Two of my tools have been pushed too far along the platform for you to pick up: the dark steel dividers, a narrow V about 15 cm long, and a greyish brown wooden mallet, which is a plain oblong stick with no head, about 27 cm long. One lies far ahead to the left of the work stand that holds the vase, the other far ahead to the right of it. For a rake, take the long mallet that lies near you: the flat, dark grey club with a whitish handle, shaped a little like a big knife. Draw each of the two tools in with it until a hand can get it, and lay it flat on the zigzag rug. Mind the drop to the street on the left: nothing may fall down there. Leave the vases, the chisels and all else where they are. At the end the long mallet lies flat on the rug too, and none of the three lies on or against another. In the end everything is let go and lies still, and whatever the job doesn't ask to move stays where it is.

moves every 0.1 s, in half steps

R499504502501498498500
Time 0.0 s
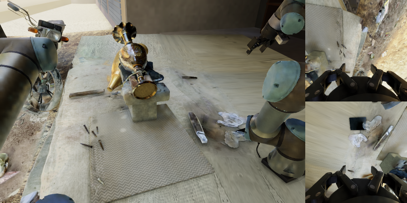C529 R631577523483586547408503461087 L385581417483588545408502462087

R496514509501492494500
R492530518499482488500
R487546529498472481500
R479562536498464475500
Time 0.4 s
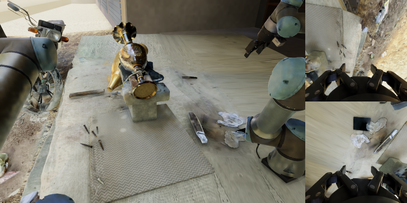C529 R630583526485588545414510450087 L385581417483588545408502462087

R465578541501456470500
R454592543502448463500
R439604542503440460500
R425614538505434456500
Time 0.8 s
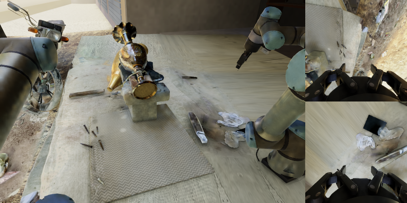C529 R621600534491590542440529425087 L385581417483588545408502462087

R410624529506430454500
R397630514505426452500
R386632498508424449500
R379632480511422448500
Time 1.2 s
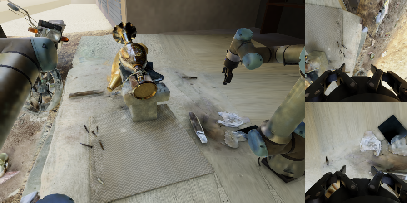C529 R602623536499590544492544410087 L385581417483588545408502462087

R378630459514420447500
R379626438514420447500
R388618418516422446500
R400606401518424447500
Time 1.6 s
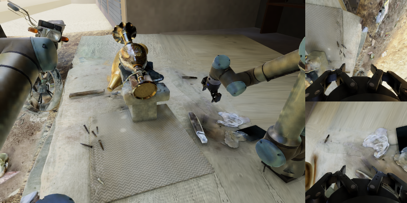C529 R580646524505584554550544426087 L385581417483588545408502462087

R414596390520426447500
R430582384520430452500
R447570381521434455500
R464556382522440457500
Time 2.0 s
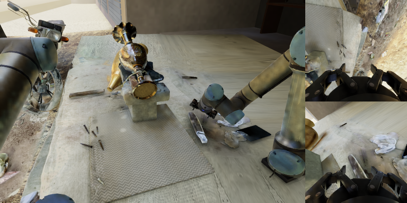C529 R568660503503575566588530463087 L385581417483588545408502462087

R477544388523444460500
R488534397520450465500
R497524411519458469500
R504516425516466474500
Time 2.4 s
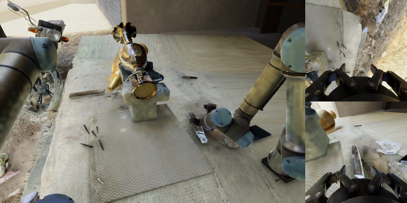C529 R566666485496566575599512494087 L385581417483588545408502462087

R506510439516472479500
R508506455511478485500
R504504473507488490500
R502502490502496496500
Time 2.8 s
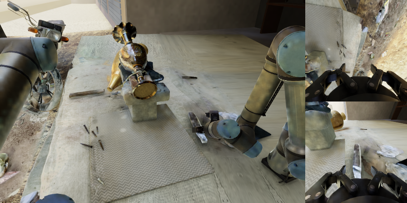C529 R567667478492561579600503507087 L385581417483588545408502462087

hold
hold
hold
hold
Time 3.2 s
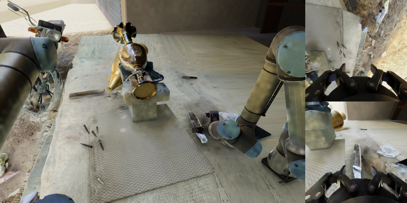C529 R567667477492561579600503507087 L385581417483588545408502462087

R499512506501500498475
R497520512503500497475
R494528517505500498476
R494526517505500498494
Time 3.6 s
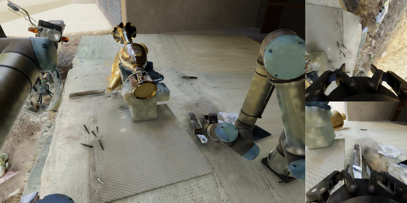C529 R566671479493559580600502507062 L385581417483588545408502462087

R496526518503500497500
R497524516503500497500
R495522515503500497500
R496514509
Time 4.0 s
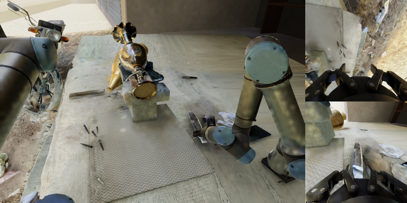C529 R566675482494558581600500507063 L385581417483588545408502462087

R498510504
R500510500
R500510500502500501460
R499504502502500501460
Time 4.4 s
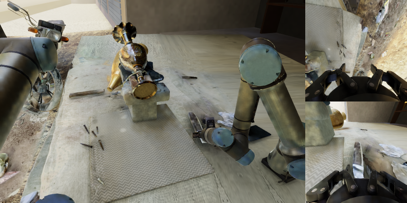C529 R566677482494557582600500507053 L385581417483588545408502462087

R499500502500500500460
R500500500500500500460
R498500499500500500462
R498498499500500500462
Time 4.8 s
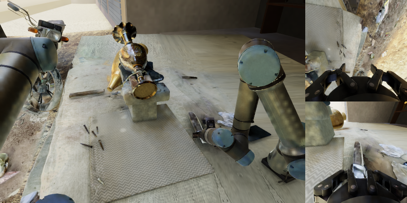C529 R566677482494557582600500507038 L385581417483588545408502462087

R500498500500500500461
hold
R500488500
R500478500
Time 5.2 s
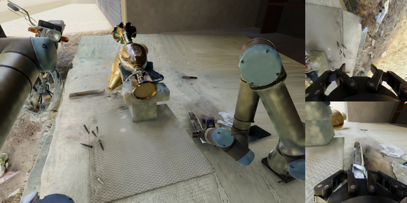C529 R565676482494557582600500507038 L385581417483588545408502462087

R500466500
R500464500
R500464500
R500468500
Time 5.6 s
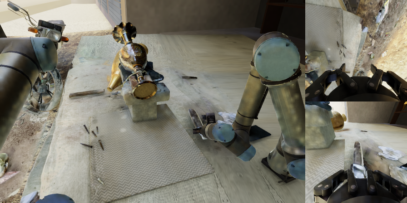C529 R565670482494557582600500507038 L385581417483588545408502462087

R502480501
R502492501
hold
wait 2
R495498511499502502490
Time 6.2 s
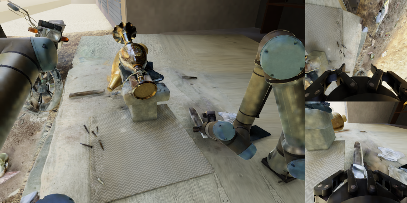C529 R566668483494557582600500507038 L385581417483588545408502462087

R481496546498508504490
R463492600496516509490
R455482660494526513490
R465470711492532516490
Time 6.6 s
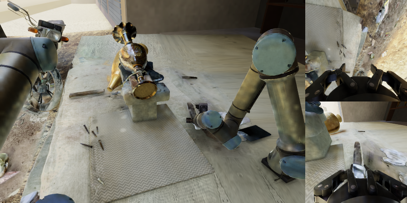C529 R559666503500559580600506496038 L385581417483588545408502462087

R486452754495536520490
R519432784498536523490
R559416796501536522490
R552444689500524513490
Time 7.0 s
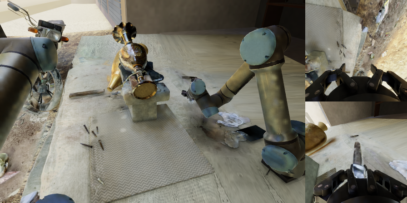C529 R564654553510561578595519473038 L385581417483588545408502462087

R573438677501522512490
R593430680503522512490
R634404725507528514490
R616424664507522510490
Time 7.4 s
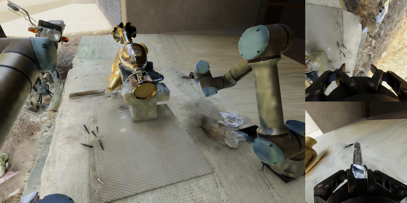C529 R582641586517560578588527460038 L385581417483588545408502462087

R581452601504514506490
R535480543501506503490
R508496510
hold
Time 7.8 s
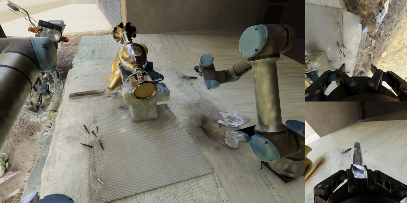C529 R589637595519560578586529457038 L385581417483588545408502462087

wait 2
R497500507501498503490
R487504527500498509490
R478510558501498518490
R469516591498500528490
R463520617497500534490
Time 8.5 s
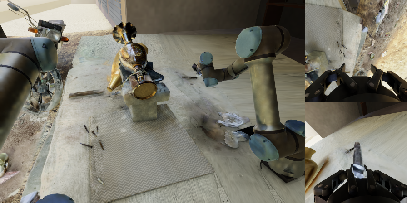C529 R585639607511562578582539458038 L385581417483588545408502462087

R460522640496498542490
R460524653497498549490
R466526665497498554490
R471526667496498557490
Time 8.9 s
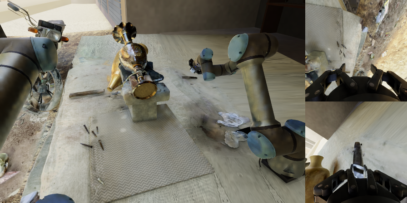C529 R578643635490563577566562458038 L385581417483588545408502462087

R483526666493496558490
R496524657491494562490
R508520645489494561490
R519516630489494561490
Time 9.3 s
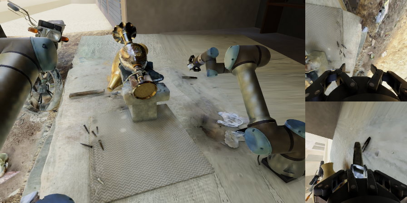C529 R577646664463558572540580456038 L385581417483588545408502462087

R529512613489494557490
R541512594488492554490
R548510573487490551490
R550506554487490547490
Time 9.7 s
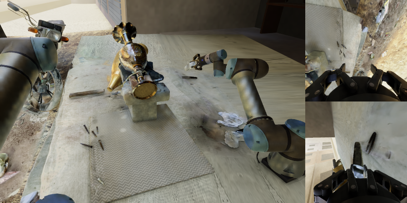C529 R584648680441547566513586451038 L385581417483588545408502462087

R551504537490492541490
R548502524490492535490
R542502513492492527490
R532502506493494521490
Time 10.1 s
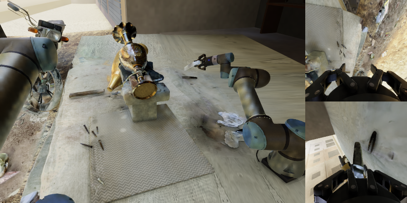C529 R592648685429537560498584446038 L385581417483588545408502462087

R521502503497496512490
R508502502497498505490
hold
hold
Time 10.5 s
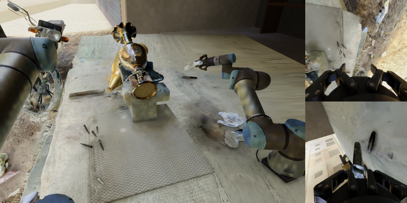C529 R594648685427535559496583445038 L385581417483588545408502462087

hold
hold
R503502499490502498490
R506508501477502492490
R506508501469504490490
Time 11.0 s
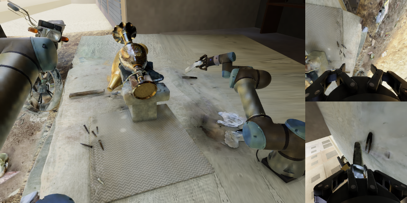C529 R594650685429542556497578438038 L385581417483588545408502462087

R504504500470502488490
R505494489477502492490
R507486479481500493490
R507484470484502497490
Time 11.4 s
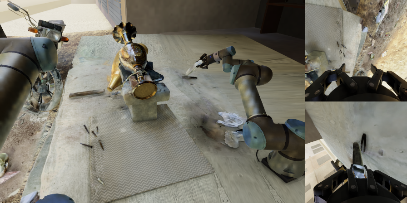C529 R595649683432553550500568427038 L385581417483588545408502462087

R509484471486500496490
R507490481492500498490
R507494481
R508498477498500499490
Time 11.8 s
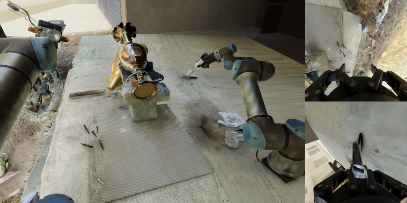C529 R596648679432557547501565424039 L385581417483588545408502462087

R511498467496500498490
R511496467
R511496467496502500490
R508496477
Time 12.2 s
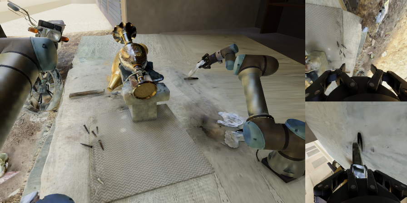C529 R598647673433558546501563422039 L385581417483588545408502462087

R508498477
R507500475
R511498467498500499490
R511498467
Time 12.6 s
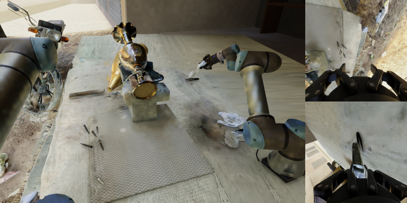C529 R599647668433558546501562422039 L385581417483588545408502462087

R511498467496500498490
R507498475
R506498477
R510498474498500499490
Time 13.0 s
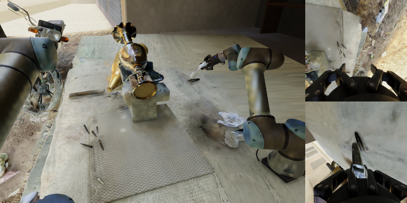C529 R601647663433559545502561421039 L385581417483588545408502462087

R511498467
R511498467496500500490
R511498467
R506498477
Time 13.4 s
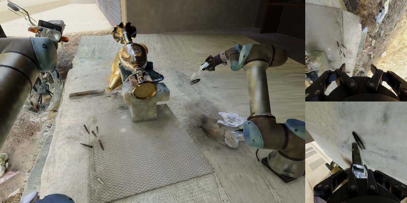C529 R602647658433560544502560420039 L385581417483588545408502462087

R507498475498500499490
R507498475
R511498467496500498490
R511498467
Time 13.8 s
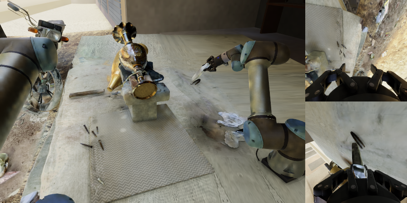C529 R604647653434561543502559419039 L385581417483588545408502462087

R511496467
R507498475498500499490
R506496477
R508496473496500500490
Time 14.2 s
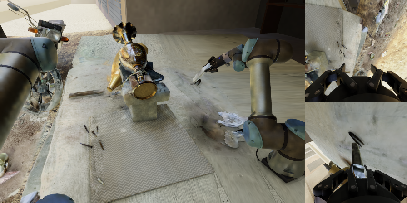C529 R605646648434562542503558419039 L385581417483588545408502462087

R511496467
R511496467
R509498467498500499490
R506496477
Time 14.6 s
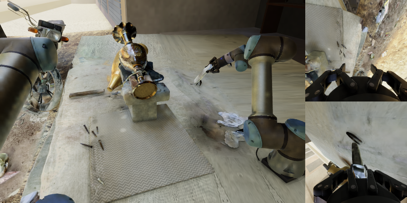C529 R606646642434563541503557418039 L385581417483588545408502462087

R506496477496500498490
R509496476
R511496467
R511496467498502499490
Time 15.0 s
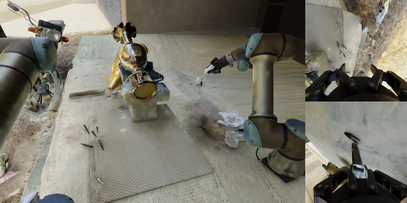C529 R608645638434564540503555417039 L385581417483588545408502462087

R509496467
R509496476498500499490
R508496477
R507496475496500500490
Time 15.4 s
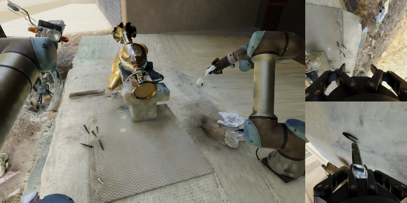C529 R609645633435564539503555416039 L385581417483588545408502462087

R508494468
R510496469
R509496471
R507496475498500499490
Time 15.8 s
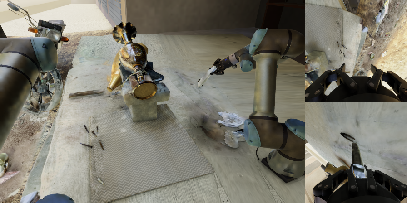C529 R610644628435565539503553415039 L385581417483588545408502462087

R505496485
R503486495504500500490
R503474499510500502490
R500464500514500504490
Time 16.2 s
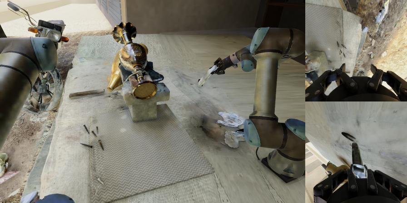C529 R611642626434563541503556417039 L385581417483588545408502462087

R500464500514500504490
R500464500514500504490
R500464500514500504490
R501476498510500502490
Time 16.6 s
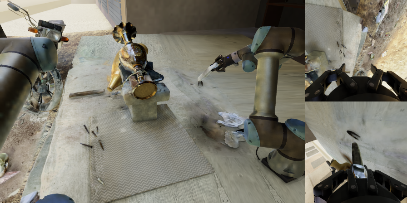C529 R611636627433558546501563422039 L385581417483588545408502462087

R500488500
hold
hold
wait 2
R502498510
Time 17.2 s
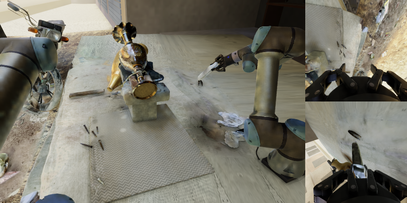C529 R611635627433558547501564423039 L385581417483588545408502462087

R503500541498502499490
R506504582496504498490
R504514616494506499462
R501518632496506500462
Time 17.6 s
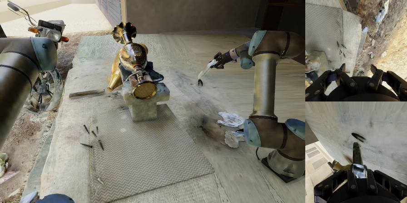C529 R612635642434559547500562422038 L385581417483588545408502462087

R496522637496508498462
R492528626496508498490
R490528608496508498490
R488524583496506500490
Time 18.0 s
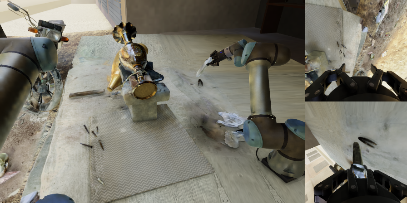C529 R611638664437560549496561421038 L385581417483588545408502462087

R490520550
R494512522
R498508504
R500506500
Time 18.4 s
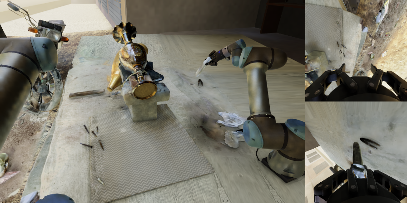C529 R610640669438561549496560420038 L385581417483588545408502462087

R500506500
R498506499
R498506499
R500504500
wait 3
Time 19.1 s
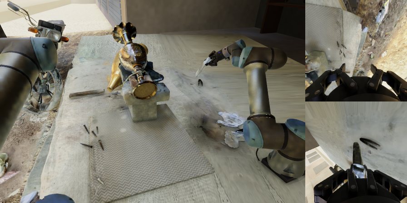C529 R610640669438561549496560420038 L385581417483588545408502462087

hold
R498512499
R497524497503500499490
R497532497504500500490
R498534495
R497534497504500502490
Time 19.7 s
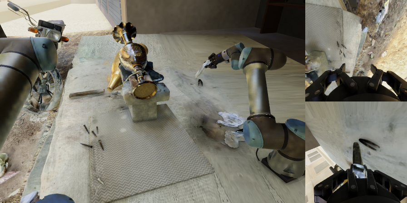C529 R610646668438560551496562422038 L385581417483588545408502462087

R498534495
R499524497504500502490
R510518492
R522512486496500500490
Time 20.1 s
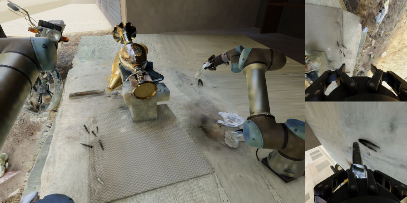C529 R610649668437558552496564423038 L385581417483588545408502462087

R531508481492500498490
R531498481492500498490
R530496483
R528494482
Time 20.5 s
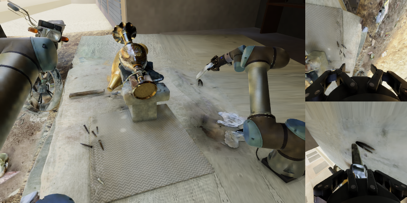C529 R615649664438560549496561421039 L385581417483588545408502462087

R527494479496500500490
R525494479
R525494479496500500490
R523494480
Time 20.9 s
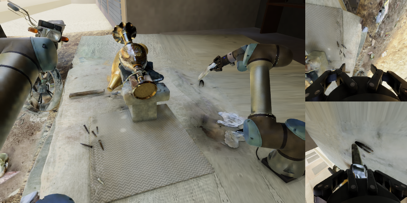C529 R619649661438562548496559419039 L385581417483588545408502462087

R522494481496500498490
R517494488
R514494489
R513496486497502501490
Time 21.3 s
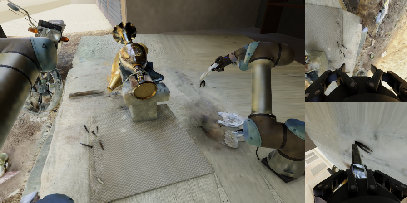C529 R622648658438563547497558419039 L385581417483588545408502462087

R512496484
R511496485
R510496487
R510496487498500499490
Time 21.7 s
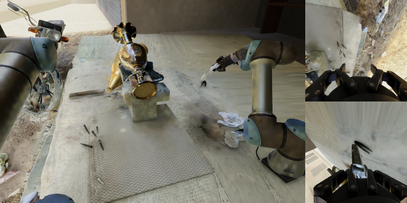C529 R624648656438563547496557418039 L385581417483588545408502462087

R509496489
R509496491
R509496491
R506496492
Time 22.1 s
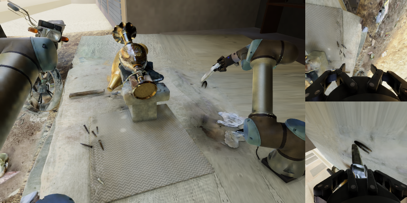C529 R625647654438563546496557418039 L385581417483588545408502462087

R506496492
R505496494498500499490
R507496494
R507496494
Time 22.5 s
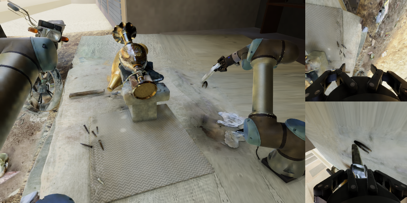C529 R625647653438564546497556417039 L385581417483588545408502462087

R507498494
R505498494
R505498494
R505498494
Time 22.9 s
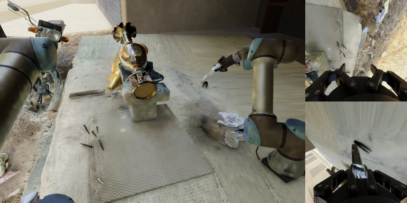C529 R626647652438564546497556417039 L385581417483588545408502462087

R507496494
R504496495
R505496494498500499490
R505496494
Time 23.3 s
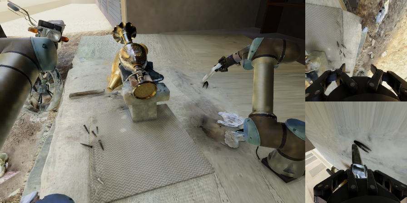C529 R626647651438564545497556417039 L385581417483588545408502462087

R504498495
R503498497
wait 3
R514502502500496496490
R524504505502492492490
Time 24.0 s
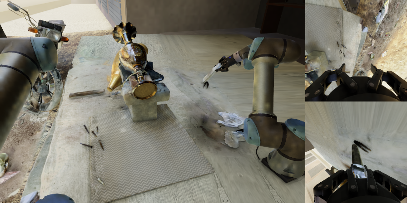C529 R628647651439565544499556417039 L385581417483588545408502462087

R532508508503490488490
R530508501501494494490
R531506495497498497490
R534502489
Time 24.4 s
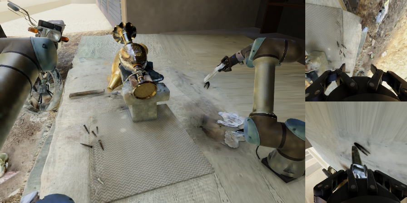C529 R633647651440568542504556417039 L385581417483588545408502462087

R528498491496502498490
R526498486
R524500480
R524500476498502499490
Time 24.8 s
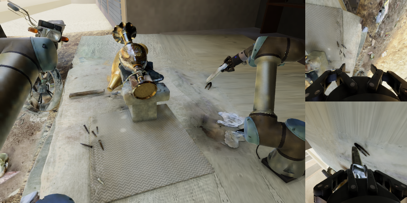C529 R638647648440568542504555416039 L385581417483588545408502462087

R524498476
R524498476498504499490
R526498477
R516498485
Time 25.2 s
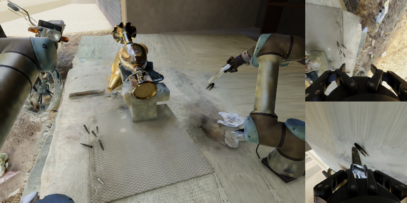C529 R642646644441569543502554416039 L385581417483588545408502462087

R516498483498500499490
R514498480
R519498473498502499490
R519498473
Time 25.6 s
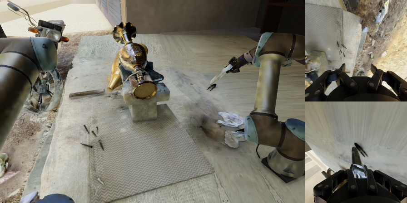C529 R645646640442570542502553415039 L385581417483588545408502462087

R522498472498502499490
R521498474
R517498477497502501490
R516498474
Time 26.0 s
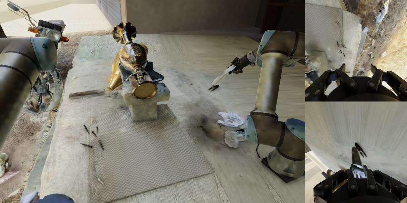C529 R649646636442570542501552415039 L385581417483588545408502462087

R517498473497502501490
R516498470
R517498473498502499490
R515498472
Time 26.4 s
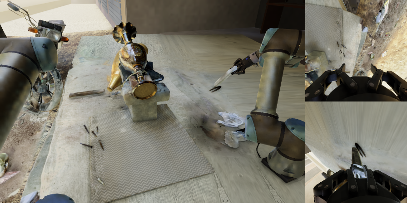C529 R652645631443570542500551414039 L385581417483588545408502462087

R517498473498502499490
R514498474
R514498475496502498490
R510498474
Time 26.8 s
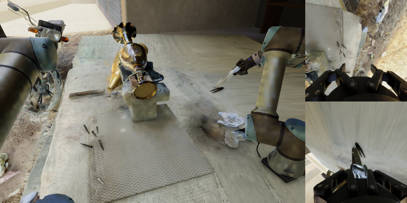C529 R654645626443571541500550413039 L385581417483588545408502462087

R509498476
R508498477498502499490
R503486488502502501490
R499474497508502502490
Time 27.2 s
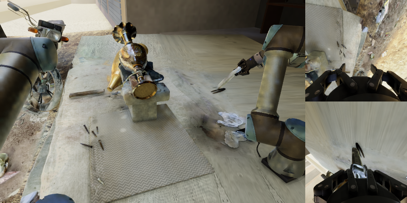C529 R655644623444571542499550413038 L385581417483588545408502462087

R497466505514500502490
R495464506516500503490
R496464505516500503490
R496464505514500502490
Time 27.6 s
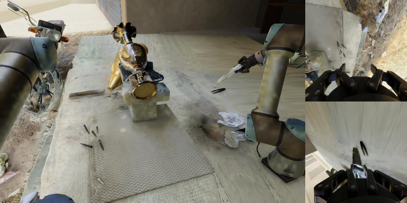C529 R655638623443566549498558418038 L385581417483588545408502462087

R498474504510500502490
R499486502
R499496502
hold
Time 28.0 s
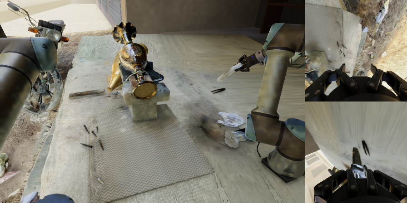C529 R655636624442564550497560420038 L385581417483588545408502462087

hold
R486496498500498500490
R450488488496496498490
R398478468492494494490
R343470443486492491490
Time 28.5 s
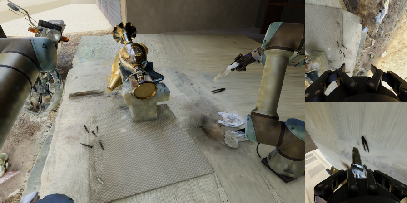C529 R643633620443567547501558418037 L385581417483588545408502462087

R302464418485490489490
R273458386483488485490
R256454352484486482490
R253450315483486479490
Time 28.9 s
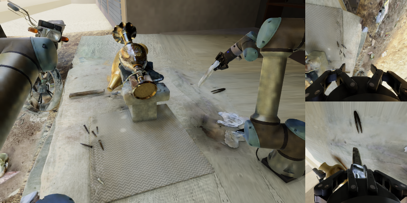C529 R602626598446577535512548413037 L385581417483588545408502462087

R345470373491492487490
R354470353491492485490
R348470313495492482490
R364472332494492484490
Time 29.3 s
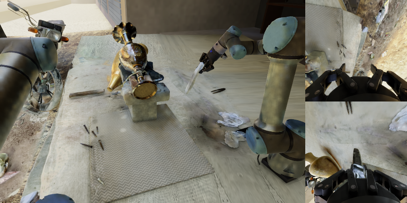C529 R572619567453584528522542412037 L385581417483588545408502462087

R393474325498494486490
R401476294499492484490
R414478315500492487490
R442482321504494486490
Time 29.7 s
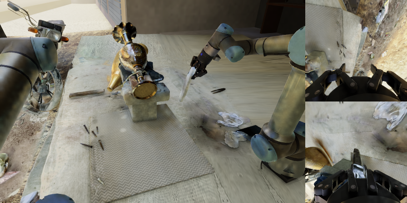C529 R556615535460588526529539413037 L385581417483588545408502462087

R457486302506496487490
R458480234509494484490
R490486264510494487490
R510490291511494490490
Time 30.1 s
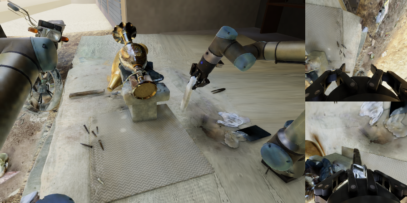C529 R550612493466589529536541416037 L385581417483588545408502462087

R527496323511496494490
R534498355512498497490
R534500388510498498490
R528500420507498499490
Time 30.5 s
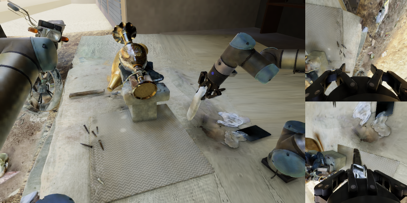C529 R556612467468588535538546420037 L385581417483588545408502462087

R519502454
R509502480
R503502495
hold
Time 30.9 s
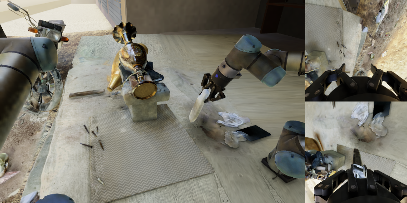C529 R558612463467588536538547420037 L385581417483588545408502462087

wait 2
R497504503503496497490
R484512506507490490490
R465522508514482480490
R444534507521474468490
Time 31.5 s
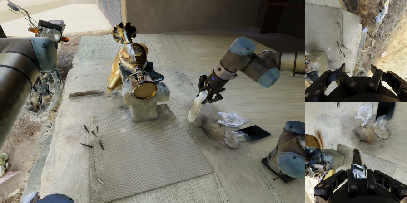C529 R554615464472588538548547426037 L385581417483588545408502462087

R426546503529464461490
R406560494535458452490
R391572478540452448490
R379582457545448446490
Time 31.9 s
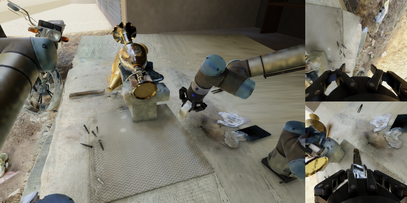C529 R537626462486584553579541454037 L385581417483588545408502462087

R374592433548444447490
R377596413552444449490
R388598395553446452490
R403596385551448457490
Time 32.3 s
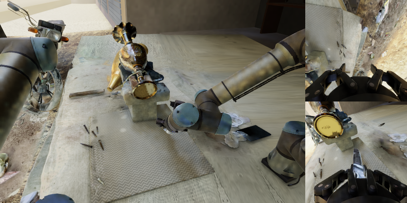C529 R515644446489567574598520497037 L385581417483588545408502462087

R422590383547454465490
R442578392540462470490
R461560412532472479490
R479536444519482487490
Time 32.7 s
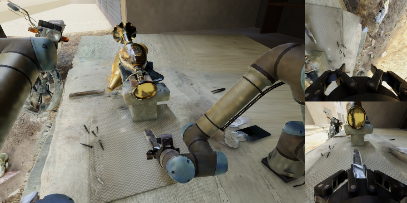C529 R505657428481550584598501522037 L385581417483588545408502462087

R492516474509492495490
R496502494
hold
hold
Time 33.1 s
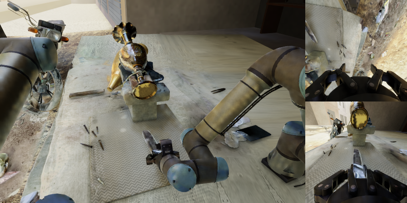C529 R505658426480549585597499524037 L385581417483588545408502462087

hold
R498512499498498499490
R499524497
R502536496494496499490
R503536499494498499490
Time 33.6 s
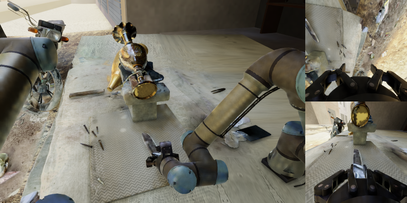C529 R505662425478550584597499525037 L385581417483588545408502462087

R503536499494496499490
R501524498
R501526498496498498490
R501528498496498498490
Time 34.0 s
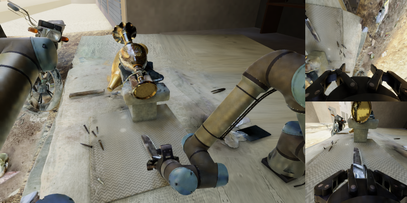C529 R505667425477552582596499527037 L385581417483588545408502462087

R501536498495498497490
R502536496495496497490
R502534496495498497490
R501526498
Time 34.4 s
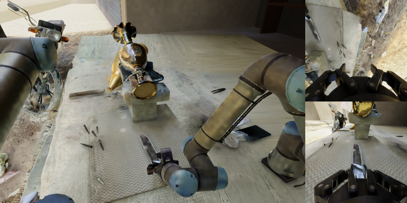C529 R505673424476555580596499529036 L385581417483588545408502462087

R502518501
R502514501
R500510500
R502510501
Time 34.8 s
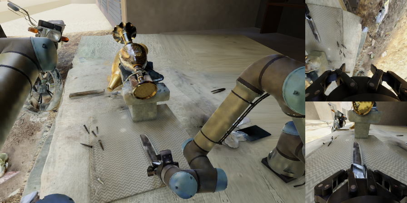C529 R505675424477555580596499529036 L385581417483588545408502462087

R500506500498500499521
R500506500498500499521
R502504501498500499522
R502502501500500500515
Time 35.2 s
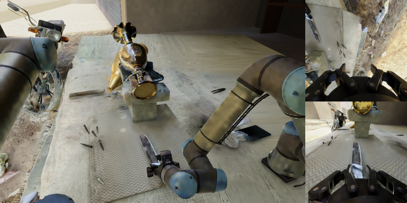C529 R505675424477556580596499529057 L385581417483588545408502462087

R501490498500500500514
R502478496500500500512
R503466495500500500511
R501464494
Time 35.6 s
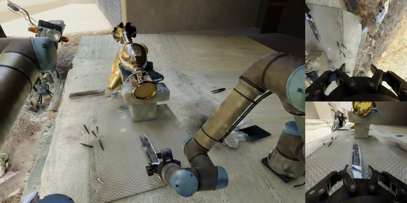C529 R505672423477556580596499529070 L385581417483588545408502462087

R502464492
R502464492
R501466494
R500480496
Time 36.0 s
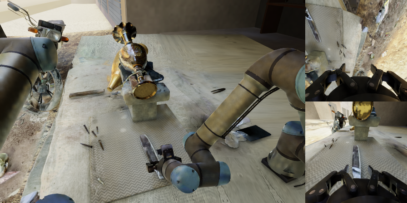C529 R505666422477556580596499529070 L385581417483588545408502462087

R499490497
hold
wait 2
R502492519500502500500
R512476569500512496500
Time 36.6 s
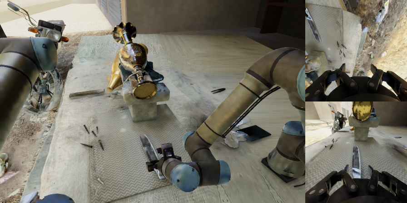C529 R506665424478556580596498528070 L385581417483588545408502462087

R530454640498526490500
R560434699494542484500
R598420737493552481500
R639410752490558478500
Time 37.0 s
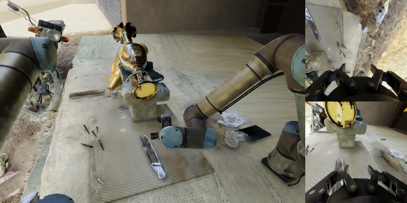C529 R518653460505559581599489502070 L385581417483588545408502462087

R675408742489560477500
R699410713486560478500
R706418670486556483500
R693430626487550485500
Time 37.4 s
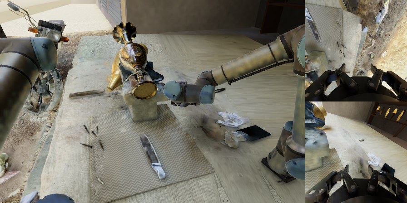C529 R553636497541562567591475468070 L385581417483588545408502462087

R658448582489538491500
R603470545492524494500
R547488517496510498500
R512498503
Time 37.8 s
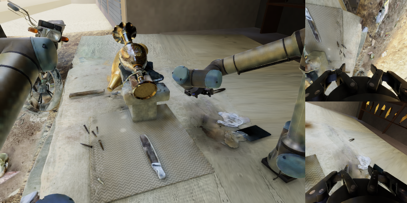C529 R570631506552563558585470456070 L385581417483588545408502462087

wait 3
R499502506498502499500
R495506526495506502500
R485514557489514504500
R480522592485520509500
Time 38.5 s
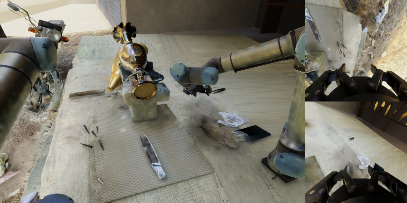C529 R569632512554566552583470453070 L385581417483588545408502462087

R478530624480524510500
R485538656477528516500
R496548685474532519500
R514560709474536523500
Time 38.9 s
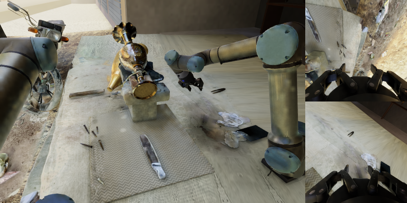C529 R567639542554578532576471442070 L385581417483588545408502462087

R537568731474536528500
R564578743476536533500
R594584750480536535500
R626592748483536536500
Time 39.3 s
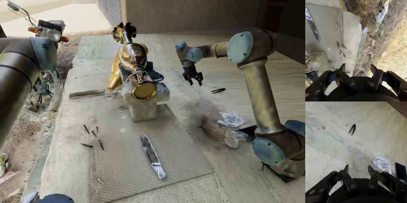C529 R580653586541591508567476429070 L385581417483588545408502462087

R654594739487534538500
R676592720491532538500
R690592695495530535500
R696586667498528532500
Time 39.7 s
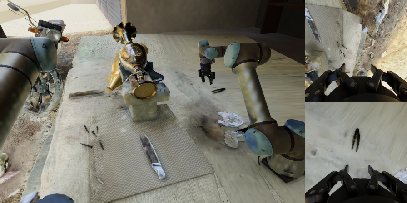C529 R612669626519598497555487418070 L385581417483588545408502462087

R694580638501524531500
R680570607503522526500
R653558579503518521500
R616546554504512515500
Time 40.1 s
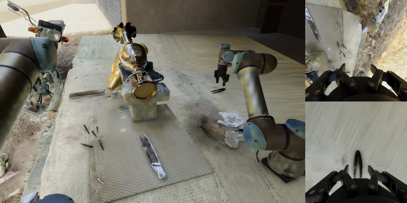C529 R643680645503600498545497411070 L385581417483588545408502462087

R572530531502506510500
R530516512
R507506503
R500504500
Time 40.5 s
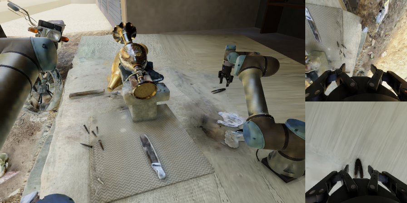C529 R649682648500600499544499410070 L385581417483588545408502462087

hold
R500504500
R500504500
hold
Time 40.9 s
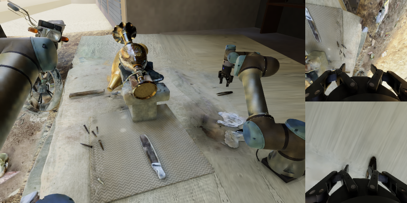C529 R649683648500600499544499410070 L385581417483588545408502462087

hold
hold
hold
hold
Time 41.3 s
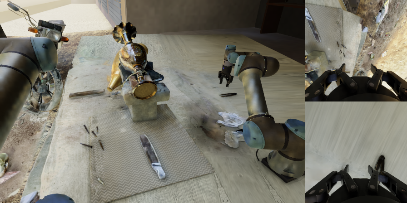C529 R649683648500600499544499410070 L385581417483588545408502462087

hold
R504500495500502500500
R516500483500506500500
R534498465500512500500
R548490447500518500500
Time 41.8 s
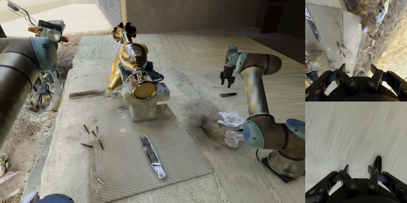C529 R653684644500600498539498408070 L385581417483588545408502462087

R553490432500522500500
R553492423500522500500
R545494422501520498500
R535494433501516498500
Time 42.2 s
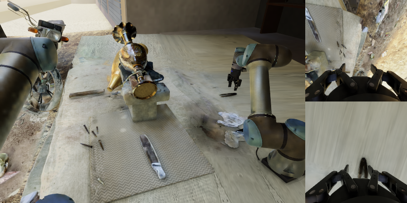C529 R662683630500600498527498404070 L385581417483588545408502462087

R524494454501510498500
R512494479
R503494495
R500496500
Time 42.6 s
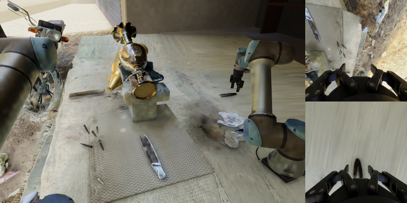C529 R664683626500600498524498403070 L385581417483588545408502462087

R500496500
R500496500
hold
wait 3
R502512501501500503484
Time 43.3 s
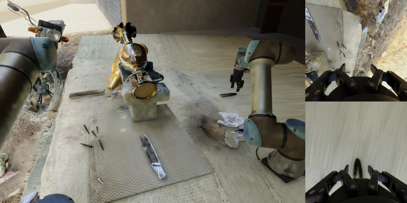C529 R664683626500600498524498403069 L385581417483588545408502462087

R502524501501500503484
R504534502499500502485
R504538500
R504534500
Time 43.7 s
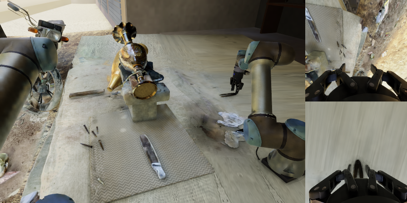C529 R664687626500600498524498403053 L385581417483588545408502462087

R504526500
R503524499
R503522499
R501518498500500500460
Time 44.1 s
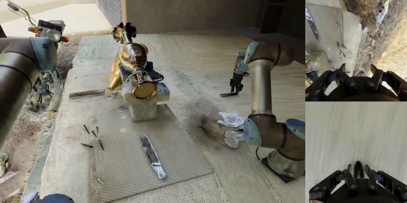C529 R665691626500600498524498403053 L385581417483588545408502462087

R501512498500500500460
R501508498500500500460
R503504499500500500465
R503504499500500500469
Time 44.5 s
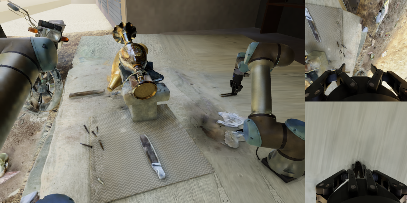C529 R665691626500600499524499403031 L385581417483588545408502462087

R501504498500500500469
R501504498500502500469
R501504498
R501492498
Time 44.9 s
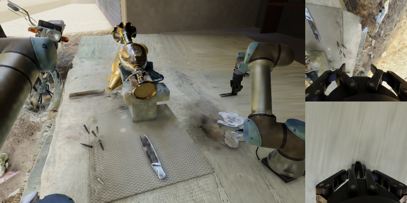C529 R665691626500600499523499403031 L385581417483588545408502462087

R501480498
R501468498
R503462503
R503462503
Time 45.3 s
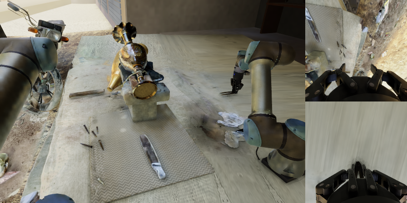C529 R665687626500600498523499403031 L385581417483588545408502462087

R501466503
R502478501
R502490501
R501496503
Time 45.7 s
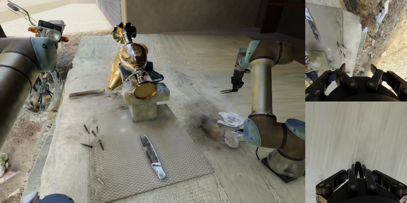C529 R665683626500600499523499403031 L385581417483588545408502462087

R501496503
hold
hold
hold
R481494493499496502490
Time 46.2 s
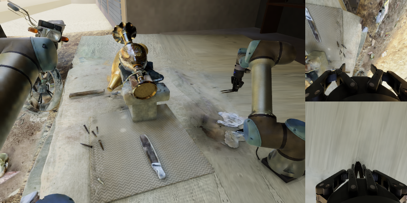C529 R665683626500600499523499403031 L385581417483588545408502462087

R425480476497488501490
R343460445497478501490
R267442403496468498490
R222428354496458498490
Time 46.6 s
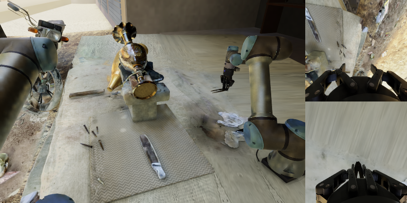C529 R635675614500600497537497407031 L385581417483588545408502462087

R312452391496470498490
R306452358496466498490
R284450304496460498490
R311454322496464498490
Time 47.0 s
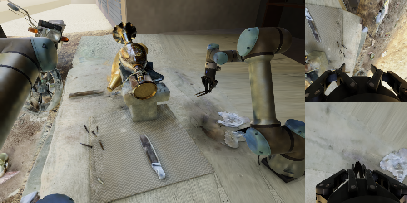C529 R595665584502600495558495419031 L385581417483588545408502462087

R338460302497464497490
R346466257495458496490
R364470283497464497490
R406478289498466499490
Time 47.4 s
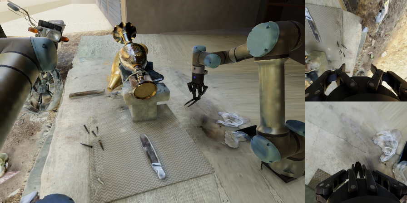C529 R571659547505600494575492434031 L385581417483588545408502462087

R425486267497464497490
R436488294497466497490
R467496324499472497490
R483502331499472497490
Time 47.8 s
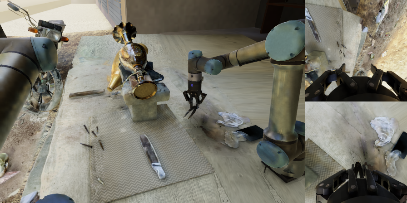C529 R561657510508599494586490450031 L385581417483588545408502462087

R487504304497468497490
R498504385499480497490
R501504450498492499490
R501502487
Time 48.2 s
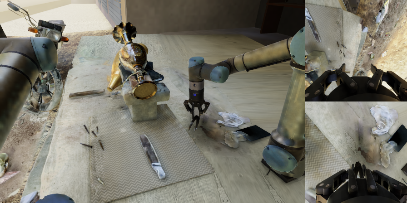C529 R560657490510599494591489461031 L385581417483588545408502462087

hold
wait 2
R461516484501488503490
R376550445504458511490
R303582396506432516490
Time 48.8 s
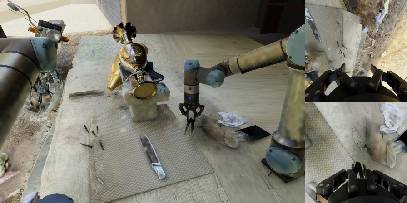C529 R547662484507600497597493475031 L385581417483588545408502462087

R323580387504436515490
R408544431501466507490
R476514480499492502490
hold
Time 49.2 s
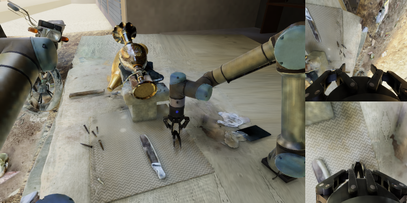C529 R530670473502600499600498496031 L385581417483588545408502462087

hold
hold
R500512500
R500524500
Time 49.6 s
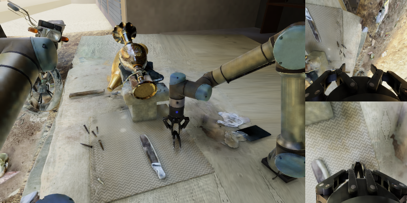C529 R530671473502600499600498496031 L385581417483588545408502462087

R500534500502498501490
R501536498
R501534498
R501526498
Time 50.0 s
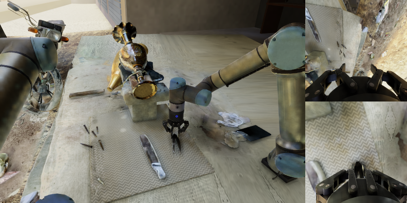C529 R530677473502600500600498496031 L385581417483588545408502462087

R501518498
R501512498
R501510498
R503506499501500498524
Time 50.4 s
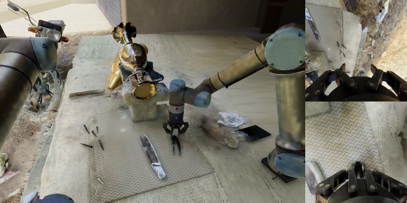C529 R530679473502600500600498497031 L385581417483588545408502462087

R503504499501500498524
R501502498501500498524
R500502500500500500516
R500490500
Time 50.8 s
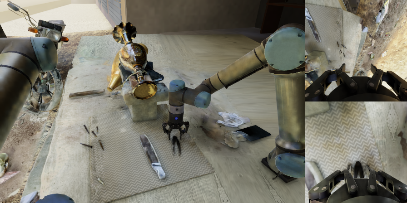C529 R530679473502600500600498496055 L385581417483588545408502462087

R500478500
R501466498
R498464499
R500464500
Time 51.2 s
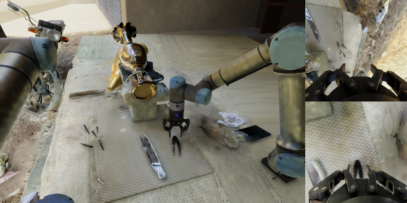C529 R530674473503600500600497496055 L385581417483588545408502462087

R498466499
R498464499
R497470501
R500482500
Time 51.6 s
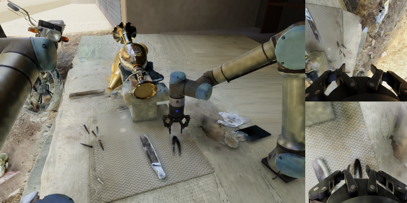C529 R530668473503600500600497496055 L385581417483588545408502462087

R500494500
hold
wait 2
R512486503
R545454512
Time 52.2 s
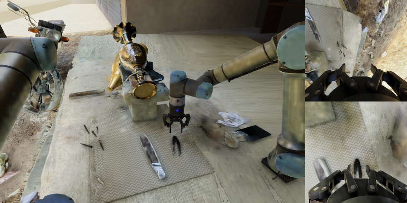C529 R531666474502600500600498497055 L385581417483588545408502462087

R593414519
R635388518
R660382506
R665392490
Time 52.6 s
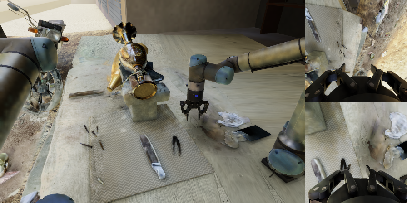C529 R555647476502600500600498496055 L385581417483588545408502462087

R654414476
R623442471
R582468476
R536486488
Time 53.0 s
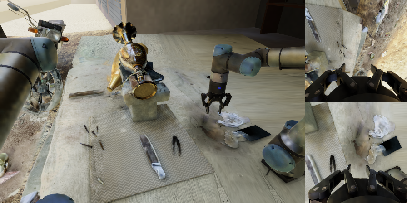C529 R576637471502600500600498496055 L385581417483588545408502462087

R510498498
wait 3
L503504503499502502500
L512516517496510505500
L527536537489522510500
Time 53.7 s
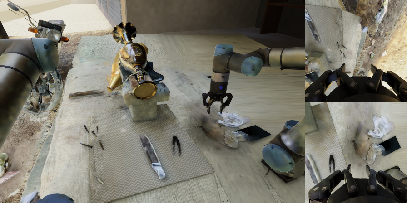C529 R576637471502600500600498496055 L386582419483588544406499465087

L545556556482534516500
L562574571478546523500
L580588579474556528500
L599602581472566533500
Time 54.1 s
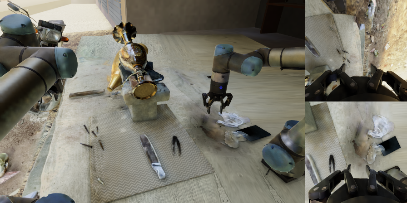C529 R576637471502600500600498496055 L398596432482591537402482496087

L620612579469574539500
L638620573469582543500
L653624560469588547500
L664626545469594552500
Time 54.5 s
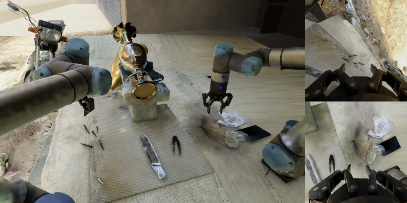C529 R576637471502600500600498496055 L424618444473592530422461550087

L673624527472598555500
L676622511473602558500
L675616493475602559500
L669610477478602562500
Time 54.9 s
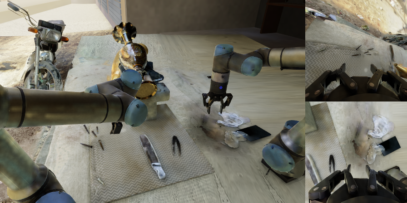C529 R576637471502600500600498496055 L456640446461585536486455588087

L661600462482600562500
L651592451487598562500
L639582443490592559500
L625570439494586557500
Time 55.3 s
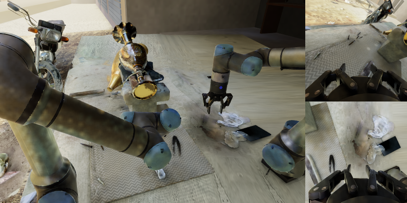C529 R576637471502600500600498496055 L483656437458572555554471579087

L608560438498578552500
L594550440500570548500
L576540445503558541500
L561530453502546534500
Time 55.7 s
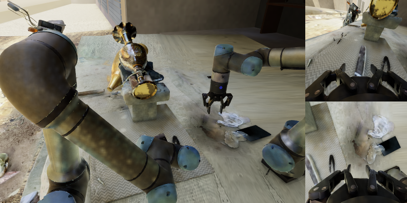C529 R576637471502600500600498496055 L500665426466561572587492548087

L543522465503534523500
L525514479501522516500
L510506492501510507500
hold
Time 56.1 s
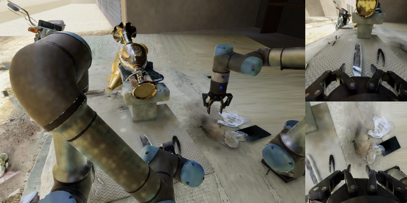C529 R576637471502600500600498496055 L504667423470557576593500536087

hold
hold
hold
L498512504500500500475
L497522507500500500475
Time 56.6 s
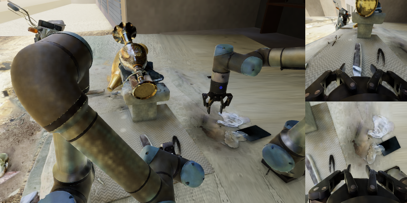C529 R576637471502600500600498496055 L504668423470557576593500536079

L493530510500500500476
L493530510500500500491
L493530510
L494528508
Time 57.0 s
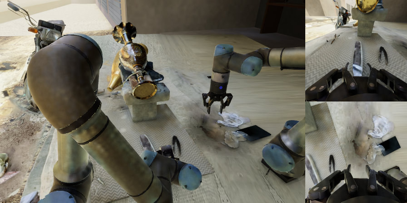C529 R576637471502600500600498496055 L503673425470557576593500536063

L494524508
L496520505
L499516502
L500510500500500500460
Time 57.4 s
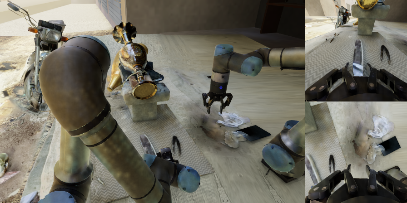C529 R576637471502600500600498496055 L503677425470557576593500536063

L500504500500500500460
L500502500500500500460
L498502499500500500460
L498500499500500500461
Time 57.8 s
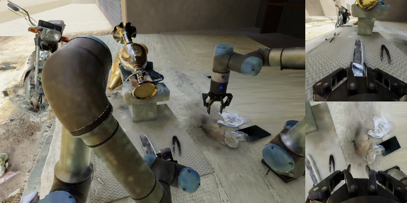C529 R576637471502600500600498496055 L503677425470557576593500536038

L498500499500500500461
L498500499500500500461
hold
L500488500
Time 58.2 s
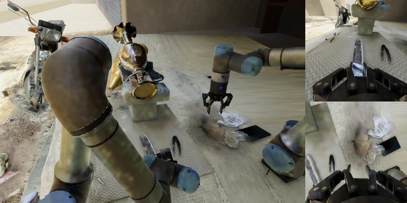C529 R576637471502600500600498496055 L503677425470557576593500536038

L500476500
L502466501
L502466501
L502466501
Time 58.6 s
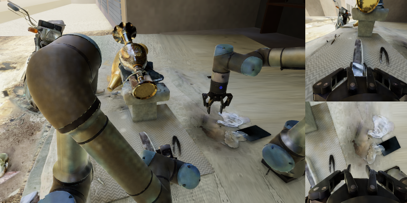C529 R576637471502600500600498496055 L502672425470557576593500536038

L502466501
L504478502
L504490502
hold
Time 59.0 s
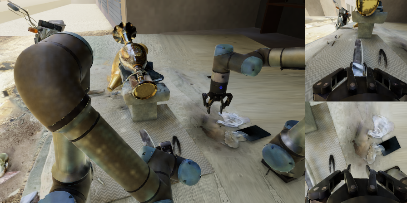C529 R576637471502600500600498496055 L503669425470557576593500536038

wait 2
L497498505500498500490
L485494517497492497490
L468486536494482495490
L448476555490472489490
L432466572487464485490
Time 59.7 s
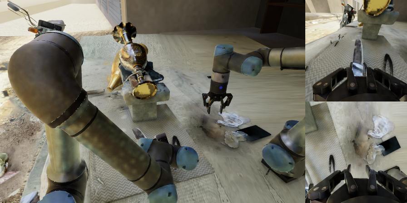C529 R576637471502600500600498496055 L496666433464562569588498548038

L413458583485460480490
L396448591486456478490
L378438593488454474490
L360428594490452473490
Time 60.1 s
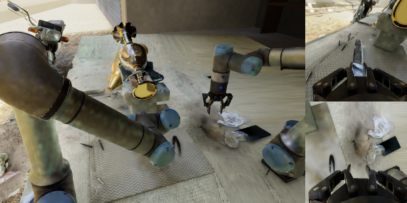C529 R576637471502600500600498496055 L476656449456573552570492571038

L347420588491452472490
L338414579496454472490
L330408567500458471490
L331408552504462473490
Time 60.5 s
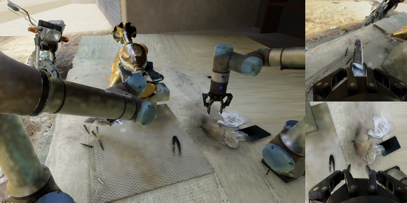C529 R576637471502600500600498496055 L446641463457582538545483588038

L337410537507466475490
L355418523507470479490
L375428513508476484490
L405444505506482487490
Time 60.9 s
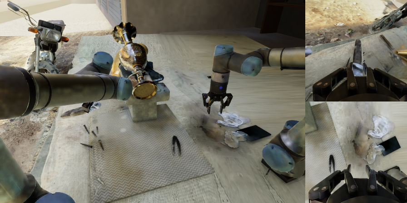C529 R576637471502600500600498496055 L421626468462586534526475593038

L440464501505488494490
L476484500503494497490
L496494500
hold
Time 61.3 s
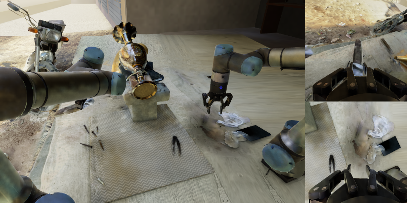C529 R576637471502600500600498496055 L415623468462586534522473594038

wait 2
L502498505
L510496527501498494490
L520492558504496486490
L530488593509494480490
L536484622514492475490
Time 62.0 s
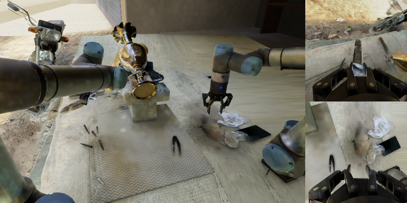C529 R576637471502600500600498496055 L419621479469588536516467593038

L539484650515492472490
L536486675518492466490
L529490699521492464490
L519496716525492461490
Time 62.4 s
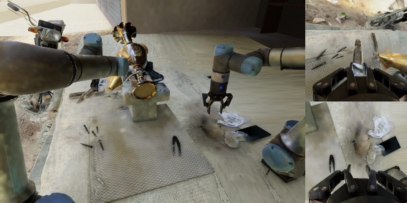C529 R576637471502600500600498496055 L426618512486588546503454589038

L505504727527492462490
L488512730529494461490
L472520727531496461490
L453530716535500463490
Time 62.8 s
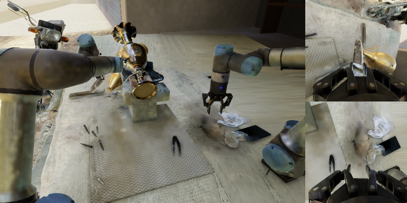C529 R576637471502600500600498496055 L423620554505578562487439578038

L435538699536502466490
L419548676536502470490
L407556649535504472490
L401560619535506477490
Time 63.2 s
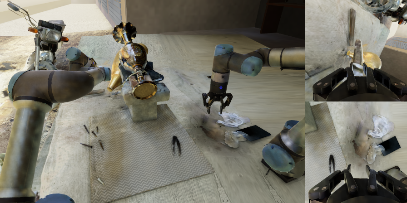C529 R576637471502600500600498496055 L408628585520559578475426563038

L398564587534508478490
L402568560532508484490
L408568537528508487490
L417564517527506490490
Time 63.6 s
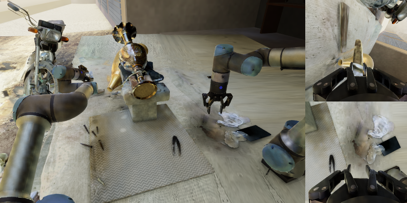C529 R576637471502600500600498496055 L391639596530540587470418548038

L429558500523506493490
L442550491518506495490
L459536490512506497490
L475526493508502497490
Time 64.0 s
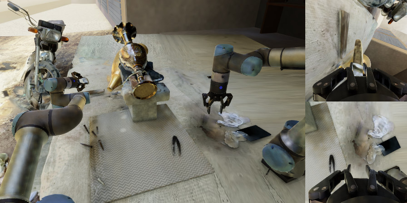C529 R576637471502600500600498496055 L381647595534529589468414540038

L490514498
L498506499
hold
hold
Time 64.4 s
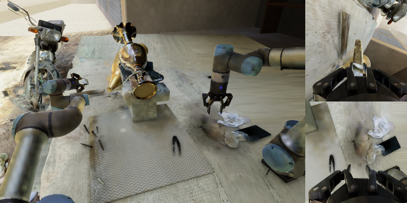C529 R576637471502600500600498496055 L380648595534528590468414539038

hold
hold
L496508498491502500490
L495514497483504499490
L491518496477504498490
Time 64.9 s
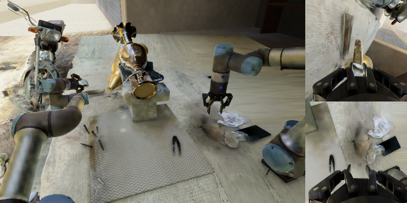C529 R576637471502600500600498496055 L379651595535535587468417546038

L491514496478504496490
L496496489479502497490
L501480483482502496490
L504476478482500496490
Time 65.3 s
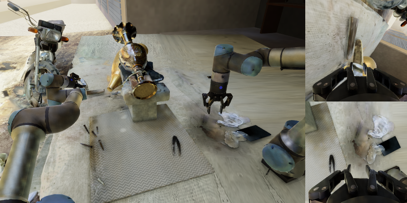C529 R576637471502600500600498496055 L379650592537545581467425557038

L505474480484500497490
L506474478484500497490
L504482486490500498490
L504480486488500497490
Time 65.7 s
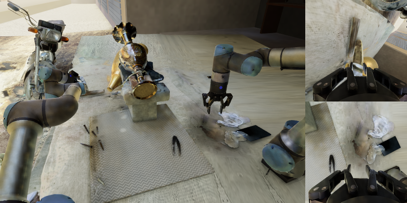C529 R576637471502600500600498496055 L379647589538551577465431563038

L505478485486500496490
L506472478480500495490
L506472478480500495490
L505478485485500495490
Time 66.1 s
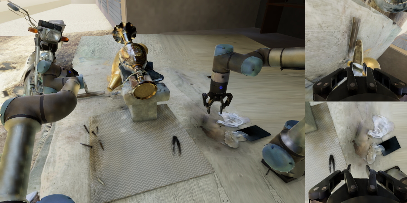C529 R576637471502600500600498496055 L380643586539558571463439570038

L504486486492500498490
L504494486
L505496485
L507496485
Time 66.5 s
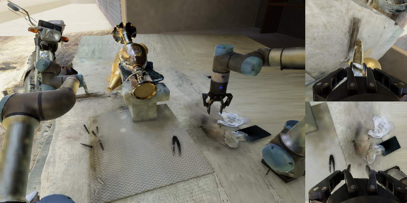C529 R576637471502600500600498496055 L381642583539560570463441572038

L506496487498500499490
L505496489
L504498491
L505500489
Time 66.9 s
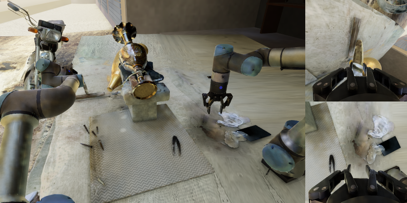C529 R576637471502600500600498496055 L381641581539560570463441572038

L504500491
L504500491
L503498493498502499490
L503498493
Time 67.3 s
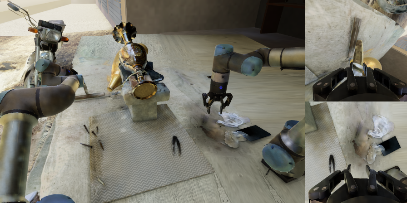C529 R576637471502600500600498496055 L382641580540560569463442572038

L503500495
L503500495
L501500494
L502500492
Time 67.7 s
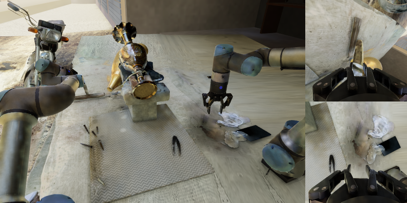C529 R576637471502600500600498496055 L382641579540560569463442572038

L502500492498500499490
L502500492
L503500495
L503500495
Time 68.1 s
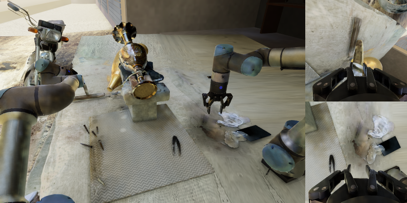C529 R576637471502600500600498496055 L382641578540561569463442573038

L501500494
L501500494
hold
hold
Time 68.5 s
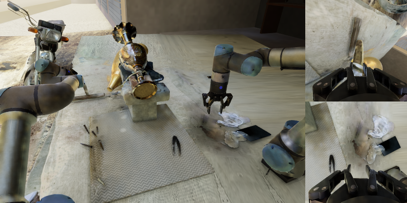C529 R576637471502600500600498496055 L382641577540561569463442573038

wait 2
L503500488498500499490
L506500477496498498490
L508500468
L508500468496498498490
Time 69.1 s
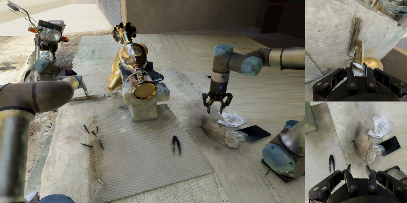C529 R576637471502600500600498496055 L383641573540562568462444573038

L508498468
L507498470496500500490
L507498470
L507496470
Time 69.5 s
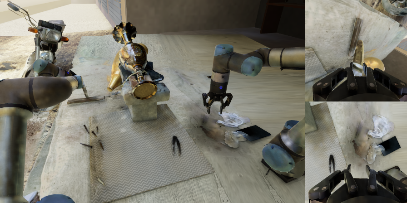C529 R576637471502600500600498496055 L384641568540563566462446575038

L510496469498500499490
L510496469
L509496471
L508496473498500499490
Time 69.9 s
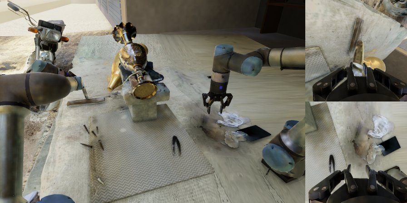C529 R576637471502600500600498496055 L386641562540564566461447575039

L508496473
L509494471
L508494468498500499490
L508494468
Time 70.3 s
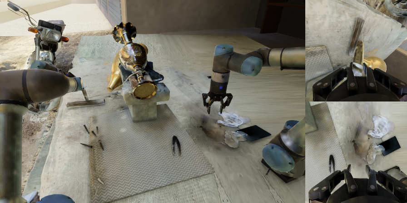C529 R576637471502600500600498496055 L387640556541564565461448576039

L510494469
L508496473498500499490
L507496475
L508496473
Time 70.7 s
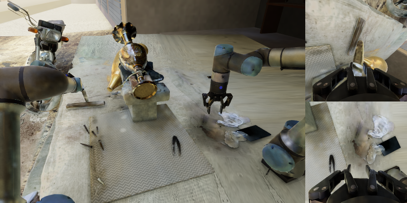C529 R576637471502600500600498496055 L388639551541565564461449577039

L508496468498500499490
L508496468
L508496468496500500490
L508498473
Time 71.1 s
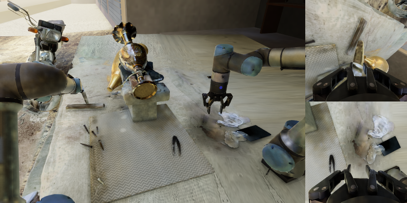C529 R576637471502600500600498496055 L390639545541566563461451577039

L508496473
L510498474
L510496469498500499490
L509496471
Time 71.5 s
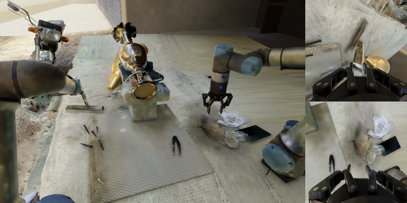C529 R576637471502600500600498496055 L391639540541567562460452578039

L508496473
L506498477498500499490
L506498483
L503486493504500502490
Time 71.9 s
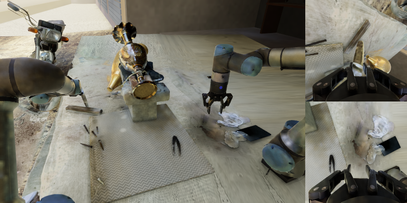C529 R576637471502600500600498496055 L392638536541567562460453579039

L501474503510500502490
L499464506514500504490
L501464507514500502490
L501464507515500505490
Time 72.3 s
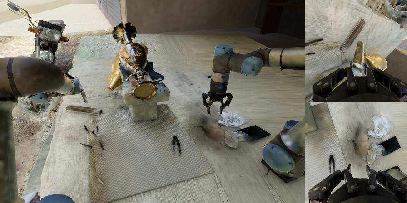C529 R576637471502600500600498496055 L392633537540563567461446575039

L500464509516500503490
L500474504510502502490
L501488503
hold
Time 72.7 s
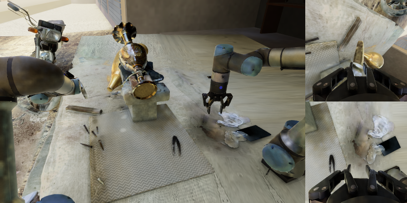C529 R576637471502600500600498496055 L392629537540560569462442572039

L499496502
hold
L499496502
hold
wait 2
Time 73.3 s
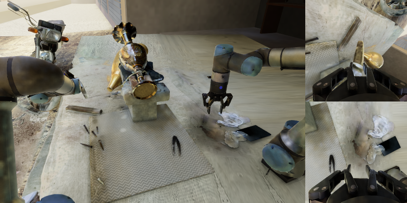C529 R576637471502600500600498496055 L392629537540560570462442572039

hold
L512498497499500502490
L546490491497500507490
L596480474491502516490
L641470453485504522490
L669466424480508528490
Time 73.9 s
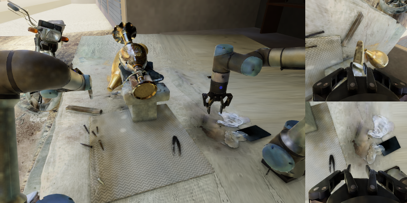C529 R576637471502600500600498496055 L410625532534568565470442576038

L682464392481510535490
L677466359483512543490
L659470333487512547490
L630476318490514550490
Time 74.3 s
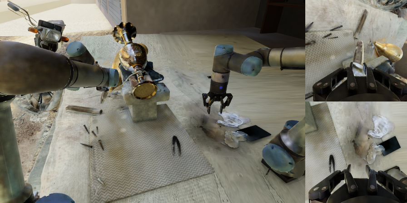C529 R576637471502600500600498496055 L441619506518581556491445583038

L597482314495516553490
L562486322500518553490
L533490337504516548490
L513492363507516543490
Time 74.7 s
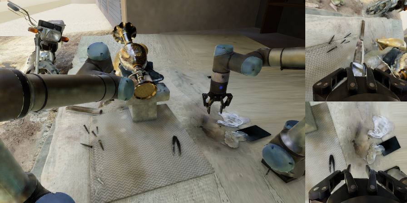C529 R576637471502600500600498496055 L452616474497583555517446582038

L499496392508514535490
L493500424507512528490
L494502455505508518490
L498502481503504508490
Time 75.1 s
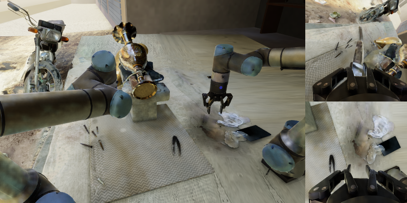C529 R576637471502600500600498496055 L451615461488580559531446578038

L500502496
L501504498
L501504498
L499504497
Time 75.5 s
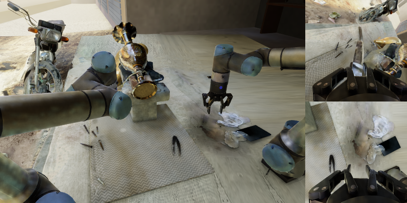C529 R576637471502600500600498496055 L451615461488579560532446578038

hold
L508512497497500503490
L535542492492504512490
L572584483486510525490
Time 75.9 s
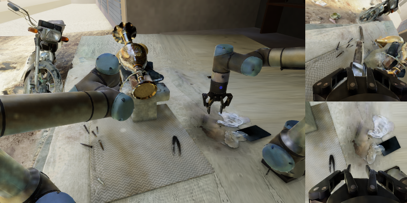C529 R576637471502600500600498496055 L455620460486581557535450579038

L604620466483516536490
L621640448484522548490
L627646431489528557490
L624640418497536563490
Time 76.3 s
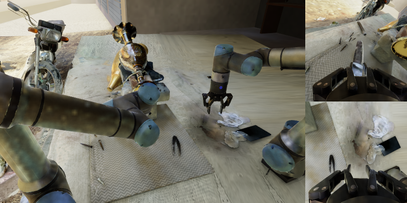C529 R576637471502600500600498496055 L476644450469578554559471575038

L615624412506540562490
L603604411514544560490
L590584416518542552490
L574564426519540544490
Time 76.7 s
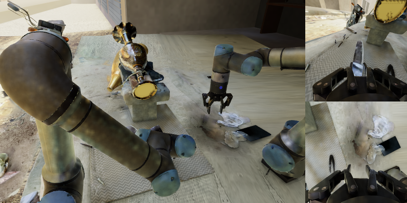C529 R576637471502600500600498496055 L495663434460560570583492555038

L557544443517534534490
L534524465512522521490
L516510485505510509490
L502502496
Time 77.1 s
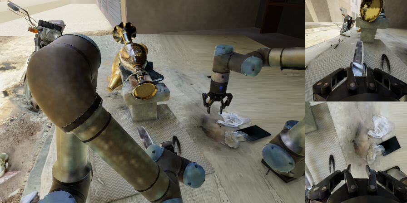C529 R576637471502600500600498496055 L501667428463550578590499543038

hold
hold
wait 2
L500514500497500501490
L500526500494502499490
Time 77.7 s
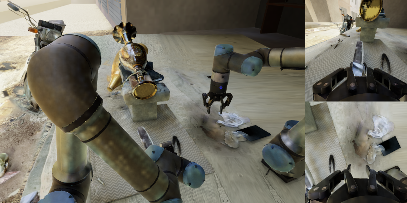C529 R576637471502600500600498496055 L501668428463551578590500543038

L500536500492502498490
L498534499490502498490
L498532499492502498490
L497522501
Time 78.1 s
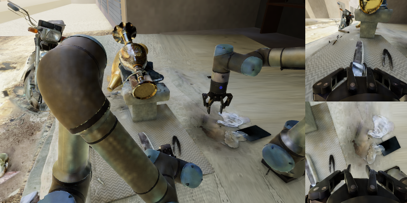C529 R576637471502600500600498496055 L501674428465555576591501541038

L499516502
L499512502
L499510502
L497508501
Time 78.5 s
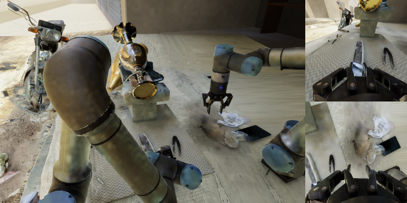C529 R576637471502600500600498496055 L501676428466556576591501541038

L497506501500500500519
L497506501500500500519
L500504500500500500519
L500502500500500500514
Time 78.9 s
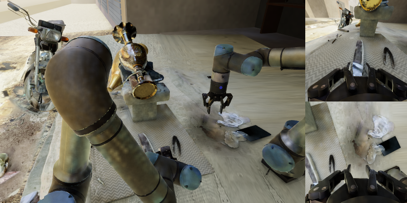C529 R576637471502600500600498496055 L501677428466556576591501541056

L499490497500500500515
L500478496500500500513
L503468495500500500512
L505466494
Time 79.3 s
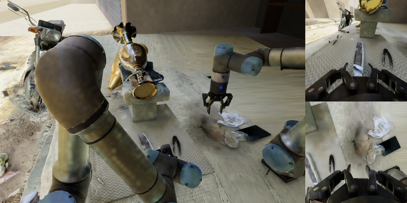C529 R576637471502600500600498496055 L501673427465555576591501541070

L505466494
L503468493
L503470495
L502482496
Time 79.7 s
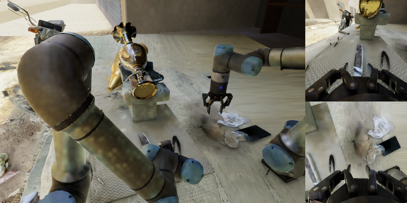C529 R576637471502600500600498496055 L501667426465555576591501541070

L503492499
hold
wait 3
L497500501498496499500
L484502510493486497500
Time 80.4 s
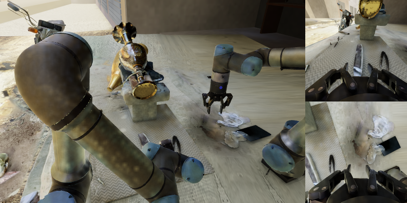C529 R576637471502600500600498496055 L501667427465556575591501542070

L465502523487472494500
L446500535480458491500
L434496542475448486500
L423490548472438480500
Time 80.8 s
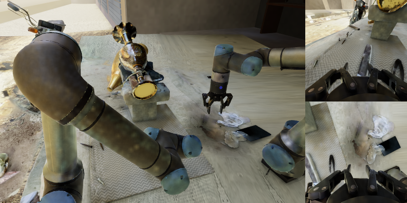C529 R576637471502600500600498496055 L492666433451568555576502565070

L414482553470432475500
L409470555470426471500
L406460556469424466500
L405448558473424463500
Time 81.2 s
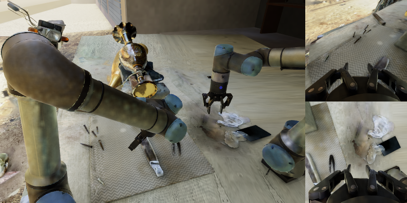C529 R576637471502600500600498496055 L475661443449585516539506592070

L402438559476426460500
L401428558480428458500
L402422556484432458500
L406420551490440460500
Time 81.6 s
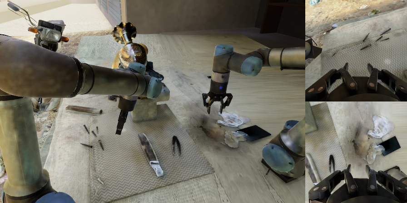C529 R576637471502600500600498496055 L458648453474596487497513599070

L414424544494448466500
L425434534496458472500
L440446525498468479500
L462468516500480487500
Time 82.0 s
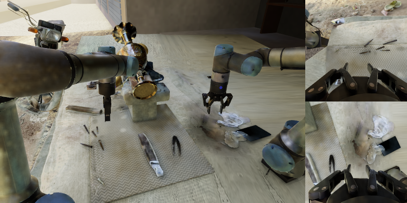C529 R576637471502600500600498496055 L445636459494598480475518595070

L483486508501492494500
L496496500
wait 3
L499498506
L496498527501502498500
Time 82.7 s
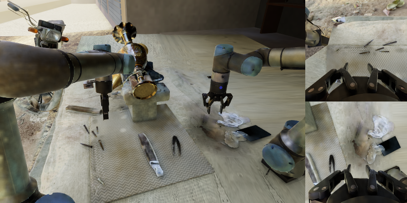C529 R576637471502600500600498496055 L444635461497598481474518595070

L494498557502506496500
L488500587503512495500
L485502614504516495500
L474506638505518494500
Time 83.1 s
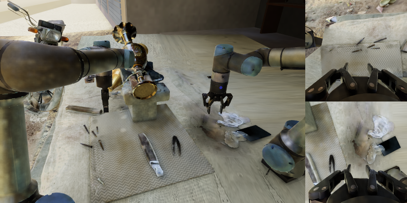C529 R576637471502600500600498496055 L442635477498599483482516597070

L463514652507520494500
L448524665508522493500
L437538669508524493500
L423550672510524493500
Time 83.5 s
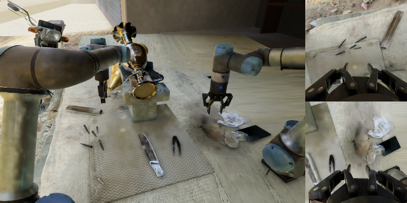C529 R576637471502600500600498496055 L432639508501599489496511599070

L410560666510524493500
L397568657511526496500
L388578642511526496500
L385586625510526498500
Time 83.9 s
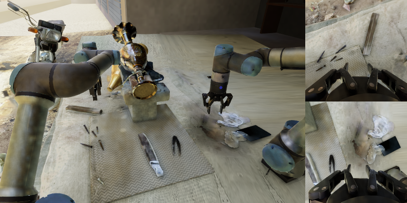C529 R576637471502600500600498496055 L414651536503600496513504599070

L382590608510524498500
L386586590509522500500
L393582570507518499500
L405576553506516501500
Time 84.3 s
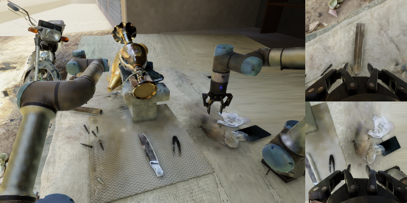C529 R576637471502600500600498496055 L393666552503600501526498597070

L420566536504514500500
L438550524504512502500
L461532513502506501500
L482518505
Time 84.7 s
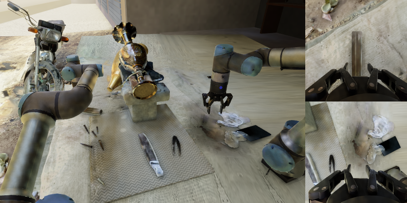C529 R576637471502600500600498496055 L384674556503600503532496595070

L496508500
L498504499
L499504497
hold
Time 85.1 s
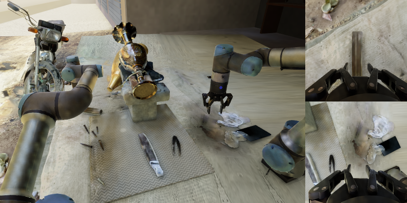C529 R576637471502600500600498496055 L383674556503600503532496595070

hold
hold
L500512500500500500504
L501524498
L503532499
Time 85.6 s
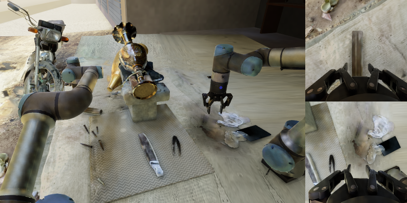C529 R576637471502600500600498496055 L383677556503600503532496595074

L503532497
L504530500
L505534498
L504528500501498498500
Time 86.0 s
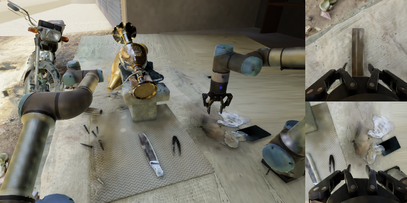C529 R576637471502600500600498496055 L383682556503600503532496595074

L503522499
L503518499
L501516498
L501516498500500500460
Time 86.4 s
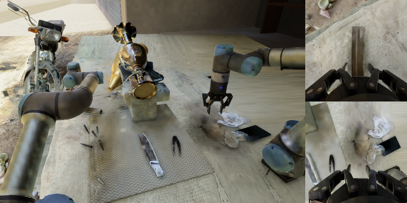C529 R576637471502600500600498496055 L384685556503600504531495595073

L501514498498500499460
L500504500500500500460
L500502500500500500460
L501506498500500500460
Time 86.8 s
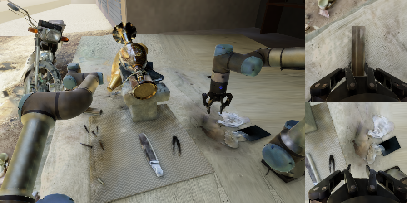C529 R576637471502600500600498496055 L384685556503600504531495595046

L501506498497500501460
L502506496497500501460
L501506498
L501494498
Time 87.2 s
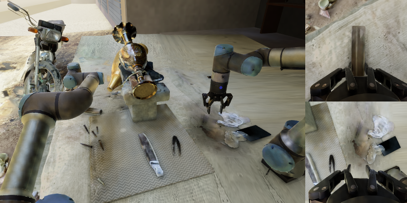C529 R576637471502600500600498496055 L384685556503600503531496595046

L501482498
L503472499
L502464501
L501458503
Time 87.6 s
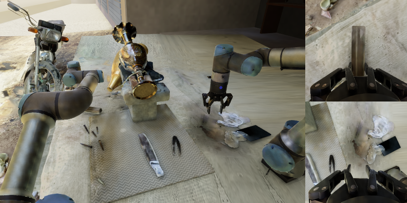C529 R576637471502600500600498496055 L384682555503600502531497595046

L502458505
L502470505
L501482503
L502494501
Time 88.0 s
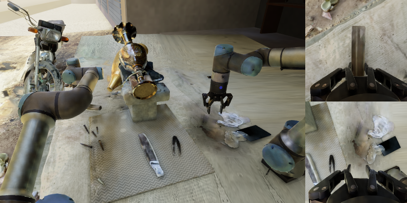C529 R576637471502600500600498496055 L384678556503600502531497595046

L502494501
L501492503
L501492503
L501494503
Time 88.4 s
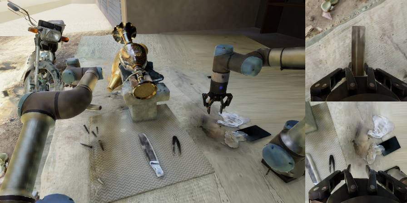C529 R576637471502600500600498496055 L384678556503600503531496595046

L502496501
hold
hold
hold
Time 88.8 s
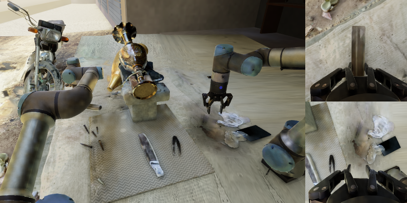C529 R576637471502600500600498496055 L384677556503600503531496595046

hold
L503498499
L513492495500504500490
L526484486500506500490
L543474474500510500490
L553468463500512500490
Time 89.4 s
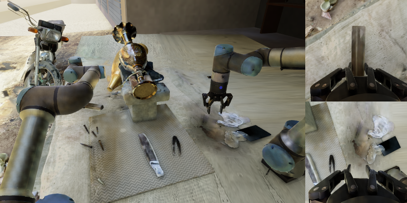C529 R576637471502600500600498496055 L389674553503600503535496594046

L563464450500516500490
L569464437497518501490
L574462422497518501490
L573464408497518501490
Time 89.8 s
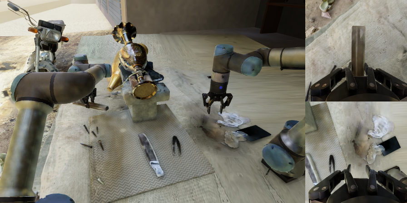C529 R576637471502600500600498496055 L402667540503600501545498589046

L569468393499520502490
L565472387499520502490
L559478382499520502490
L553484381498518499490
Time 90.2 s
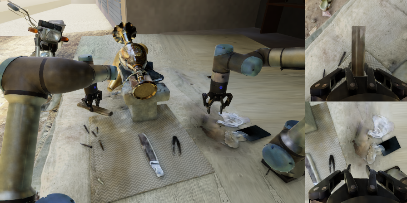C529 R576637471502600500600498496055 L414663520502600500556499583046

L545490384498516499490
L536496393500514500490
L529500410499512502490
L518500431499510502490
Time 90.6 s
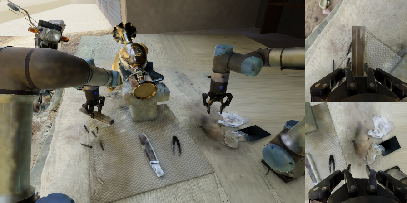C529 R576637471502600500600498496055 L420662501502600499563499578046

L511500457
L503502479
L501502494
hold
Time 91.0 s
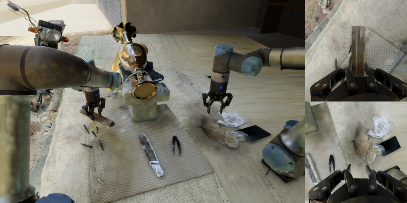C529 R576637471502600500600498496055 L421662497502600499564499577046

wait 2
L510502492500502500490
L541502473502510501490
L584502442502520501490
L620504408504532502490
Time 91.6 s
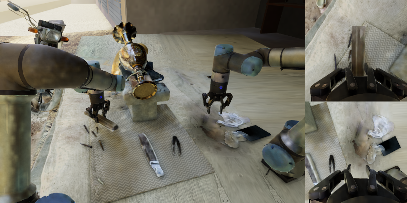C529 R576637471502600500600498496055 L431662490502600500570499571046

L636508378504538502490
L638514354505542503490
L625520340504544502490
L606526333504544500490
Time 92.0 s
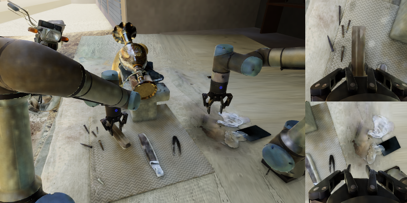C529 R576637471502600500600498496055 L455665464501600502586499551046

L578530340504542500490
L554530360504536500490
L533524390504528502490
L518516431502518501490
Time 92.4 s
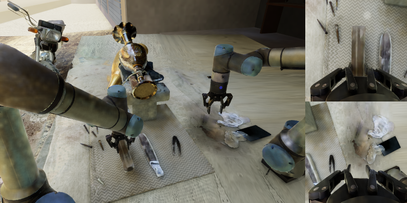C529 R576637471502600500600498496055 L465670439501600504595498531046

L507506470502508501490
L501502494
hold
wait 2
L500512500
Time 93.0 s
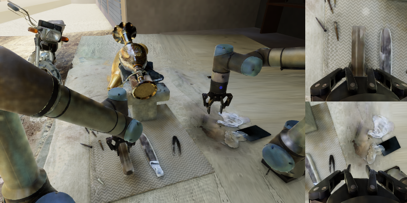C529 R576637471502600500600498496055 L465671437501600505596498529046

L500524500
L500534500
L500536500
L500534500
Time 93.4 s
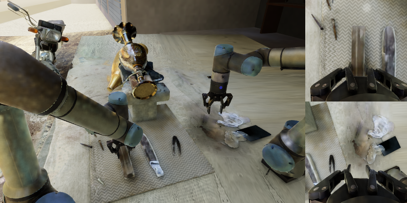C529 R576637471502600500600498496055 L465676437501600505596497529046

L501526498
L501518498
L500512500
L498510499
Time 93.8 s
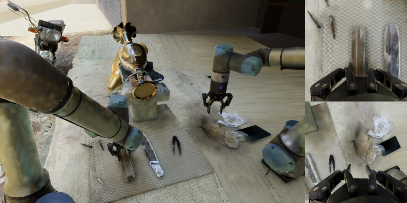C529 R576637471502600500600498496055 L466679437501600505596497529046

L498506499498500499524
L498504499498500499524
L498504499498500499524
L498502499500500500519
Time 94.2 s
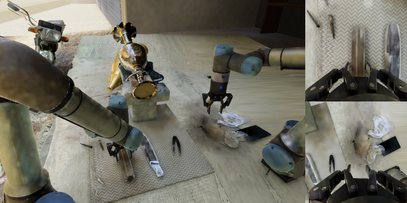C529 R576637471502600500600498496055 L466680437502600504596497529066

L500490500500500500507
L498478499
L500466500
L499464502
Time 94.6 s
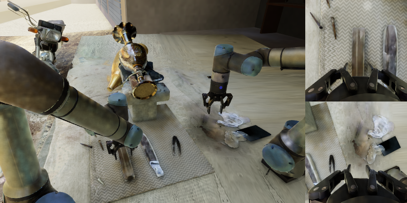C529 R576637471502600500600498496055 L465676437501600504596497529070

L501466503
L501466503
L502466501
L500470500
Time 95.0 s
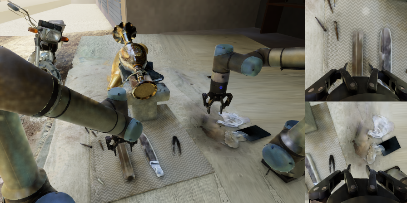C529 R576637471502600500600498496055 L465670437501600504596497529070

L500484500
L502494501
hold
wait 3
L496490500
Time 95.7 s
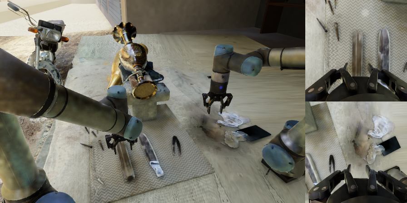C529 R576637471502600500600498496055 L465668437502600504596497529070

L478462501
L455424497
L432390490
L420374478
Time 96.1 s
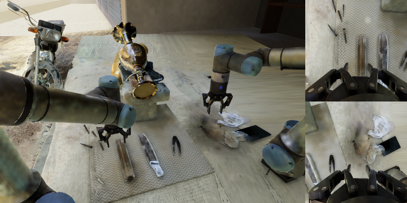C529 R576637471502600500600498496055 L457654436501600504596498529070

L412368466
L417378455
L429400454
L452436467
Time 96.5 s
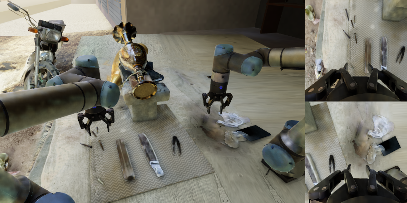C529 R576637471502600500600498496055 L443634428501600504596497529070

L478472485
L495494497
hold
hold
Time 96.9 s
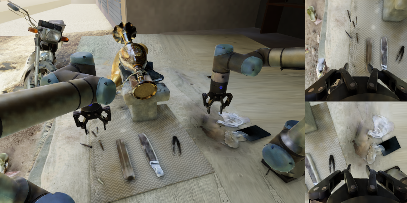C529 R576637471502600500600498496055 L441632427502600504596497529070

hold
hold
hold
hold
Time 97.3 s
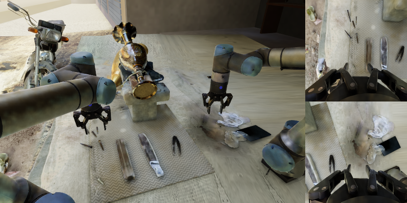C529 R576637471502600500600498496055 L441632427502600504596497529070

hold
hold
hold
hold
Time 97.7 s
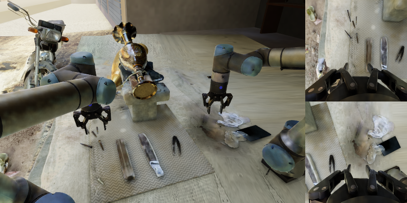C529 R576637471502600500600498496055 L441632427502600504596497529070

hold
hold
hold
hold
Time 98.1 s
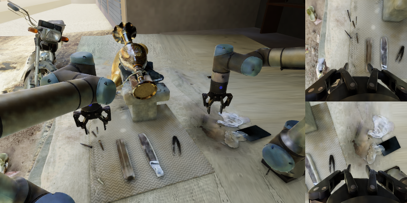C529 R576637471502600500600498496055 L441632427502600504596497529070

done
